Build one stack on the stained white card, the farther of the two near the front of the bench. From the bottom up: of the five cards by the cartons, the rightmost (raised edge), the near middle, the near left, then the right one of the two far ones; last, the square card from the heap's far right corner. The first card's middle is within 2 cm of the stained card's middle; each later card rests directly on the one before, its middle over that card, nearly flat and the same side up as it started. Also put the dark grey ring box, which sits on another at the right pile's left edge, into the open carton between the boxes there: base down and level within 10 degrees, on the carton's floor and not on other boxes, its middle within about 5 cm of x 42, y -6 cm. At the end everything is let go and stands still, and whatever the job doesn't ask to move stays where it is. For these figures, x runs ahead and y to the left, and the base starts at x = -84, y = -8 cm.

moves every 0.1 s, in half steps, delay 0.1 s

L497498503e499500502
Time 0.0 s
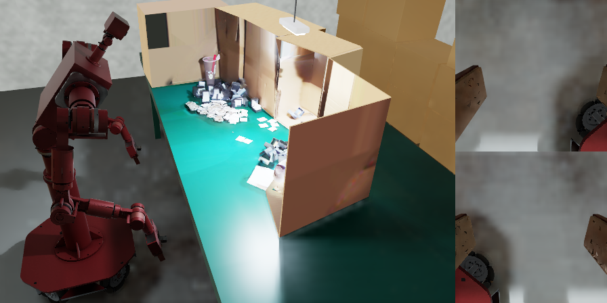C534 R424848567524597508529501404074e345749538 L360850759522597508529502404074e280748739 E500541

R494502506 L499492516498496499500e499500504
R496502507 L490488530495490503500e497500510
R497502503 L482482543492488504500e493498515
R497502503 L477476551491486501500e489496520
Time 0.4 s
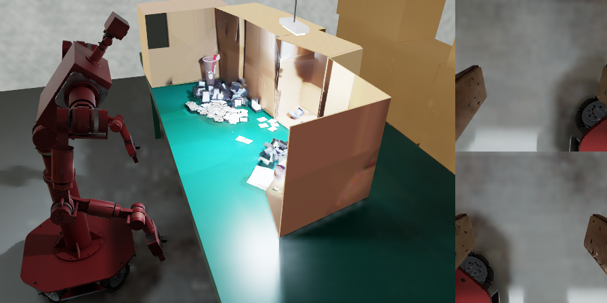C534 R424848567524597508529501404074e345749538 L356849763519598506533500405074e279748741 E500541

R496500505 L475466557487484500500e484494522
L477456560486486498500e486494525
L480446561485486495500e483492528
L487432561482488492500e482490530
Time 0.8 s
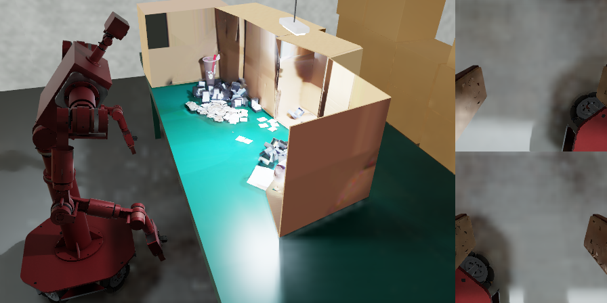C534 R424848567524597508529501404074e345749538 L350841775519598499542491410074e275746746 E500541

L494418559481490486500e481488532
L501402557483494480500e478486531
L508388553485500476500e479486531
L513376546488506471500e481484532
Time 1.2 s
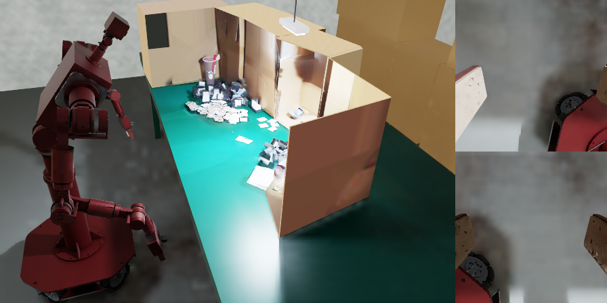C534 R424848567524597508529501404074e345749538 L348822788530594487545474414074e270743753 E500541

L516366541491510468500e480484529
L517358533494514467500e484484531
L514352523501520465500e485484527
L510352514505524464500e484484524
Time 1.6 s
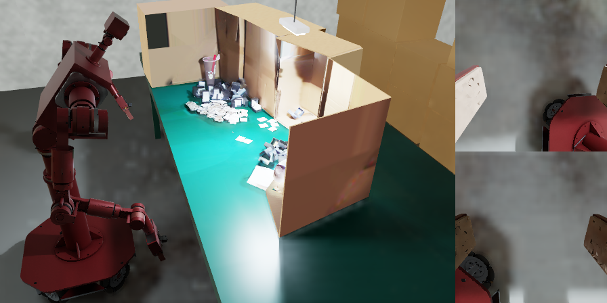C534 R424848567524597508529501404074e345749538 L350793796550584478528460413074e266739760 E500541

L504356506507526466500e486484525
L499366497510526468500e489486522
L495378488514526471500e491488516
L493394483514524475500e493490517
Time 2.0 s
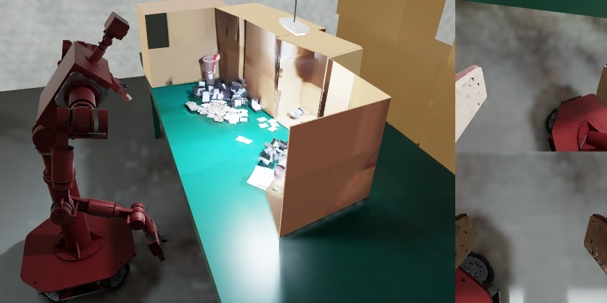C534 R424848567524597508529501404074e345749538 L351763797565571471500462407074e263735765 E500541

L491412482513522479500e493490515
L491432482511520485500e496492511
L492452487508514488500e499496508
L496472492505508491500e499500502
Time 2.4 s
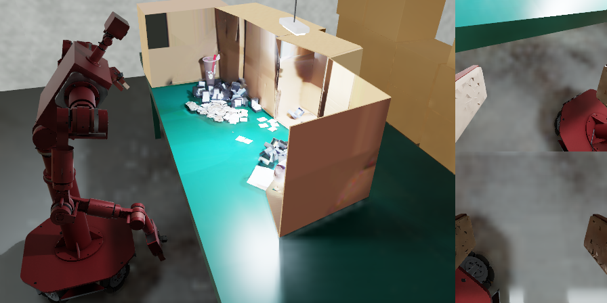C534 R424848567524597508529501404074e345749538 L348745793569564467480472406074e261733768 E500541

L501490496e502502501
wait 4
B505500496
B510500492
B515500488
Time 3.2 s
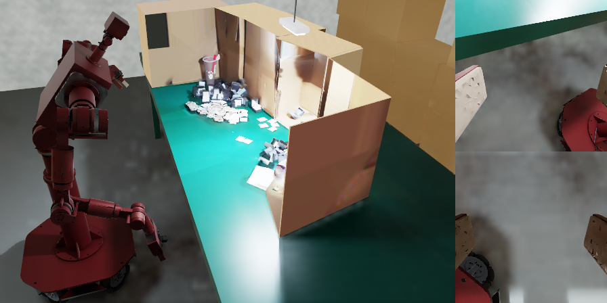C534 R424848567524597508529501404074e345749538 L348743793570563466477474406074e262733768 E500541

B518500486
B519500485
B519500484
B519500484
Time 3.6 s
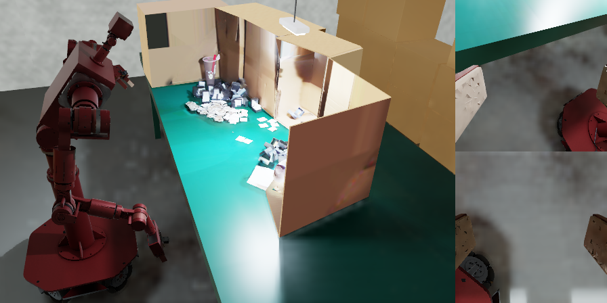C534 R427848565524597507527501404074e347749538 L357743793569563464475474407074e269733771 E500541

B518499484
B518499484
B518499484
B519499484
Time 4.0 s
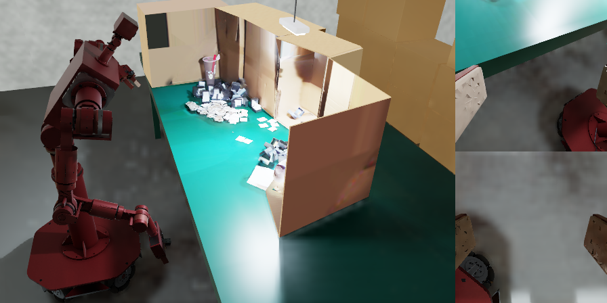C534 R429848563524597507524501403074e348749538 L366743792568563462472474408074e278733773 E500541

B519499484
B519499484
B519499484
B519499484
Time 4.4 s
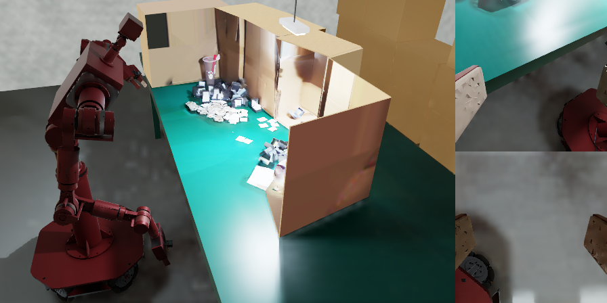C534 R431848560524597506521501402074e350749538 L376743792566563460469474409074e287733775 E500541

B519499484
B519499485
B519499485
B519499484
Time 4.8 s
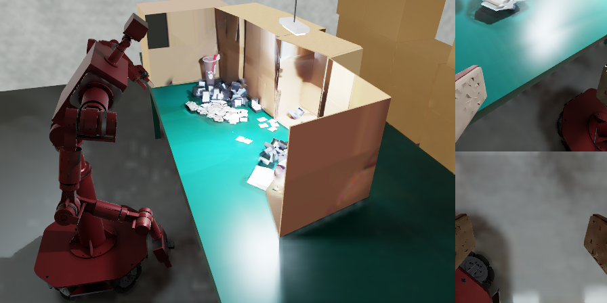C534 R434848557525597505518501402074e352749538 L386743791565563458466474410074e296733777 E500541

B519499484
B519499484
B519499484
B519499484
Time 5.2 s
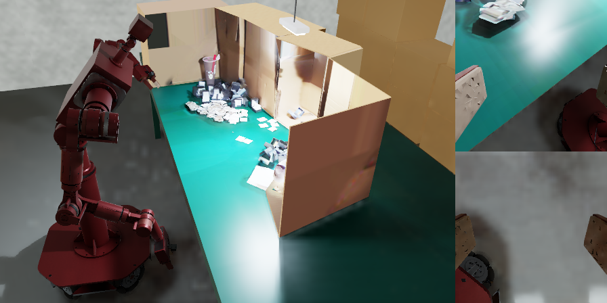C534 R436848555525597504515501401074e353749538 L395743789564563456463474411074e305733778 E500541

B519499484
B519499484
B519499484
B519500484
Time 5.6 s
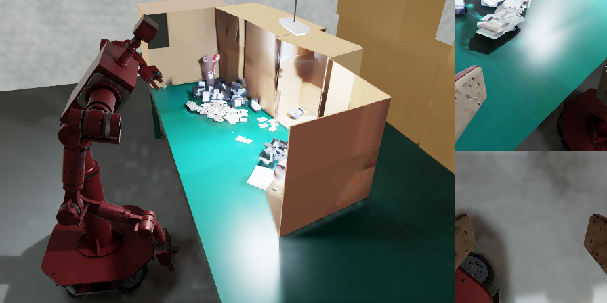C534 R438848552525597504511501401074e355749537 L405743788562563454460474412074e315733779 E500541

B519500484
B519500484
B519499484
B519499484
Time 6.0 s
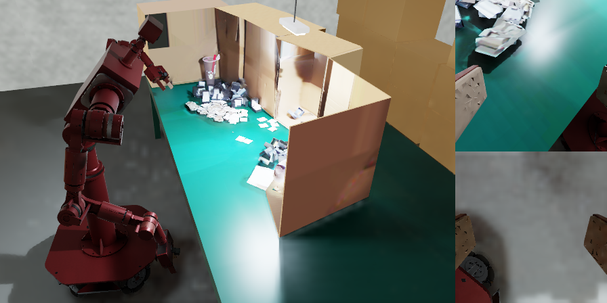C534 R440848549525597503508501400074e357749537 L414743786561563452458474413074e324733780 E500541

B519499484
B519499484
B519499484
B519499484
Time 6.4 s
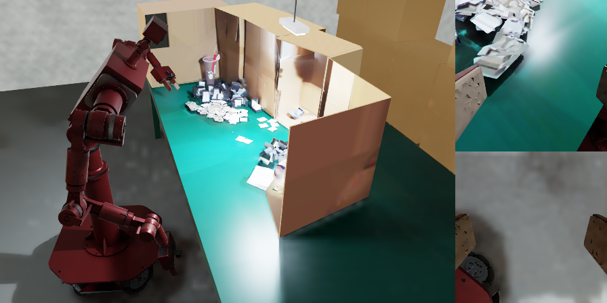C534 R442848546525597502505501400074e358749537 L424743784559563450455474415074e333733781 E500541

B519499484
B519499484
B519499484
B519499484
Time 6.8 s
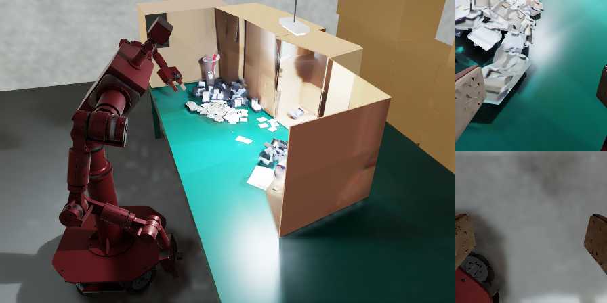C534 R444848543525597501502501400074e360749537 L433743781558563448452474416074e343733781 E500541

B519499484
B519499484
B519500484
B519500485
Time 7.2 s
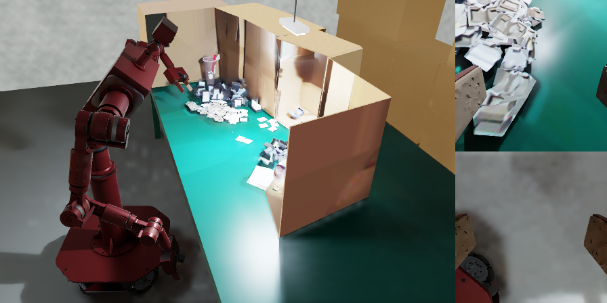C534 R446848540525597500499501400074e362749536 L443743778556563446450474418074e352733781 E500541

B519500484
B519499484
B519499484
B519499484
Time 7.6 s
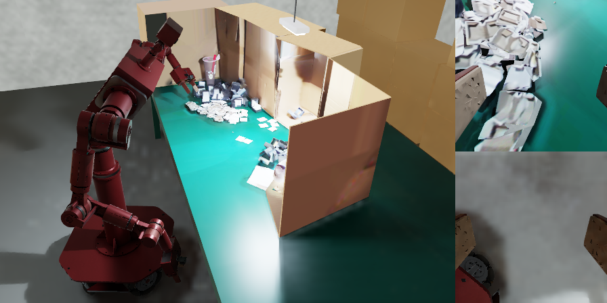C534 R448848537525597500496501400074e363749536 L452743775554563444447474419074e361733781 E500541

B519499484
B519499484
B519499484
B519500484
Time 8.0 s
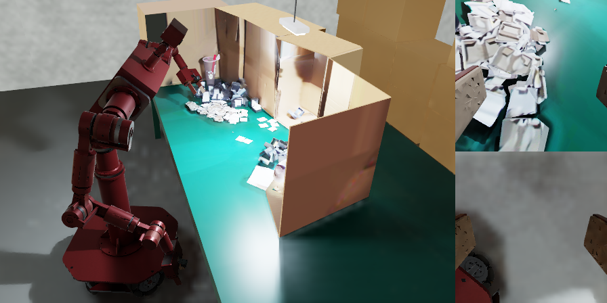C534 R449848534525597499493501400074e365749535 L461743772553563443445474421074e370733780 E500541

B519500484
B519500484
B519499484
B519499484
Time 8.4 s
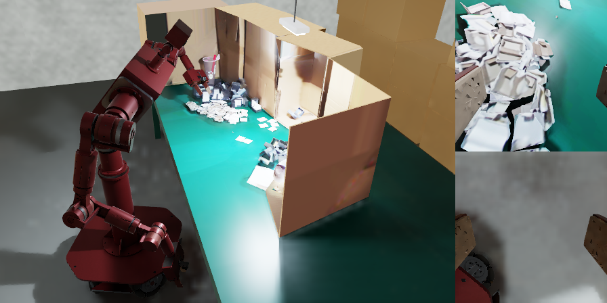C534 R451848531525597498489501401074e367749535 L470743768551563441442474423074e380733780 E500541

B519499484
B519499485
B519500485
B519500484
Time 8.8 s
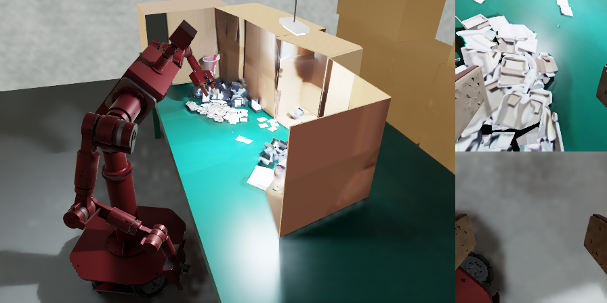C534 R452848528525597497486501401074e368749534 L478743764549563440440474424074e389733779 E500541

B519500484
B519499484
B519499484
B519499484
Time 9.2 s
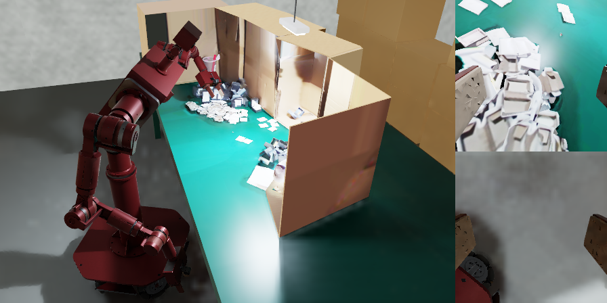C534 R454848524525597497483501401074e370749534 L487743760547563438437474426074e398733777 E500541

B520500484
B519500484
B519500484
B514500489
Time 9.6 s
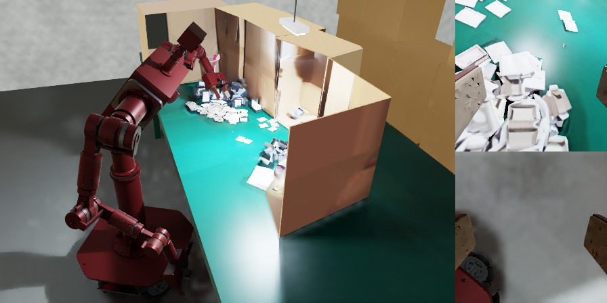C534 R455848521525597496480501402074e371749533 L496743756545563437435474428074e407733776 E500541

B509499493
B505499496
hold
hold
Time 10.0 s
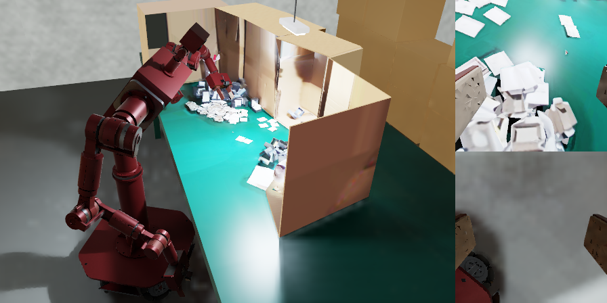C534 R455848519525597495479501402074e372749532 L500743753544563436434474429074e412733775 E501542

hold
E750597
E750597
E704551
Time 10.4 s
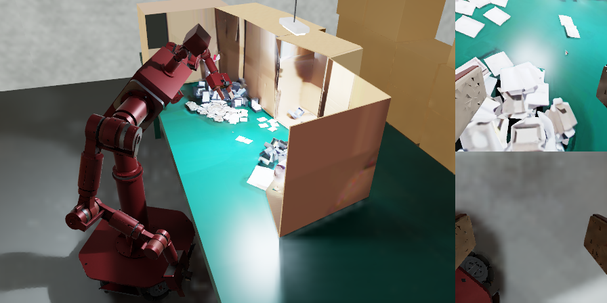C534 R455848519525597495479501402074e372749532 L500743753544563436434474429074e412733774 E514551

E634510
E562501
E514500
hold
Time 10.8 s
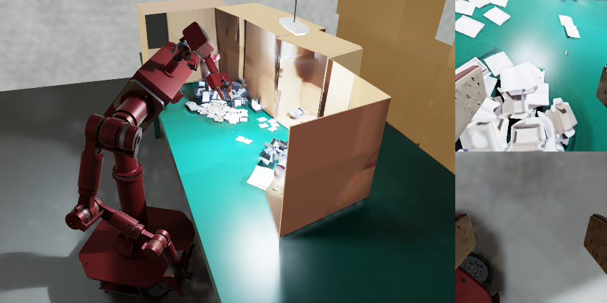C534 R455848519525597495479501402074e372749532 L500743753544563436434474429074e412733774 E550560

hold
L501500498e502500501
L506500490499502502500e509502501
L514502476496506502500e520508502
L523502465495508501500e530512501
L528502456493510500500e538514502
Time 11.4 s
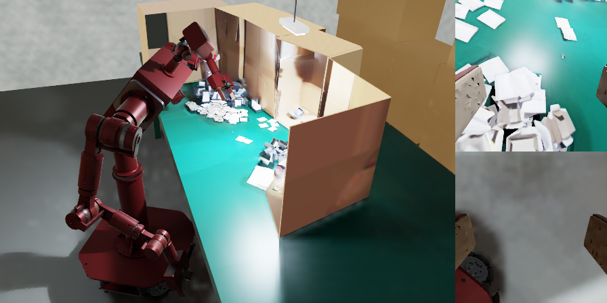C534 R455848519525597495479501402074e372749532 L502743749542562433432473432074e416734775 E550560

L532502447493514500500e547516502
L537500438492516502500e559516502
L539500430492518502500e566514502
L539498423494520503500e573512502
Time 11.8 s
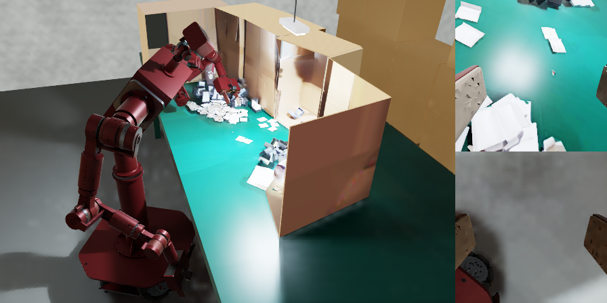C534 R456848519525597495479501402074e372749532 L509744737533559426426468442074e427737775 E550560

L539496418495522504500e582510502
L540496417498524503500e589504499
L536496419502524504500e592500498
L534496418504524505500e594494498
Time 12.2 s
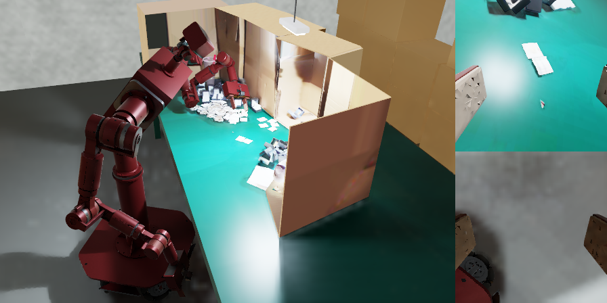C534 R456848519525597495479501402074e372749532 L517744719517557420418463456074e444739775 E550560

L532498419509524505500e598486495
L529498427513522505500e598480495
L529500436515520506500e596472494
L529504443519518504500e593464492
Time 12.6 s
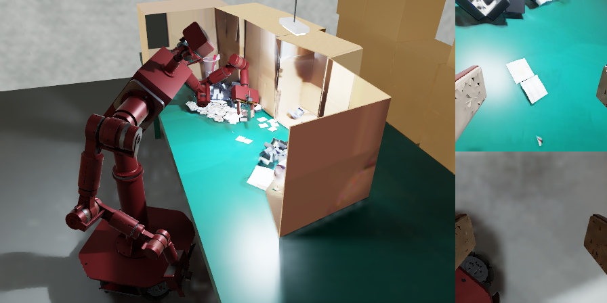C534 R456848519525597495479501402074e372749532 L523744702500564423414461468074e465735774 E550560

L530508450521514503500e590458493
L531510460526512504500e588450492
L533512475528510503500e584444492
L539512486530506501500e577440492
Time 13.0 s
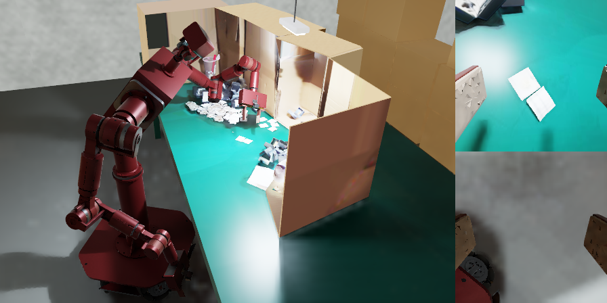C534 R456848519525597495479501402074e372749532 L529747693490576436412463471074e484726773 E550560

L540512496530502501500e570438492
L542512508531498499500e562436493
L545510518532496498500e555434493
L549508527532494498500e552432491
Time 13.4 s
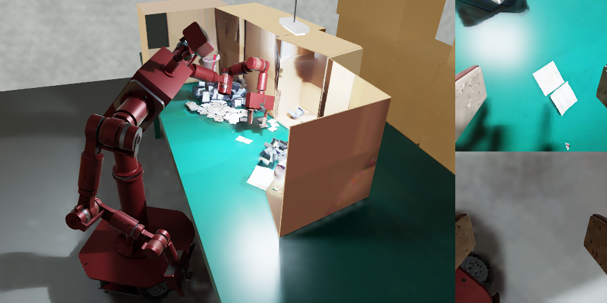C534 R456848519525597495479501402074e372749532 L538750693488589456412470463074e499712771 E550560

L550504534530490497500e544434493
L549500538530488497500e536436494
L548498545528488496500e532438493
L547494546525488494500e523444497
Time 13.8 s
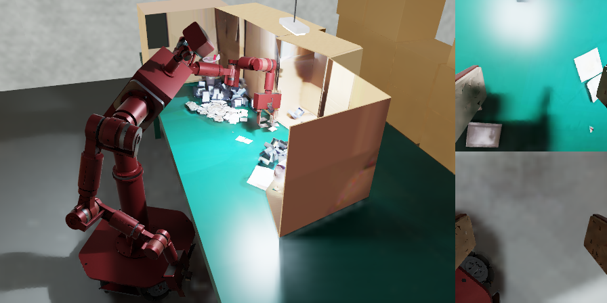C534 R456848519525597495479501402074e372749532 L548751700492597477415481451074e508699769 E550560

L542490546522486494500e520448498
L539490544519486495500e515454498
L534490541516488496500e513460498
L527488537514490496500e508466498
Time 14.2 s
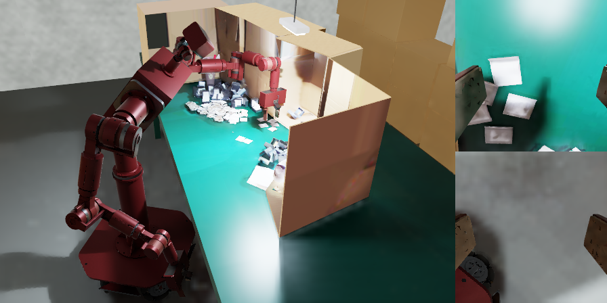C534 R456848519525597495479501402074e372749532 L557750710497600492420493441074e512688769 E550560

L522490529511492497500e506472497
L516494521508494498500e505480499
L509496512504496498500e503490499
L504498505e500496500
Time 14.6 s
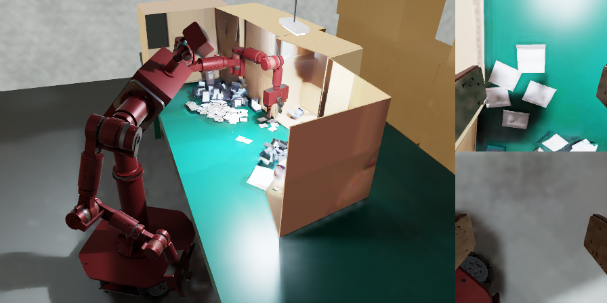C534 R456848519525597495479501402074e372749532 L561748716499600499423499436074e514683768 E550560

hold
hold
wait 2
L502536501e499518497
L502606504e490554497
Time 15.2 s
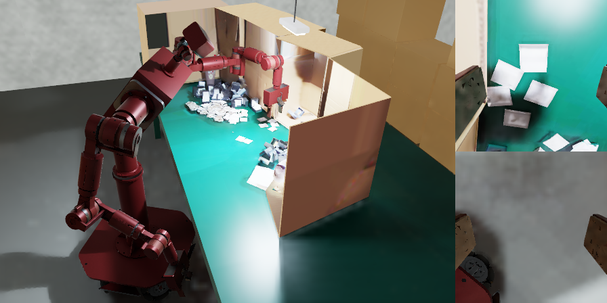C534 R456848519525597495478501402074e372749532 L561749716500600499424500436074e513684769 E550560

L496618507e489560496
L492560505e494530499
L499512502
hold
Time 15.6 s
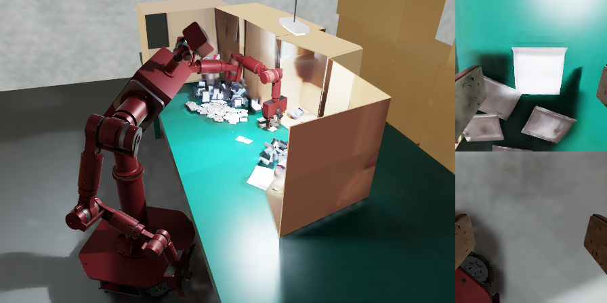C534 R456848519525597495478501402074e372749532 L561766718499600500424499435074e511691769 E550560

hold
hold
hold
L502512497502500501474
L503522495502500501474
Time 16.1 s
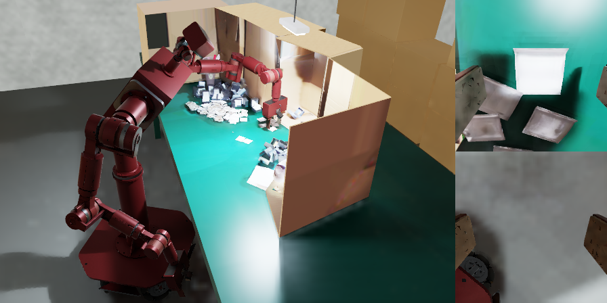C534 R456848519525597495479501402074e372749532 L561766718500600500424500435065e511691768 E550560

L502516497500500500492
L501516498
L500520500
L500518500
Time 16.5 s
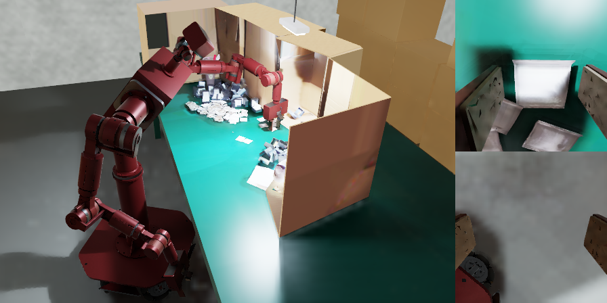C534 R456848519525597495479501402074e372749532 L562770717500600500424500435049e512693767 E550560

L500512500
L500510500
L500506500500500500475
L500502500500500500475
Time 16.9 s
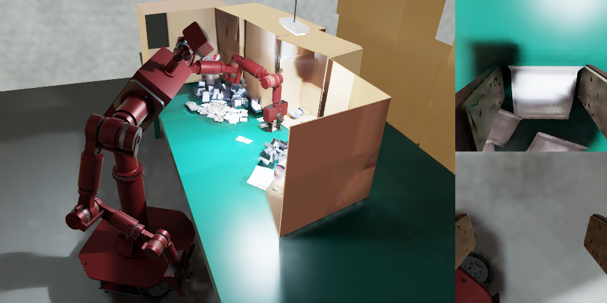C534 R456848519525597495479501402074e372749532 L562772717500600500424500435041e512694767 E550560

L498502499502500501490
L498502499500500500490
L499500502500500500490
L499490502
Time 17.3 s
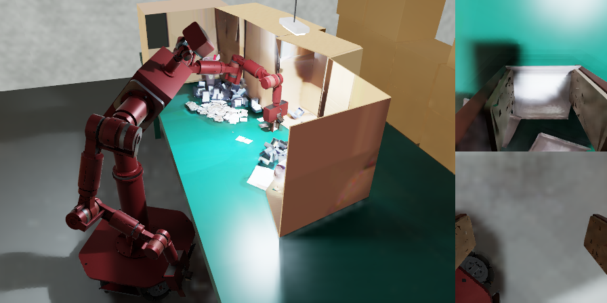C534 R456848519525597495479501402074e372749532 L562772717500600501424500435034e512694767 E550560

L498478499
L498484499
L498482496
L492476493
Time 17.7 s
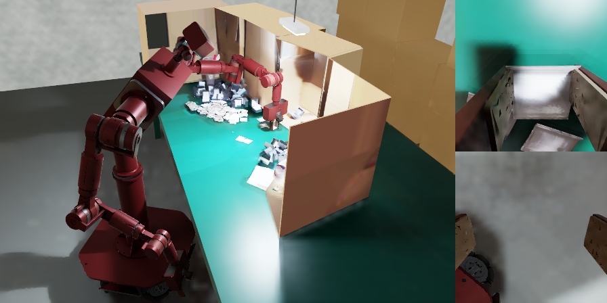C534 R456848519525597495479501402074e372749532 L562770717499600501424500435034e512693767 E550560

L492478493
L497490498
hold
hold
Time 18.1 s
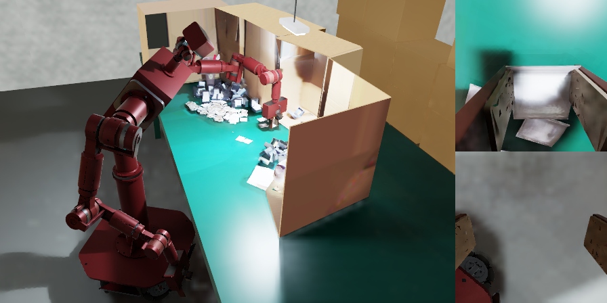C534 R456848519525597495479501402074e372749532 L560766716499600501424500435034e512691767 E550560

hold
L496500495e500502500
L485502482500498500490e503504495
L470506464502494501490e504508489
L453506449502492501490e507510483
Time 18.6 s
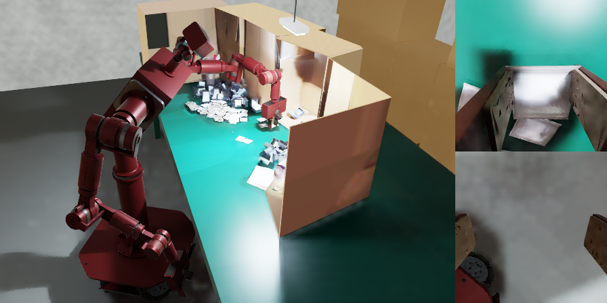C534 R456848519525597495479501402074e372749532 L558766713500600501425500433034e512692766 E550560

L441506439502492501490e507514481
L433504437502490501490e508516479
L428504437500490500490e507516476
L426502440498490499490e506518478
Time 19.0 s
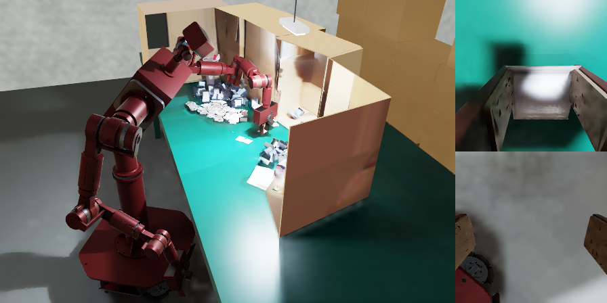C534 R456848519525597495479501402074e372749532 L545767700499600502432501427034e514695762 E550560

L426500444498490499490e506518478
L433498453498490499490e506514478
L441496463498492499490e504512481
L455498473498494499490e504510486
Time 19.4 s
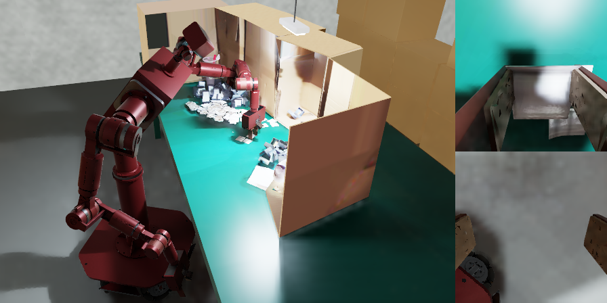C534 R456848519525597495479501402074e372749532 L530766689500600500438500421034e515698758 E550560

L474500485e501506491
L491500495e500504496
hold
hold
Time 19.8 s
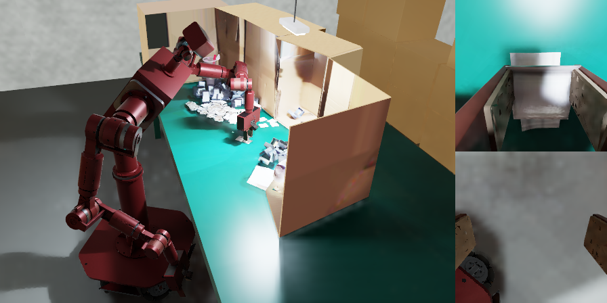C534 R456848519525597495479501402074e372749532 L525766686500600500440500420034e516699756 E550560

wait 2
L504508500500496500490
L507516500501492503490
L504512500501494503490
L503510499
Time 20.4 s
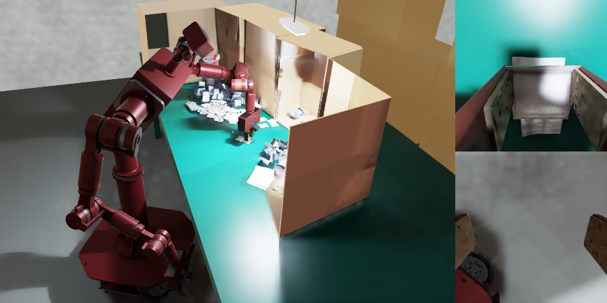C534 R456848519525597495479501402074e372749532 L526768686499600500442500418034e515700756 E550560

L504514500
L503512499e492520498
L500510500e492520498
L497510501
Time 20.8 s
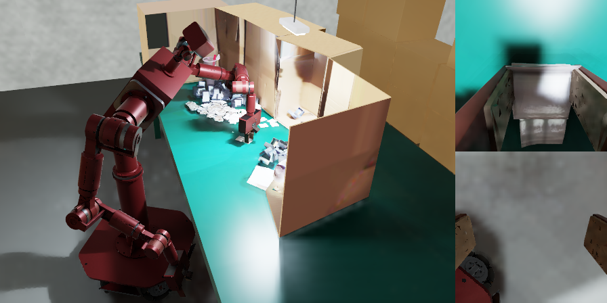C534 R456848519525597495479501402074e372749532 L527770686499600500443500418034e515702756 E550560

L500504500500500500516
L500502500500500500516
hold
hold
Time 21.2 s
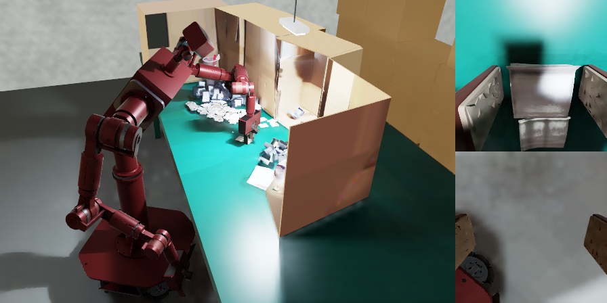C534 R456848519525597495479501402074e372749532 L526771686499600500443500418050e514703756 E550560

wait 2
L500490500
L500480500
L500476500
L500474500
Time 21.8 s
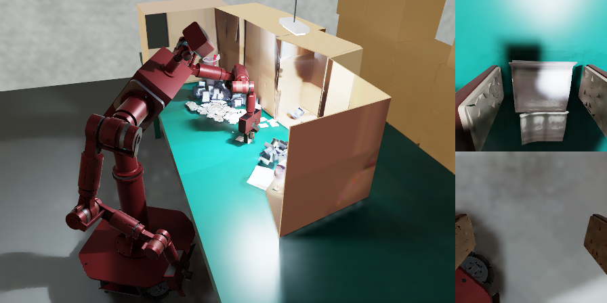C534 R456848519525597495479501402074e372749532 L526769686499600501443500418050e514702755 E550560

L500482500e499506497
L500494500e498512496
hold
hold
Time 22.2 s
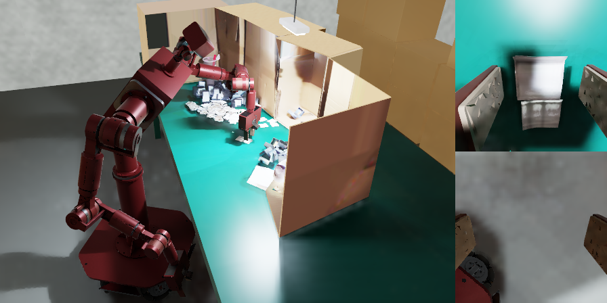C534 R456848519525597495479501402074e372749532 L526765686499600500443500418050e515702756 E550560

hold
L517504522502484501500e495492516
L553508580503448502500e481474559
L586508646503410499500e461454602
L595502681501392498500e443444617
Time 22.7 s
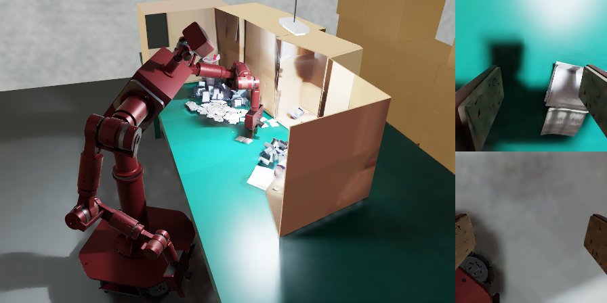C534 R455848519525597495478501402074e372749532 L534767697498600501467500405050e512699762 E550560

L579494678499400497500e438450603
L548492623499432497500e453468565
L517496550499474497500e480488526
L502500508
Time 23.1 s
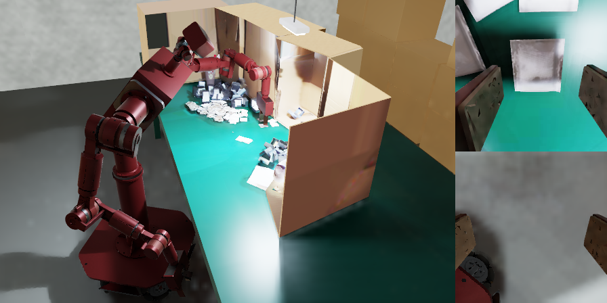C534 R456848519525597495479501402074e372749532 L548766728499600500528501404050e502690781 E550560

hold
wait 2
L499512497
L500522496499498502500
L499516497
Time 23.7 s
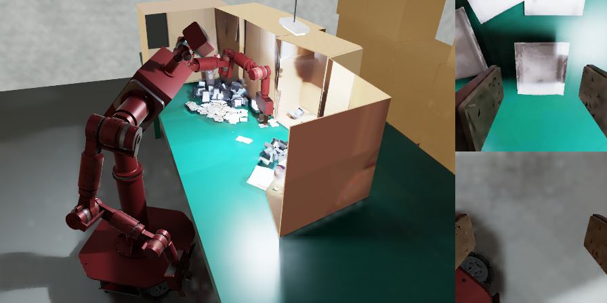C534 R456848519525597495479501402074e372749532 L548767728500600500529500404050e501690781 E550560

L501516498
L501520498
L498516499
L500512500
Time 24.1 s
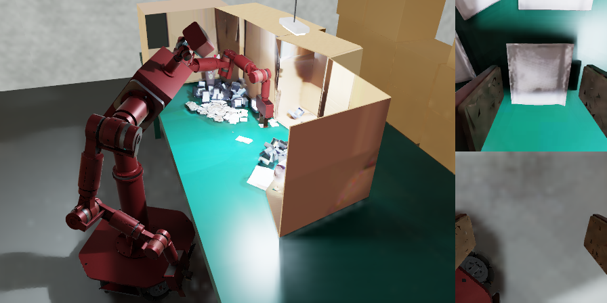C534 R456848519525597495479501402074e372749532 L548771728499600500530500405050e501691781 E550560

L500512500
L500508500500500500474
L500502500500500500474
L500500500500502500489
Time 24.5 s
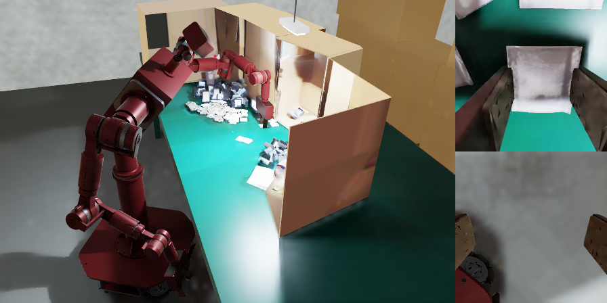C534 R456848519525597495479501402074e372749532 L548772728500600500530500405035e501692781 E550560

L500500500500500500489
L500500500500500500489
L498488499
L499476497
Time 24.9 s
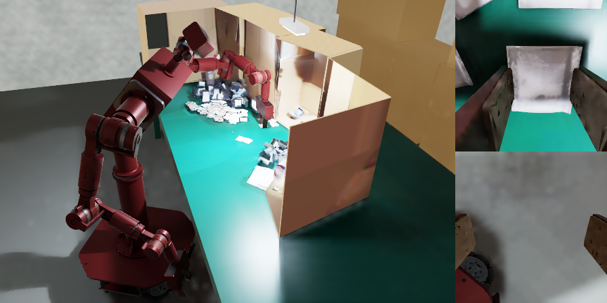C534 R456848519525597495479501402074e372749532 L548772728499600500530500404035e501692781 E550560

L499484497
L498484496
L495476492
L498478492
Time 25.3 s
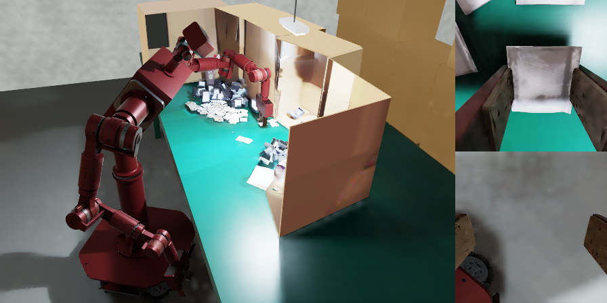C534 R456848519525597495479501402074e372749532 L547768727499600500529500404035e501691781 E550560

L499490497
hold
hold
hold
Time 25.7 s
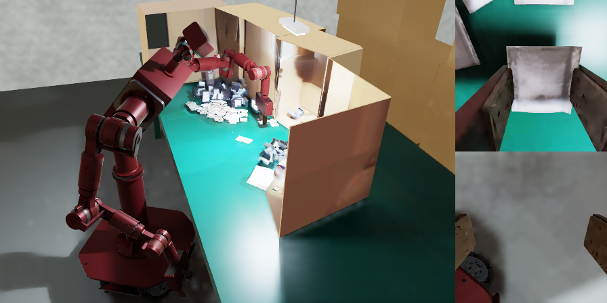C534 R456848519525597495479501402074e372749532 L547766726499600500529500404035e502690780 E550560

L488502474502516501490e512506488
L455504411501554503490e534518458
L418506351501592503490e552530424
L394502337500610500490e556538405
L395494360498602499490e546536411
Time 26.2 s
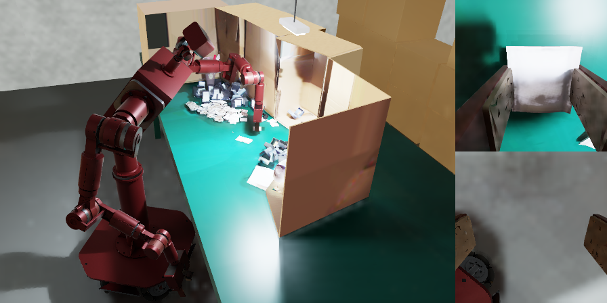C534 R456848519525597495479501402074e372749532 L535766704499600501480501402035e509694771 E550560

L427494412497566498490e528522437
L471498467498524499490e510508476
L496500495
hold
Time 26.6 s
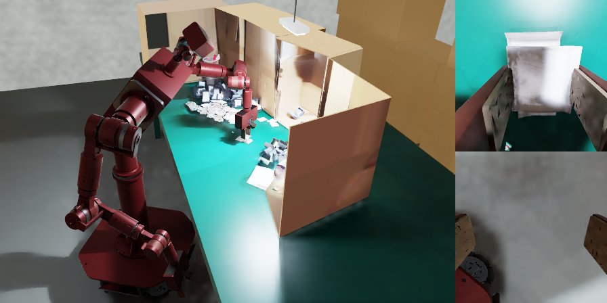C534 R455848519525597495478501402074e372749532 L522765688500600500442499419035e515698758 E550560

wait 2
L499510502
L500516504
L501512503
L501512503
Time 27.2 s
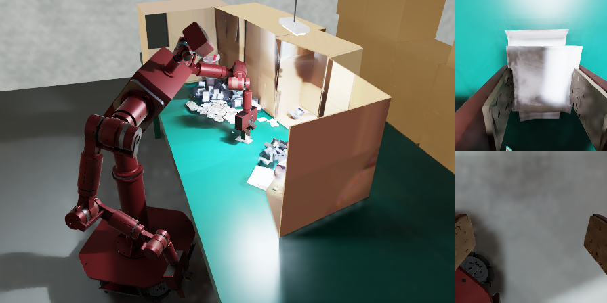C534 R455848519525597495478501402074e372749532 L522767688500600500442500418035e514699759 E550560

L501514503e488524500
L499512502e489526498
L497512501
L500508500
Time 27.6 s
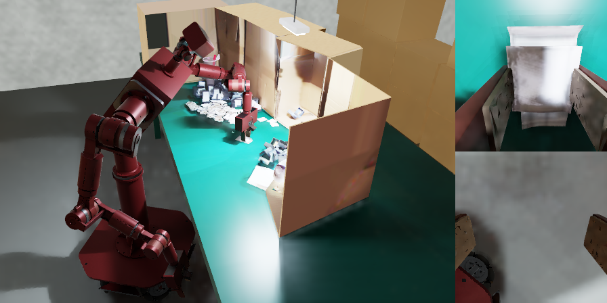C534 R455848519525597495478501402074e372749532 L523769689499600500443500418035e513702759 E550560

L500504500500500500515
L500502500500500500515
hold
hold
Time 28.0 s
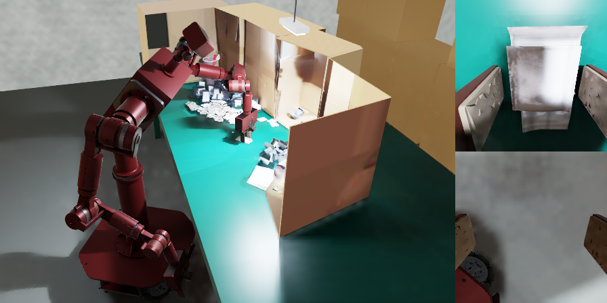C534 R455848519525597495478501402074e372749532 L523770689500600500443500418050e512703759 E550560

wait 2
L500490500
L500480500
L500476500e499506497
L500474500e499508495
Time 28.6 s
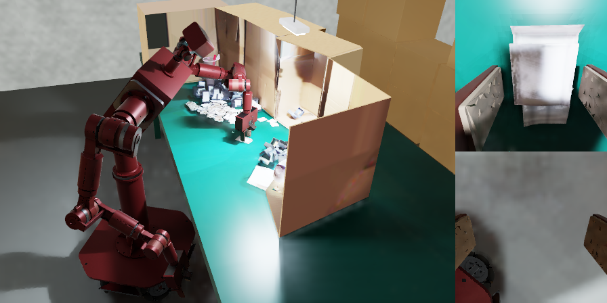C534 R455848519525597495478501402074e372749532 L523768689500600500443500418050e513702759 E550560

L498484499
L500496500
hold
hold
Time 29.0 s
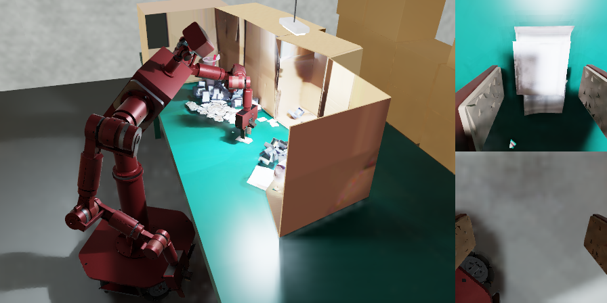C534 R455848519525597495478501402074e372749532 L523765689499600500443500418050e512703759 E550560

hold
L506502513500492500500e497496510
L525506547502470501500e487484539
L547510590503442502500e472470567
L561510626503420502500e457458589
L563506650502410501500e443452597
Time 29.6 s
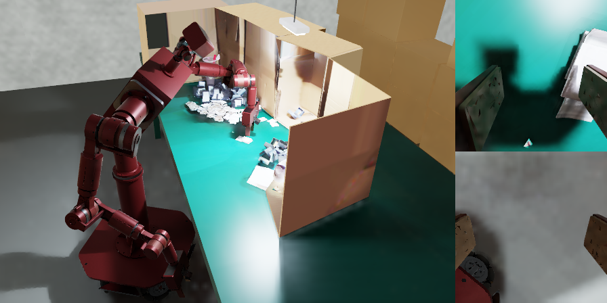C534 R455848519525597495478501402074e372749532 L530766702498600501471501404050e508699769 E550560

L558502659501408498500e432452592
L545496652499414497500e430456580
L530492622498430496500e440466560
L516494576499458497500e462480533
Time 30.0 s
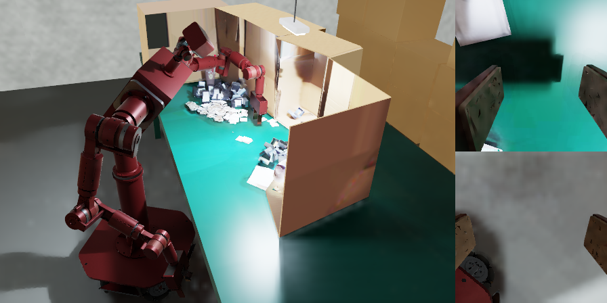C534 R455848519525597495478501402074e372749532 L541766735499600500536501407050e495689786 E550560

L505498531501486498500e486492512
L501500505
hold
hold
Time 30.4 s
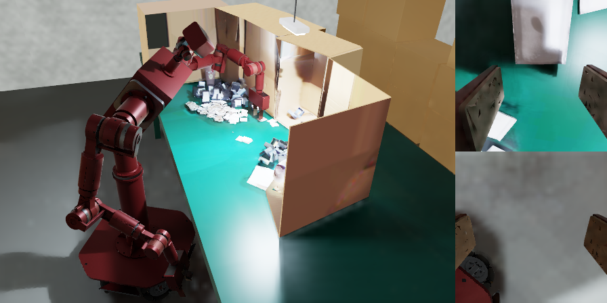C534 R456848519525597495479501402074e372749532 L541766742500600500548500412050e490687791 E550560

hold
L505510503
L512520507499498502500
L513520505
L508520502
L503520502
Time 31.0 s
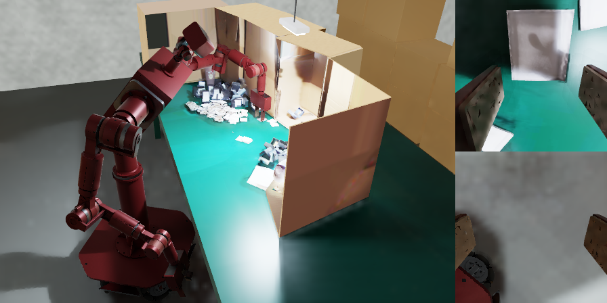C534 R456848519525597495479501402074e372749532 L544769743500600500549500413050e491688790 E550560

L502518501
L502514501
L500510500
L500506500500498500474
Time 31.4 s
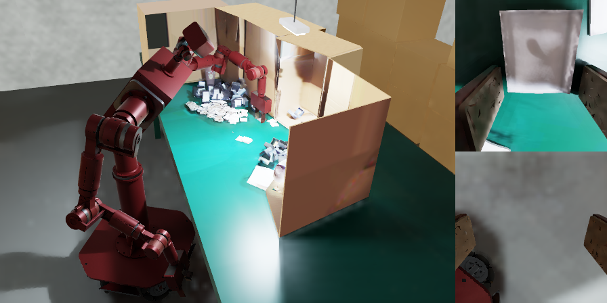C534 R456848519525597495479501402074e372749532 L544772743499600500549500413050e491688790 E550560

L500502500500498500474
L501500498500500500489
L500496500500502500489
L500498500500500500489
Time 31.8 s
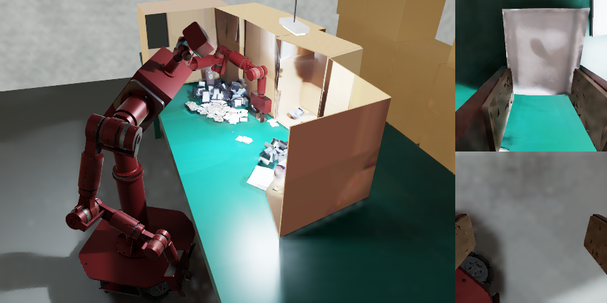C534 R456848519525597495479501402074e372749532 L545772744500600500550500413036e491689790 E550560

L498488499
L497478498
L498482499
L495484497
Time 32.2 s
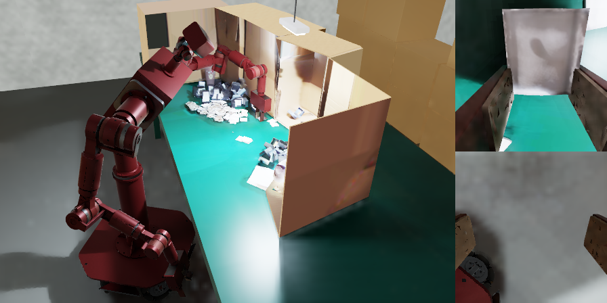C534 R456848519525597495479501402074e372749532 L544770743499600500549500413036e491688790 E550560

L490480494
L490478494
L495488497
hold
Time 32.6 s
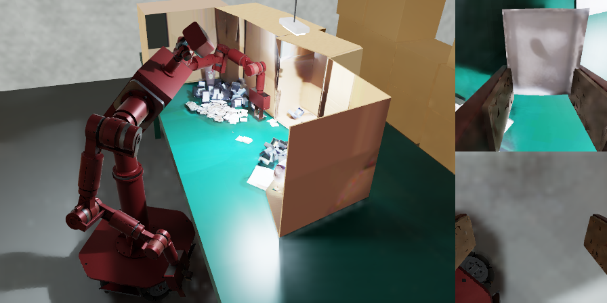C534 R456848519525597495479501402074e372749532 L542766742499600500549500413036e491687790 E550560

hold
hold
L497502482499510502490e510504492
L489504436501534503490e533514471
L477506382501560503490e561524443
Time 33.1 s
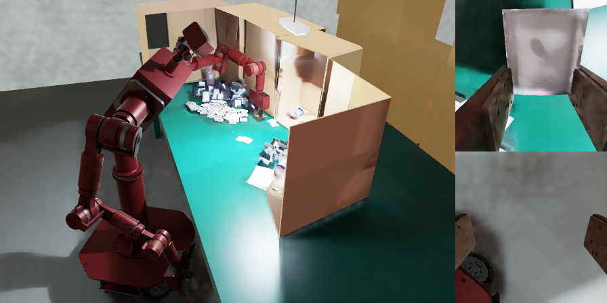C534 R456848519525597495479501402074e372749532 L541766739499600500544501410036e493688788 E550560

L461506342501582503490e579532419
L446502328499592502490e581536399
L435496331498594499490e573536392
L432492352498586496490e561530394
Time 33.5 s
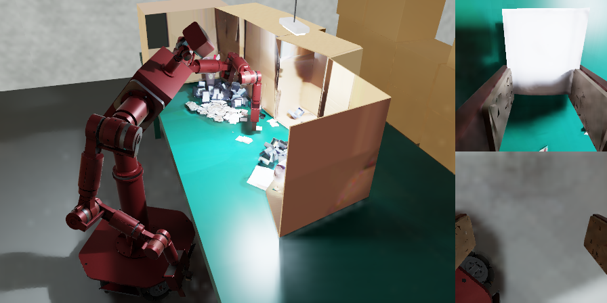C534 R456848519525597495479501402074e372749532 L532766706498600501482500402036e507694772 E550560

L439490387497568498490e542522413
L460494434498540499490e524514444
L485498477500514500490e508506479
L499500495
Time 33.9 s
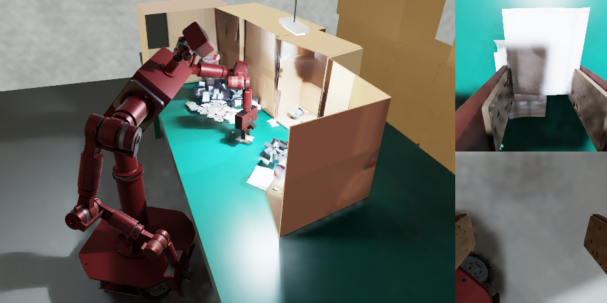C534 R455848519525597495478501402074e372749532 L522764684499600500443499418036e516698756 E550560

hold
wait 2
L496506511
L493510519
L492510521
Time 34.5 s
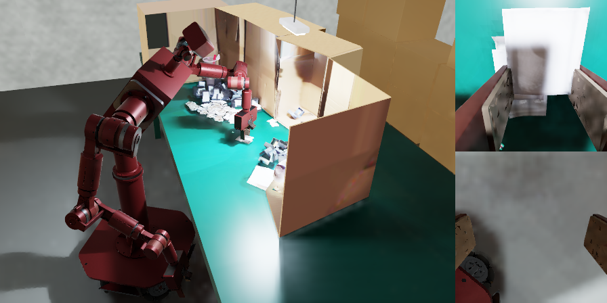C534 R455848519525597495478501402074e372749532 L521765686499600500442500418036e516699756 E550560

L493510519
L494512515e483526513
L495512513e481530509
L493512512
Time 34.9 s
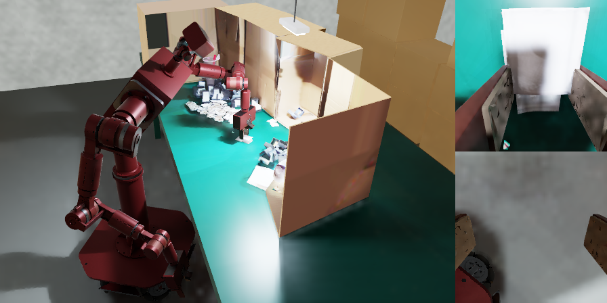C534 R455848519525597495478501402074e372749532 L520767689499600500442500418036e513702760 E550560

L495508509
L497508505
L499510502
L500506500501500498514e492518498
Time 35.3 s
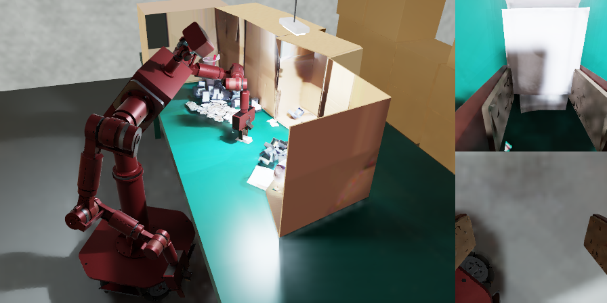C534 R455848519525597495478501402074e372749532 L519769691499600500442500418036e511704761 E550560

L500502500501500498512e492516498
hold
hold
hold
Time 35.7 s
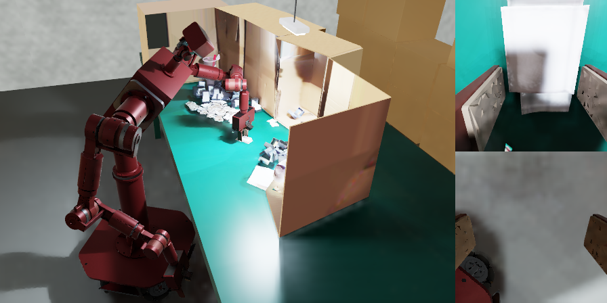C534 R455848519525597495478501402074e372749532 L519769692500600501442501418048e510705761 E550560

hold
L500490500
L500480500
L500476500
L500474500
L501482498e496512495
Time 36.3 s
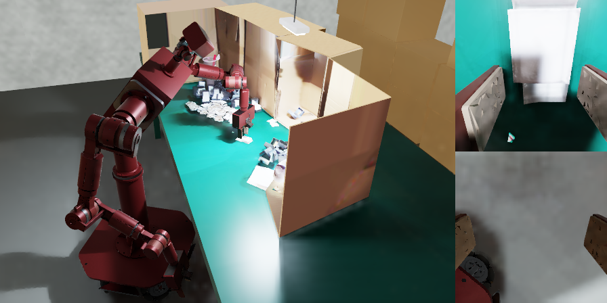C534 R455848519525597495478501402074e372749532 L519766692500600501442501418048e511704761 E550560

L501494498e493518496
hold
hold
hold
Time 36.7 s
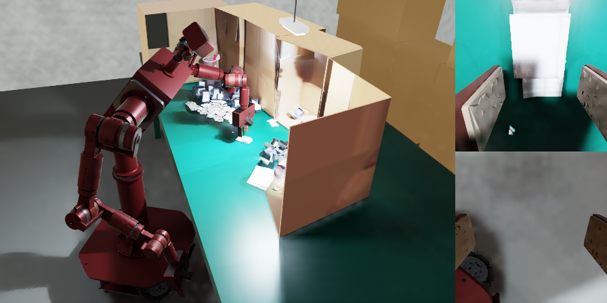C534 R455848519525597495478501402074e372749532 L519763691500600501442501418048e511705760 E550560

L502502501e498500503
L507502504500504500500e500498504
L512504507499508502500e499496506
L520506509501510503500e500494507
L527506513503512502500e501490505
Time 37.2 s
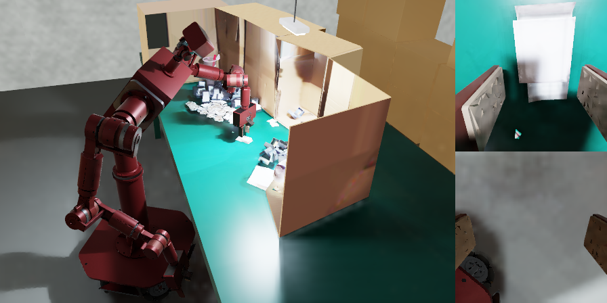C534 R455848519525597495478501402074e372749532 L521764692499600501438500421048e511705761 E550560

L534506518502514501500e502488508
L539508521501518503500e500486512
L541508524502520504500e501486510
L545508526501518503500e501484510
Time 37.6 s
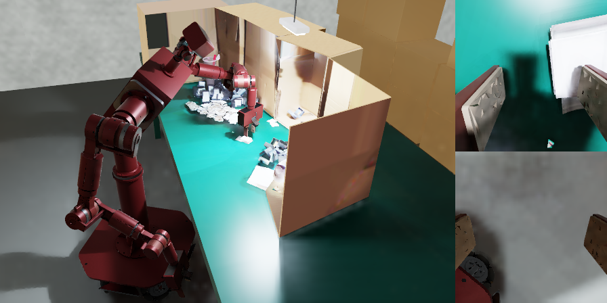C534 R455848519525597495478501402074e372749532 L529766696498600502428500430048e511702762 E550560

L550506529499520502500e500482512
L552504533499522502500e500482512
L552504538501522503500e500482512
L552504538500520500500e500482512
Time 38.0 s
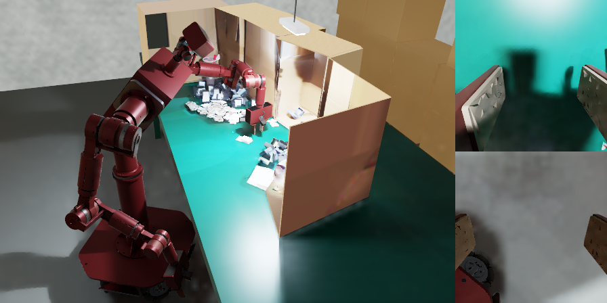C534 R455848519525597495478501402074e372749532 L539767703496600503417498444048e511699765 E550560

L554502539498520499500e499482513
L552500542497520501500e497484512
L549500543498520499500e497484512
L549500543498518499500e498484511
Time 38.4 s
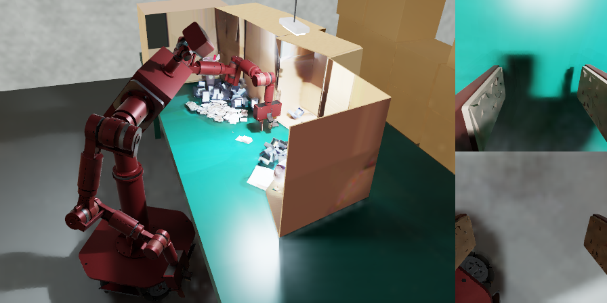C534 R455848519525597495478501402074e372749532 L551767711497600502409498459048e511695767 E550560

L546496541498516499500e498486511
L539496539498514496500e497488510
L534496536498514496500e497488510
L530496532498512499500e499490506
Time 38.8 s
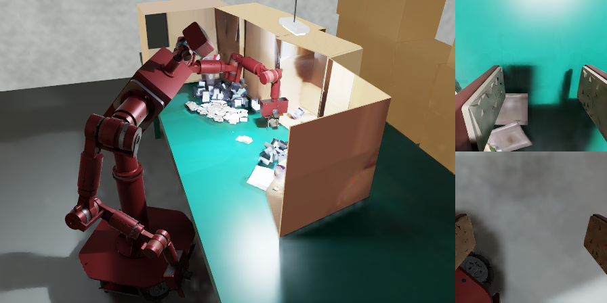C534 R455848519525597495478501402074e372749532 L560767720498600501404499472048e511692769 E550560

L524496526498508499500e501492503
L517498519499506497500e500494504
L510500511e499498502
L504500505e501500498
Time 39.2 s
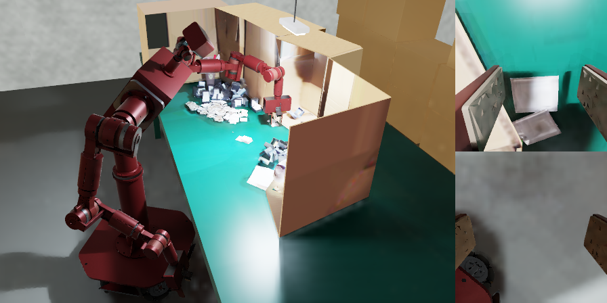C534 R455848519525597495478501402074e372749532 L565766725500600500402500478048e510690771 E550560

hold
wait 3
L499512506502494501500
L497522510502488501500
L499516506500490500500
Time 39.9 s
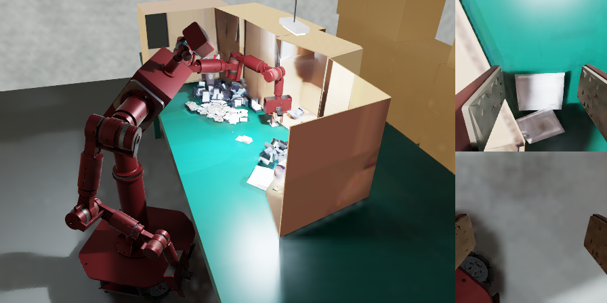C534 R455848519525597495478501402074e372749532 L565767726500600500403500475048e510691771 E550560

L498516503
L499520502
L499518502
L499514502
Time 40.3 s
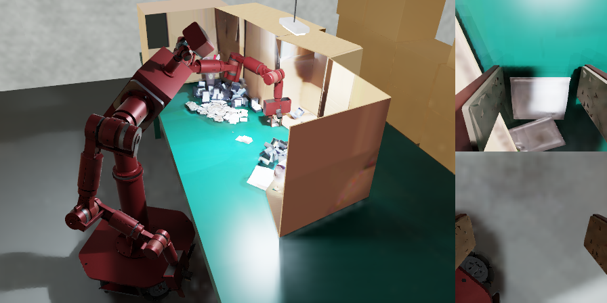C534 R455848519525597495478501402074e372749532 L565771726500600500404500472047e509692771 E550560

L500512500
L500506500500500500476
L499502502500500500476
L499502502499500502488
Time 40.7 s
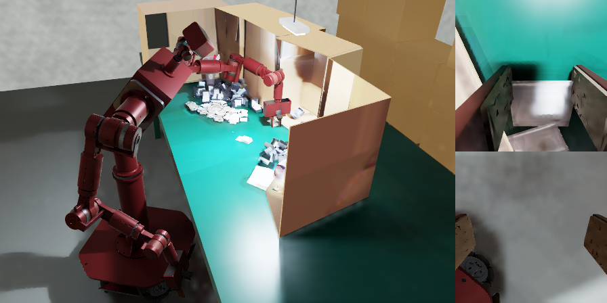C534 R455848519525597495478501402074e372749532 L565772727500600500404500472036e509693771 E550560

L500500500499500502488
L500500500500500500488
L497490501
L498478499
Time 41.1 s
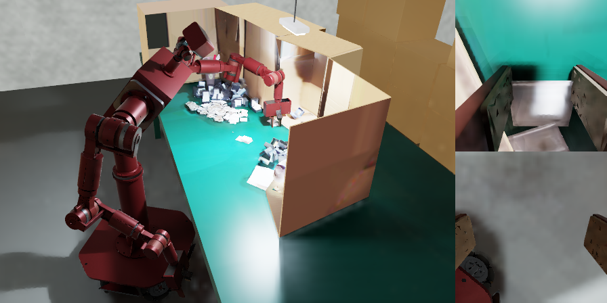C534 R455848519525597495478501402074e372749532 L565772727500600500404500472036e509693771 E550560

L501482498
L498482496
L494476494
L494474494
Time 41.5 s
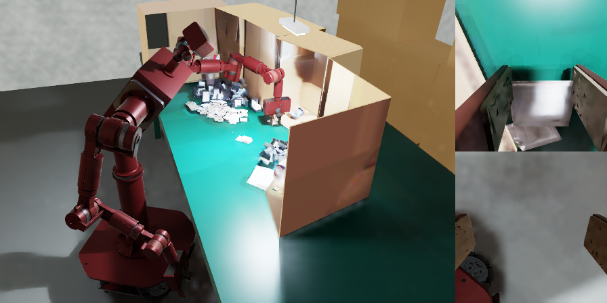C534 R455848519525597495478501402074e372749532 L564768726499600500404499472036e510692771 E550560

L497486498
L500496500
hold
hold
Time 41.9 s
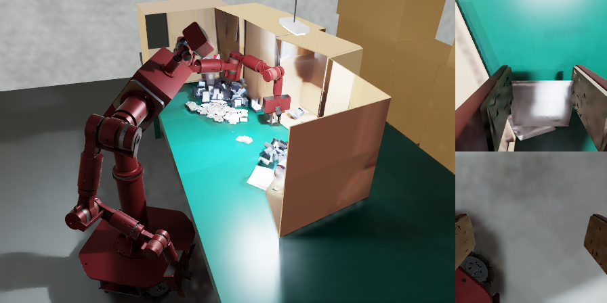C534 R455848519525597495478501402074e372749532 L564766726499600500404500472036e510691771 E550560

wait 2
L493502489502506501490e503502495
L472502458502522501490e507506488
L443502423501540503490e511510481
L420502399501556503490e515514471
L399500392501566503490e517518468
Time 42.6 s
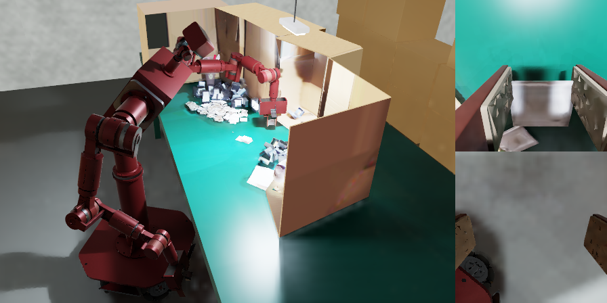C534 R456848519525597495478501402074e372749532 L555765714499600501400499493036e511692769 E550560

L389496397500568500490e516518465
L388492411498566499490e513518466
L397492430498558499490e511518469
L417492451497544498490e507514476
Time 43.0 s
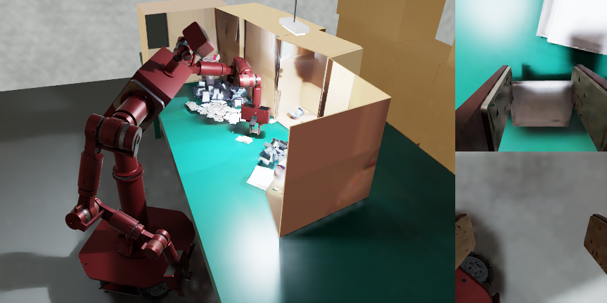C534 R455848519525597495478501402074e372749532 L532764693499600501409499542036e514695761 E550560

L449494472498526499490e503508488
L480498491500510500490e501504494
hold
hold
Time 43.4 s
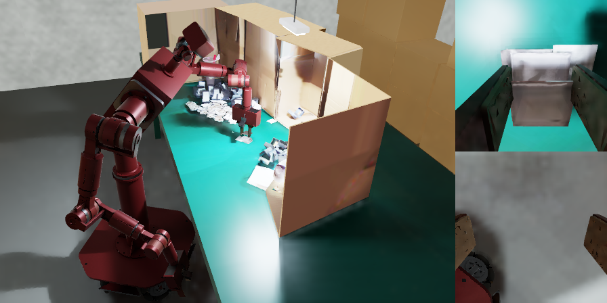C534 R455848519525597495478501402074e372749532 L522763688500600500418500557036e515697758 E550560

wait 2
L499508497
L497516494
L496514495
L498512496
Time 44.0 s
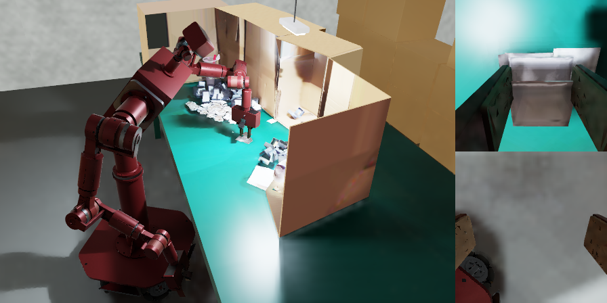C534 R455848519525597495478501402074e372749532 L522765687500600500418500558036e515698758 E550560

L498514496e490526497
L498512496e490530497
L497512498
L498510499
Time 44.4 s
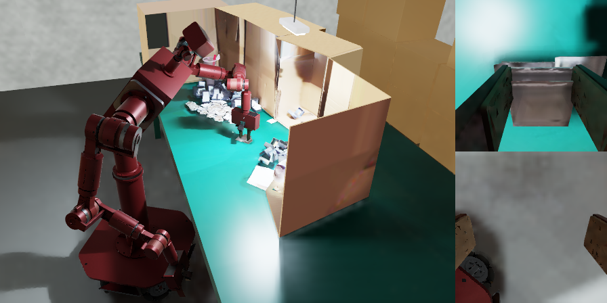C534 R455848519525597495478501402074e372749532 L521767687500600500418500557036e514702757 E550560

L500504500500500500514
L500502500500500500510
hold
hold
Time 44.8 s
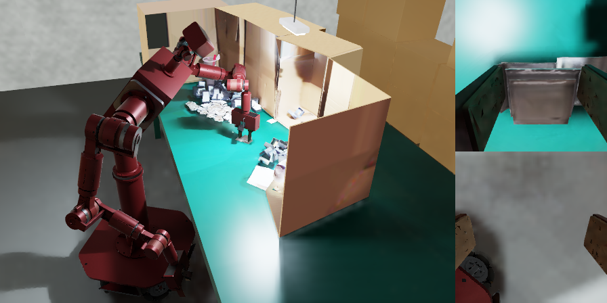C534 R455848519525597495478501402074e372749532 L521768687500600500418500557047e514702757 E550560

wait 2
L500490500
L500480500
L500476500e499506497
L498474499e498508496
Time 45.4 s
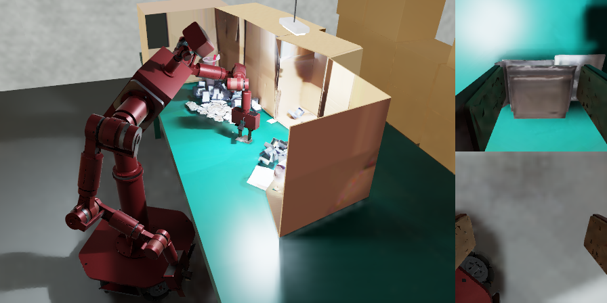C534 R455848519525597495478501402074e372749532 L522766687500600501418500557047e514702756 E550560

L498484499
L500494500
hold
hold
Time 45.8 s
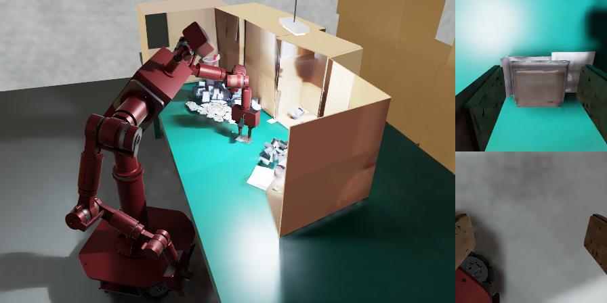C534 R455848519525597495478501402074e372749532 L521763687500600501418499557047e514703756 E550560

hold
L501502503499498502500e497500505
L503502511499490502500e495498513
L506504522500478500500e492494521
L508506533500468500500e489492531
L512506542502458501500e485488538
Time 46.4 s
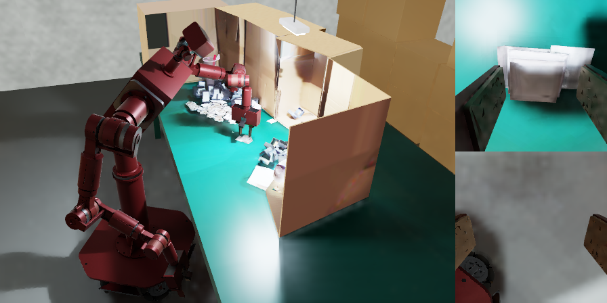C534 R455848519525597495478501402074e372749532 L522763689499600500412499547047e513702759 E550560

L514506550502450501500e481486544
L512506558502444501500e474484552
L511506564502438501500e469482556
L511504569500434500500e465478559
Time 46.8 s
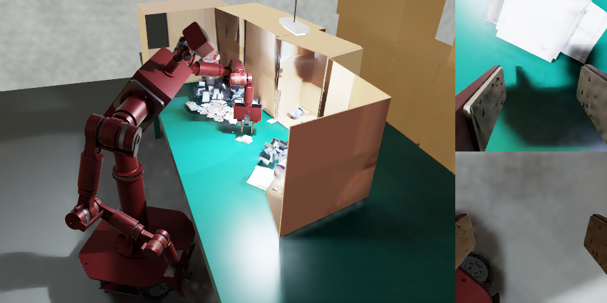C534 R455848519525597495478501402074e372749532 L525764701499600501400498508047e508698769 E550560

L508504572500430500500e460476560
L507504574502428501500e458478556
L505502575502428501500e455476553
L503500574501428498500e451474552
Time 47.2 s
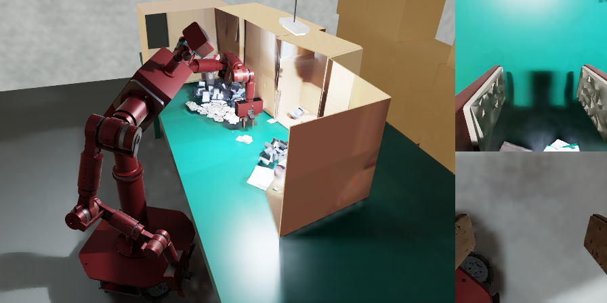C534 R455848519525597495478501402074e372749532 L526765716498600501411499455047e500694781 E550560

L500500572501430498500e450476549
L497498568500432500500e449476544
L495498564498436499500e451476541
L495498560499440497500e451478536
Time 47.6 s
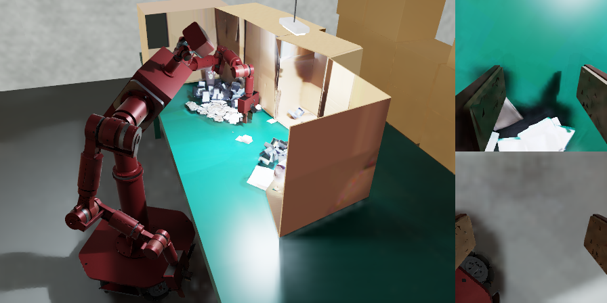C534 R455848519525597495478501402074e372749532 L526765731498600501447500415047e490688791 E550560

L495498553501446498500e458482529
L492498544500456500500e463484523
L493498535498464499500e468488518
L496498526498474499500e477492512
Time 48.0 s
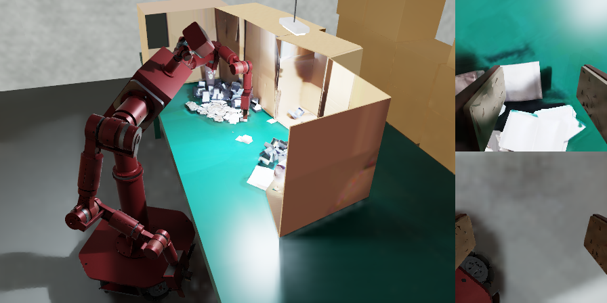C534 R455848519525597495478501402074e372749532 L525764742499600500483500401047e481684796 E550560

L498498515500486500500e489494507
L500500504e497498501
hold
hold
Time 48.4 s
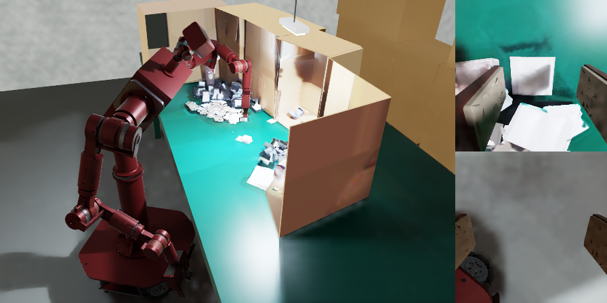C534 R455848519525597495478501402074e372749532 L524764744500600500492500400047e479683798 E550560

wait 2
L500512500
L498524499
L497528498
L498522499
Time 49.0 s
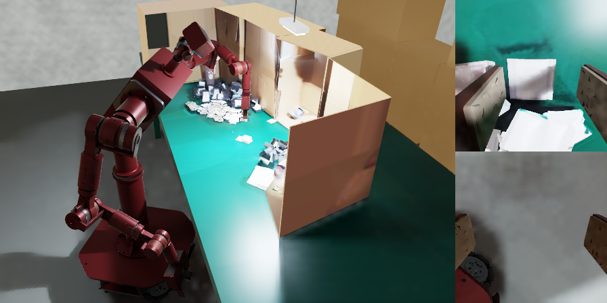C534 R455848519525597495478501402074e372749532 L524767744500600500492500400047e478684798 E550560

L498518499
L498518499
L499510502e496516500
L500502504e493514500
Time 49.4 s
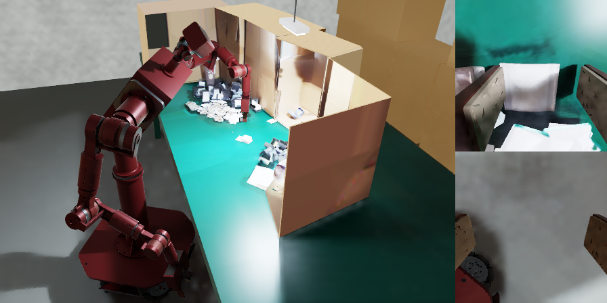C534 R455848519525597495478501402074e372749532 L524770744500600500492500400047e479685798 E550560

L497504510
L500502512
L501510505
L500518500
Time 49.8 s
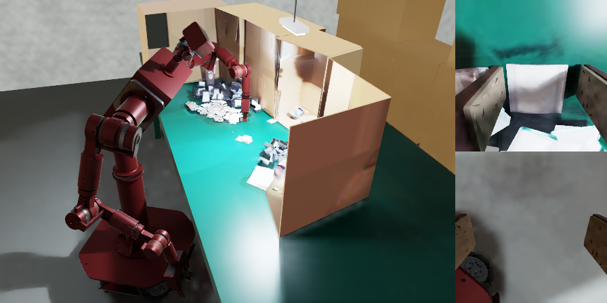C534 R455848519525597495478501402074e372749532 L524771745500600500492500400047e478686798 E550560

L498512499500502500477
L500502500500500500477
L501500498500500500489e499510497
L498496499500500500489
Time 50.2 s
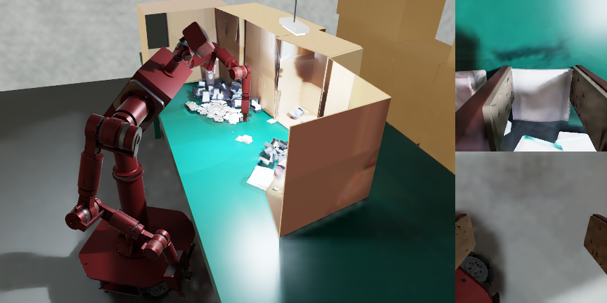C534 R455848519525597495478501402074e372749532 L524772746500600500492500400035e477687798 E550560

L497500501500500500489
L500498500
L500494500
L506496497
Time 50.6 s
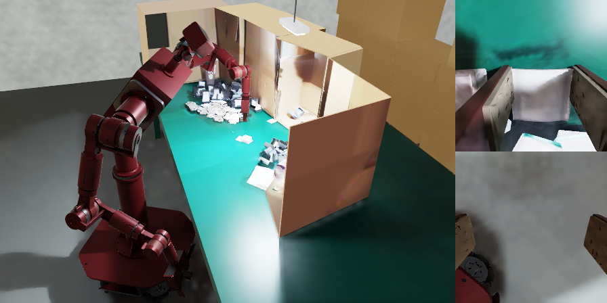C534 R455848519525597495478501402074e372749532 L524772746500600500493500400035e477687798 E550560

L512498491
L510500492
L505492496
L504482498
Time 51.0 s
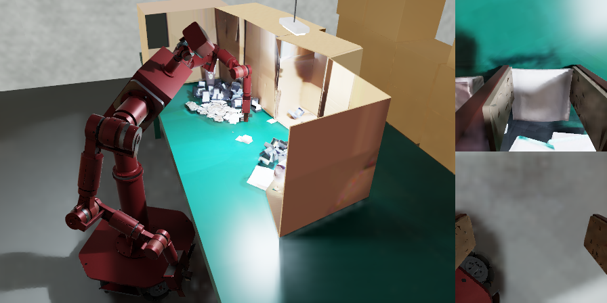C534 R455848519525597495478501402074e372749532 L525771745500600500492500400035e478688797 E550560

L504476498
L504474498e502510497
L504474498e502512497
L501478498
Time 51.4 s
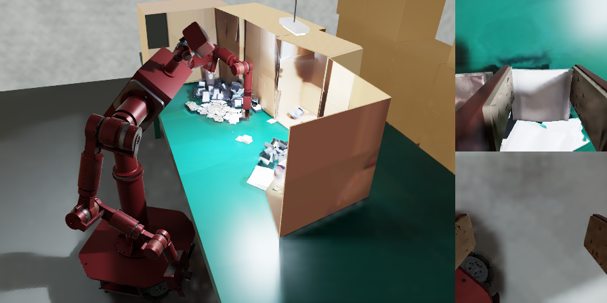C534 R455848519525597495478501402074e372749532 L527765744501600500493500400035e479688797 E550560

L503488499
hold
hold
hold
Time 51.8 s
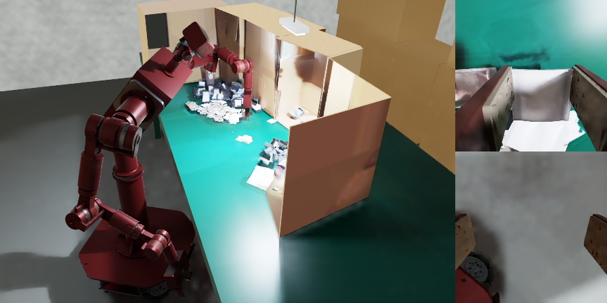C534 R456848519525597495478501402074e372749532 L527763744500600500493500400035e480689796 E550560

L502502485499504502490e511506493
L505506447498512503490e538516476
L508510405496524502490e567526454
L508508370495532501490e589530432
L504504349496538502490e603528410
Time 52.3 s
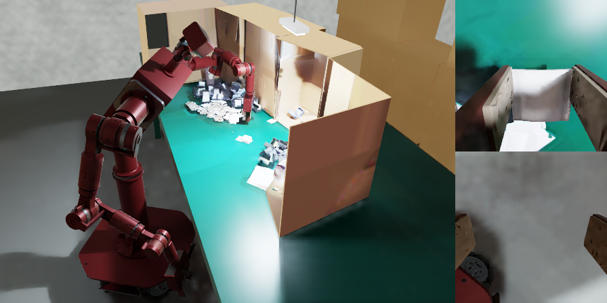C534 R456848519525597495479501402074e372749532 L528765729498600498480498402035e489693789 E550560

L497496345500542500490e604522392
L491490355502542497490e593510387
L486488375502538497490e576502396
L486488406502528497490e553496415
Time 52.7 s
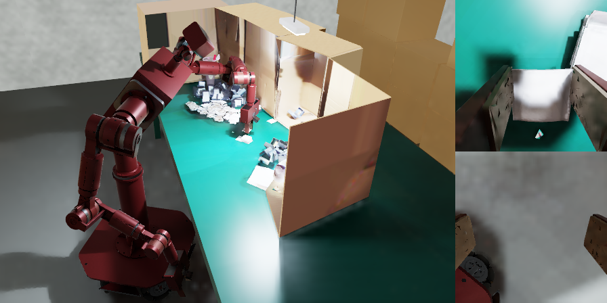C534 R456848519525597495479501402074e372749532 L526764698498600499452498413035e509697768 E550560

L490492446502516497490e531496448
L497496482501506498490e511498481
L500500496
hold
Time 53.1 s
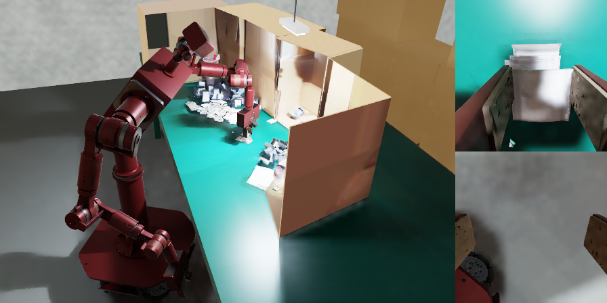C534 R455848519525597495478501402074e372749532 L525762687499600500442499419035e516696757 E550560

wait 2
L499510502
L500518504
L501520505
L501520503
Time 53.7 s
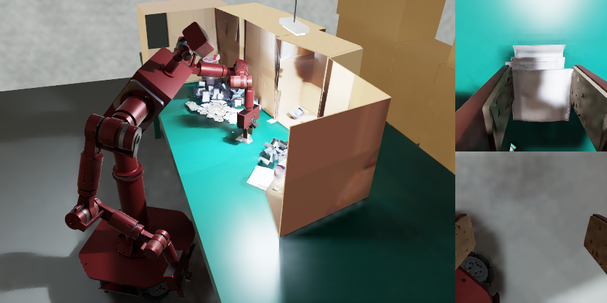C534 R455848519525597495478501402074e372749532 L525764687500600500442500419035e516697757 E550560

L499510502
L499506502e492522498
L500508500e492526498
L500508500500500500514
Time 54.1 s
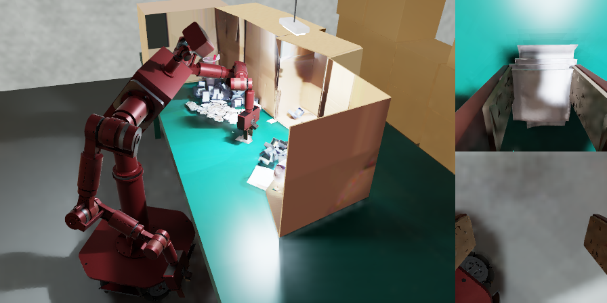C534 R455848519525597495478501402074e372749532 L525767688500600500442500418035e515700758 E550560

L500502500500500500514
hold
hold
hold
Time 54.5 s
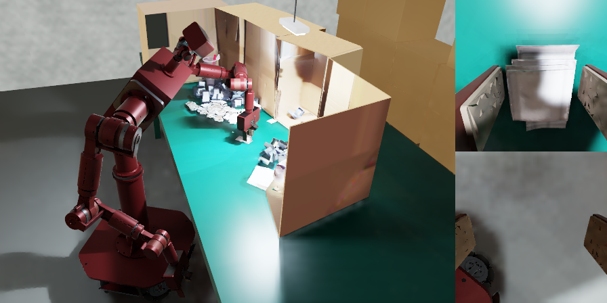C534 R455848519525597495478501402074e372749532 L525767688500600500442500418048e514701758 E550560

hold
L500490500
L500480500
L500476500
L500474500
L500474500
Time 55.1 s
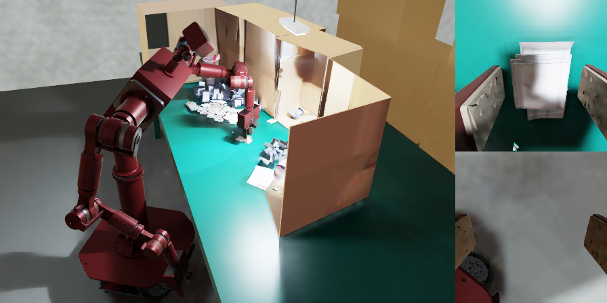C534 R455848519525597495478501402074e372749532 L525764688499600500443500418048e515699758 E550560

L500478500e501506494
L501488498e499512495
hold
hold
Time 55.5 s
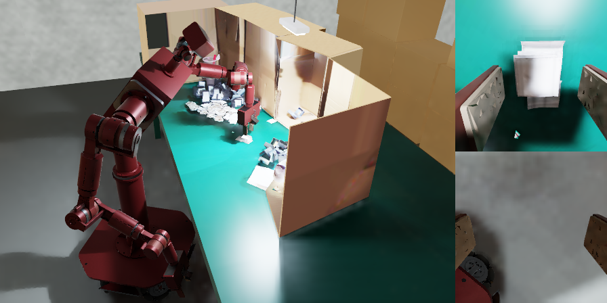C534 R455848519525597495478501402074e372749532 L525759688500600500442500418048e515699757 E550560

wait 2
L513500494499496497500e503498495
L548494477498484492500e512492479
L592486459497468485500e524484459
L625476446495458476500e532476442
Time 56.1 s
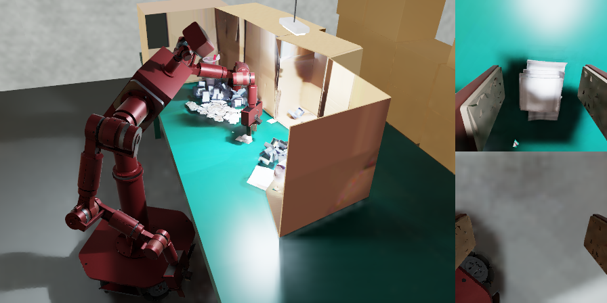C534 R455848519525597495478501402074e372749532 L533759685504600500451502413048e517698754 E550560

L645464439493454473500e533470433
L650454443492452470500e531464428
L645446449492454470500e527460430
L625444458491460472500e522462436
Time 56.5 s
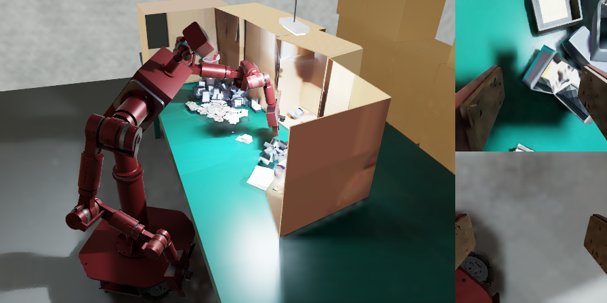C534 R456848519525597495479501402074e372749532 L564751674525597500486504401048e523692741 E550560

L595450470493470477500e515470451
L556468484496482486500e507482469
L520488493499494495500e503494488
L502498497
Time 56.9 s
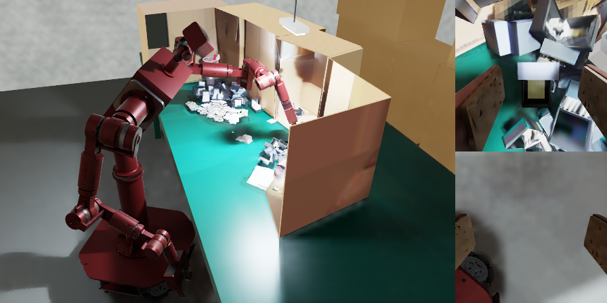C534 R455848519525597495478501402074e372749532 L581742668538592502506500400048e526686731 E550560

hold
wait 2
L505512503
L511522504
L511522504501498503500
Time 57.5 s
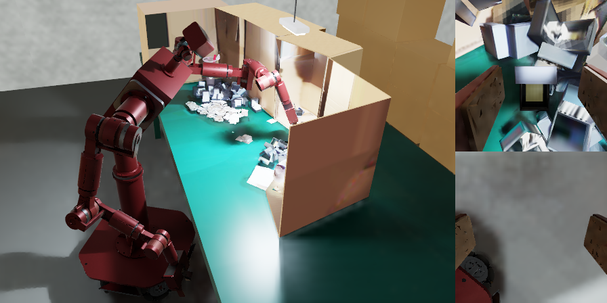C534 R455848519525597495478501402074e372749532 L582743668539592502506500400048e526686731 E550560

L511522502
L513524498
L507516500
L502518501
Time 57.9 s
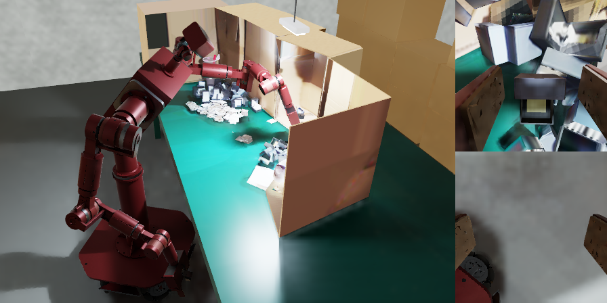C534 R455848519525597495478501402074e372749532 L585747669538593503507500400048e526688730 E550560

L502526501
L500526500
L500522500
L500518500
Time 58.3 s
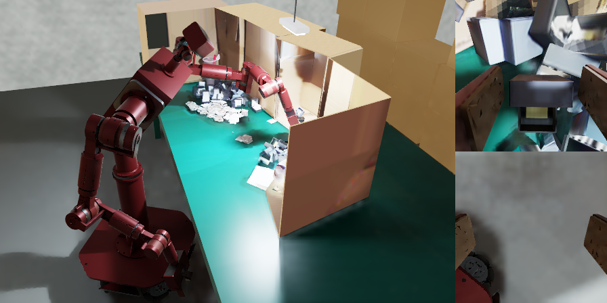C534 R455848519525597495478501402074e372749532 L585752668538592503507500400048e526690730 E550560

L500512500
L500506500500500500482
L500502500500500500482
L500502500500500500488
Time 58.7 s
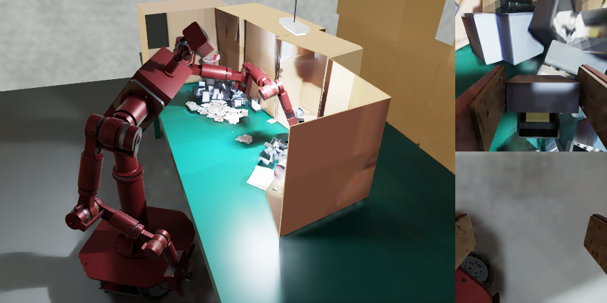C534 R455848519525597495478501402074e372749532 L585754669538592503506500400043e525691730 E550560

L498502499500500500488
L500500500500500500488
L499496502
L500490504
L499482509
L498478511
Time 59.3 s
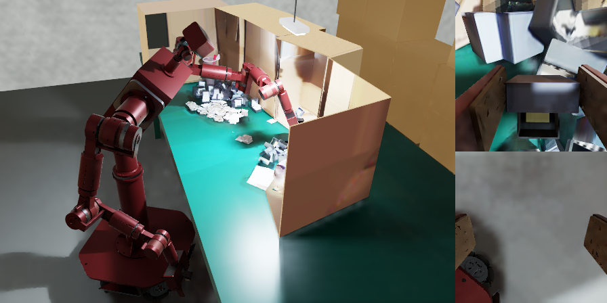C534 R455848519525597495478501402074e372749532 L585753669538593503507500400043e525691730 E550560

L499478513
L501478514
L500476512
L499474509
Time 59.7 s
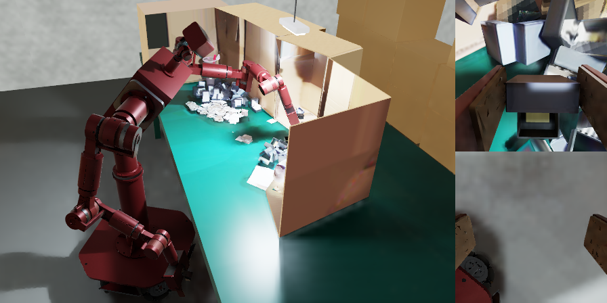C534 R455848519525597495478501402074e372749532 L585748672538593503507500400043e526689733 E550560

L502474508
L502474508
L501480505
L499490502
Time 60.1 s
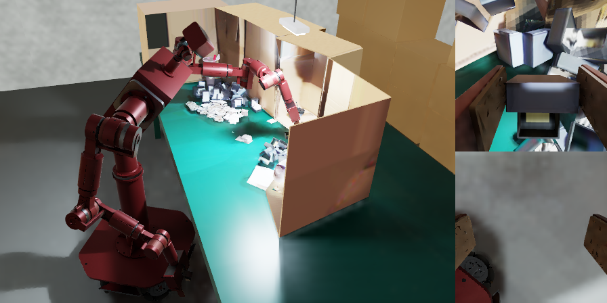C534 R455848519525597495478501402074e372749532 L585742673538593503507500400043e526686734 E550560

hold
hold
hold
L507504523500496500490e498502515
L522506580500488500490e489502554
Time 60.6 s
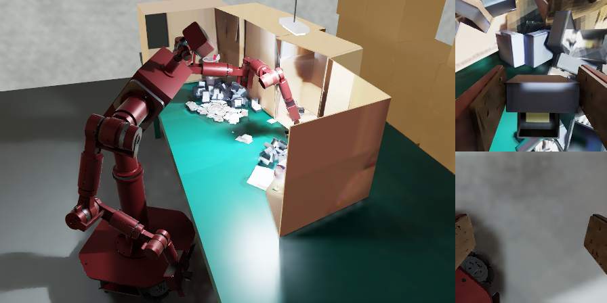C534 R455848519525597495478501402074e372749532 L585742674538593503507500400043e526686737 E550560

L532508642500480500490e477500593
L529510684500476500490e463498618
L518510694500474500490e453496621
L507508671501476498490e452496602
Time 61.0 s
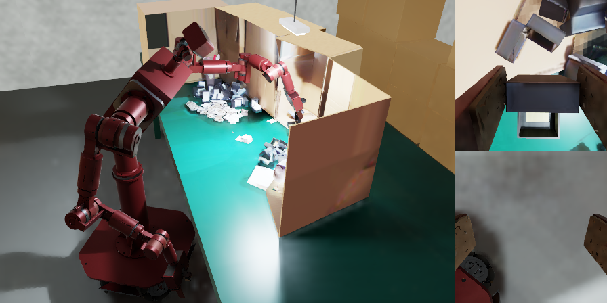C534 R455848519525597495478501402074e372749532 L591742705538592508522500402043e521685754 E550560

L500504607501484498490e466498561
L498502543500494500490e486500524
L499500506
hold
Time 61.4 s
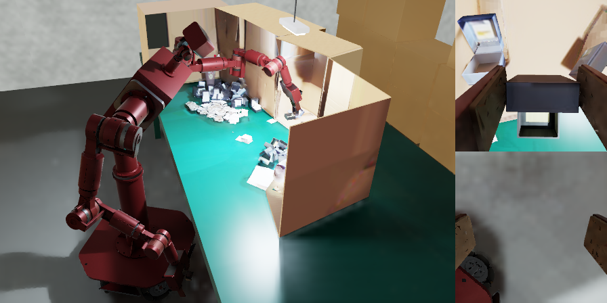C534 R456848519525597495479501402074e372749532 L591743726537592513532500405043e514684767 E550560

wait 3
L511506504
L522510506
L525510505
L524510507
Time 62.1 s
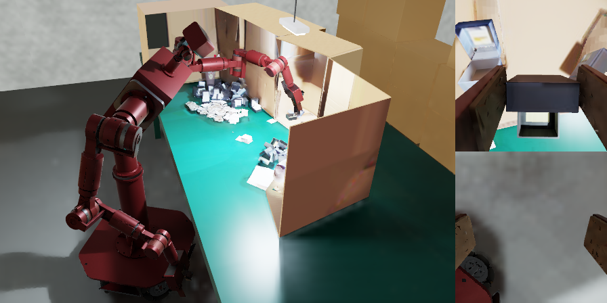C534 R456848519525597495479501402074e372749532 L594744727537592512531500405043e515685766 E550560

L512506503
L514506504
L522510506
L525512505
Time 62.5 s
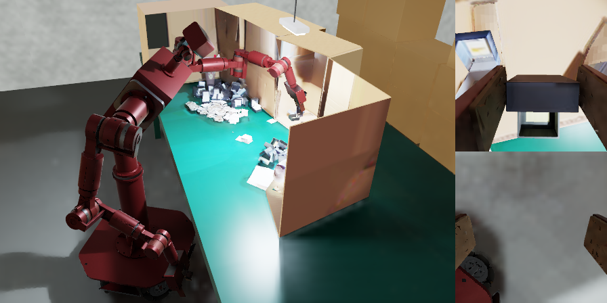C534 R456848519525597495479501402074e372749532 L598746728537592512531500405043e516685764 E550560

L525510505
L516506505
L516508505
L522512506
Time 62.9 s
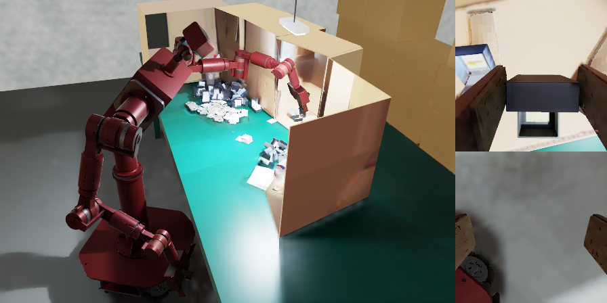C534 R456848519525597495479501402074e372749532 L602748729537592512531500405043e517685761 E550560

L523514504
L522512506
L514508504
L511508502
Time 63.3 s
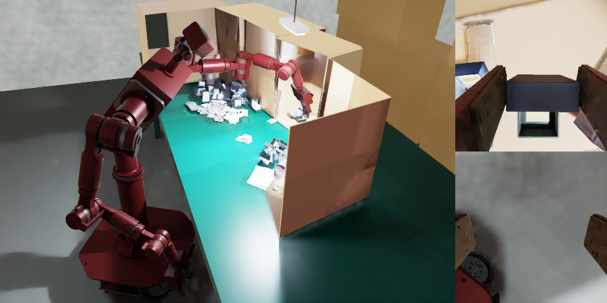C534 R456848519525597495479501402074e372749532 L607750731537592512531500405043e519685758 E550560

L514512504
L514512504
L511510502
L504512500
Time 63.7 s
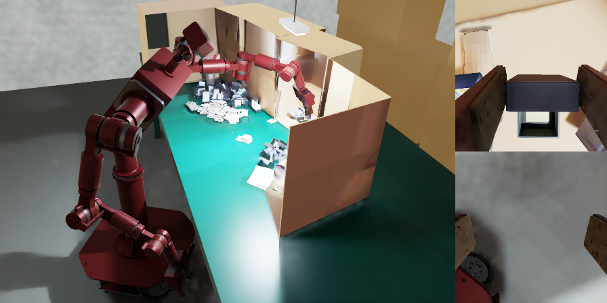C534 R456848519525597495479501402074e372749532 L610752732537592512531500405043e519686756 E550560

L501514498
L501510498
L501506498
L500506500
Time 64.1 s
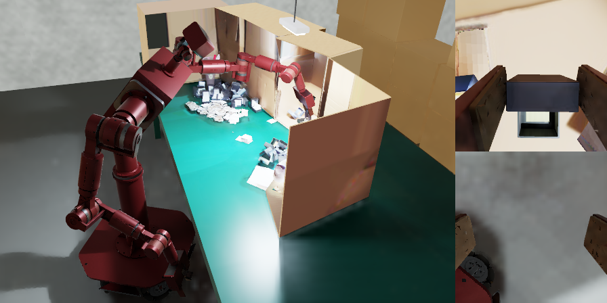C534 R456848519525597495479501402074e372749532 L610754731537592512531500405043e520687756 E550560

L500504500499500502514
L500502500499500502509
hold
hold
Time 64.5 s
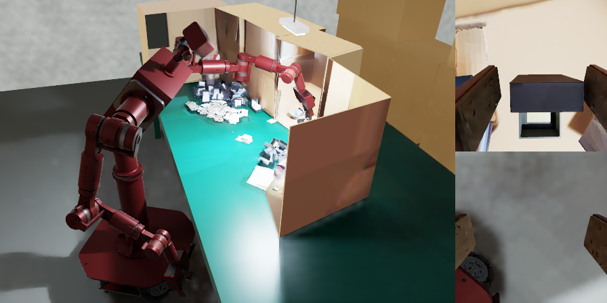C534 R456848519525597495479501402074e372749532 L610755732537592512531500405053e520687755 E550560

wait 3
L498490499
L498478499
L497474498
L495474497
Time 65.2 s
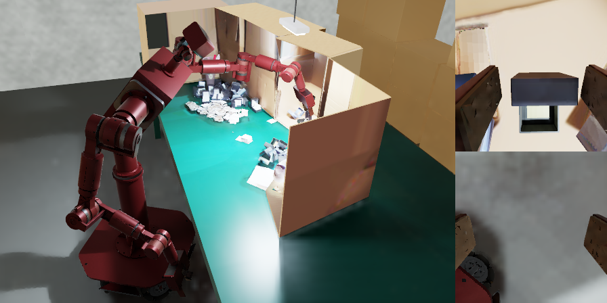C534 R456848519525597495479501402074e372749532 L610752731536592512530500405052e520686755 E550560

L497486498
hold
hold
hold
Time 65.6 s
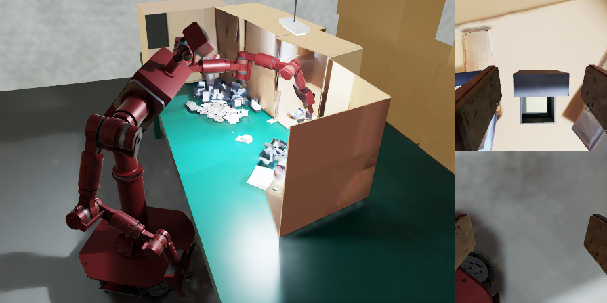C534 R456848519525597495479501402074e372749532 L609750731536592512530500405052e520684757 E550560

L493494496e499498506
L471476485e493494519
L449458479e488490532
L438450479e483486536
L442452489e484488535
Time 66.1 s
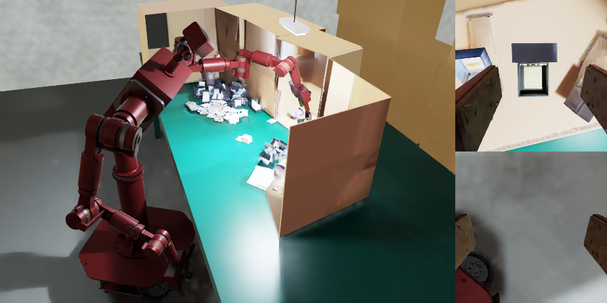C534 R456848519525597495479501402074e372749532 L601743727536593511530500405052e518683761 E550560

L463466496e489492522
L487488499e495498509
hold
hold
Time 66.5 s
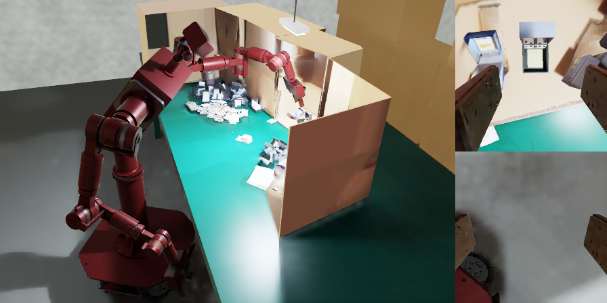C534 R456848519525597495479501402074e372749532 L595738726536593511530500405052e516681765 E550560

hold
hold
hold
hold
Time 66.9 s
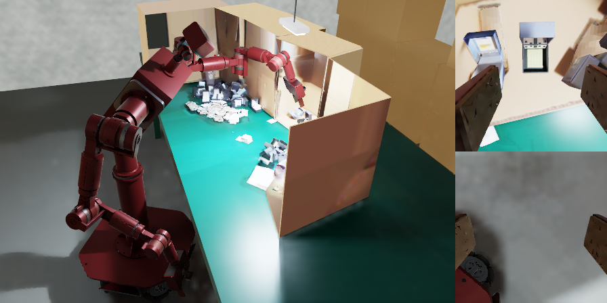C534 R456848519525597495479501402074e372749532 L595738726536593511530500405052e516681765 E550560

hold
hold
hold
hold
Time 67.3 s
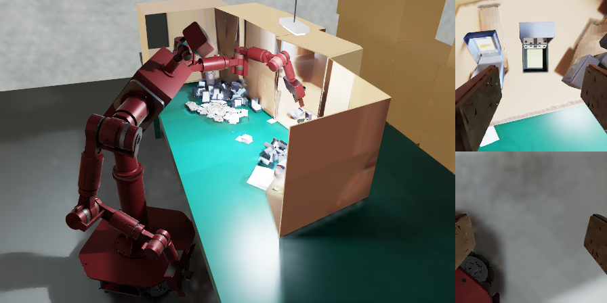C534 R456848519525597495479501402074e372749532 L595738726536593511530500405052e516681765 E550560

hold
hold
hold
hold
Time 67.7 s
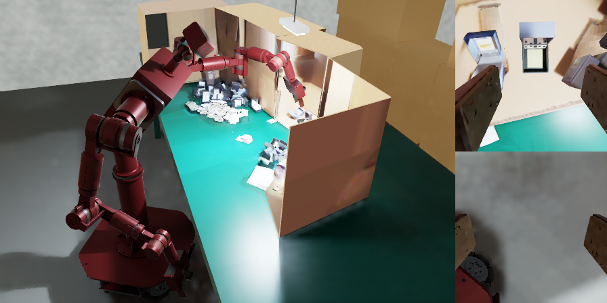C534 R456848519525597495479501402074e372749532 L595738726536593511530500405052e516681765 E550560

done
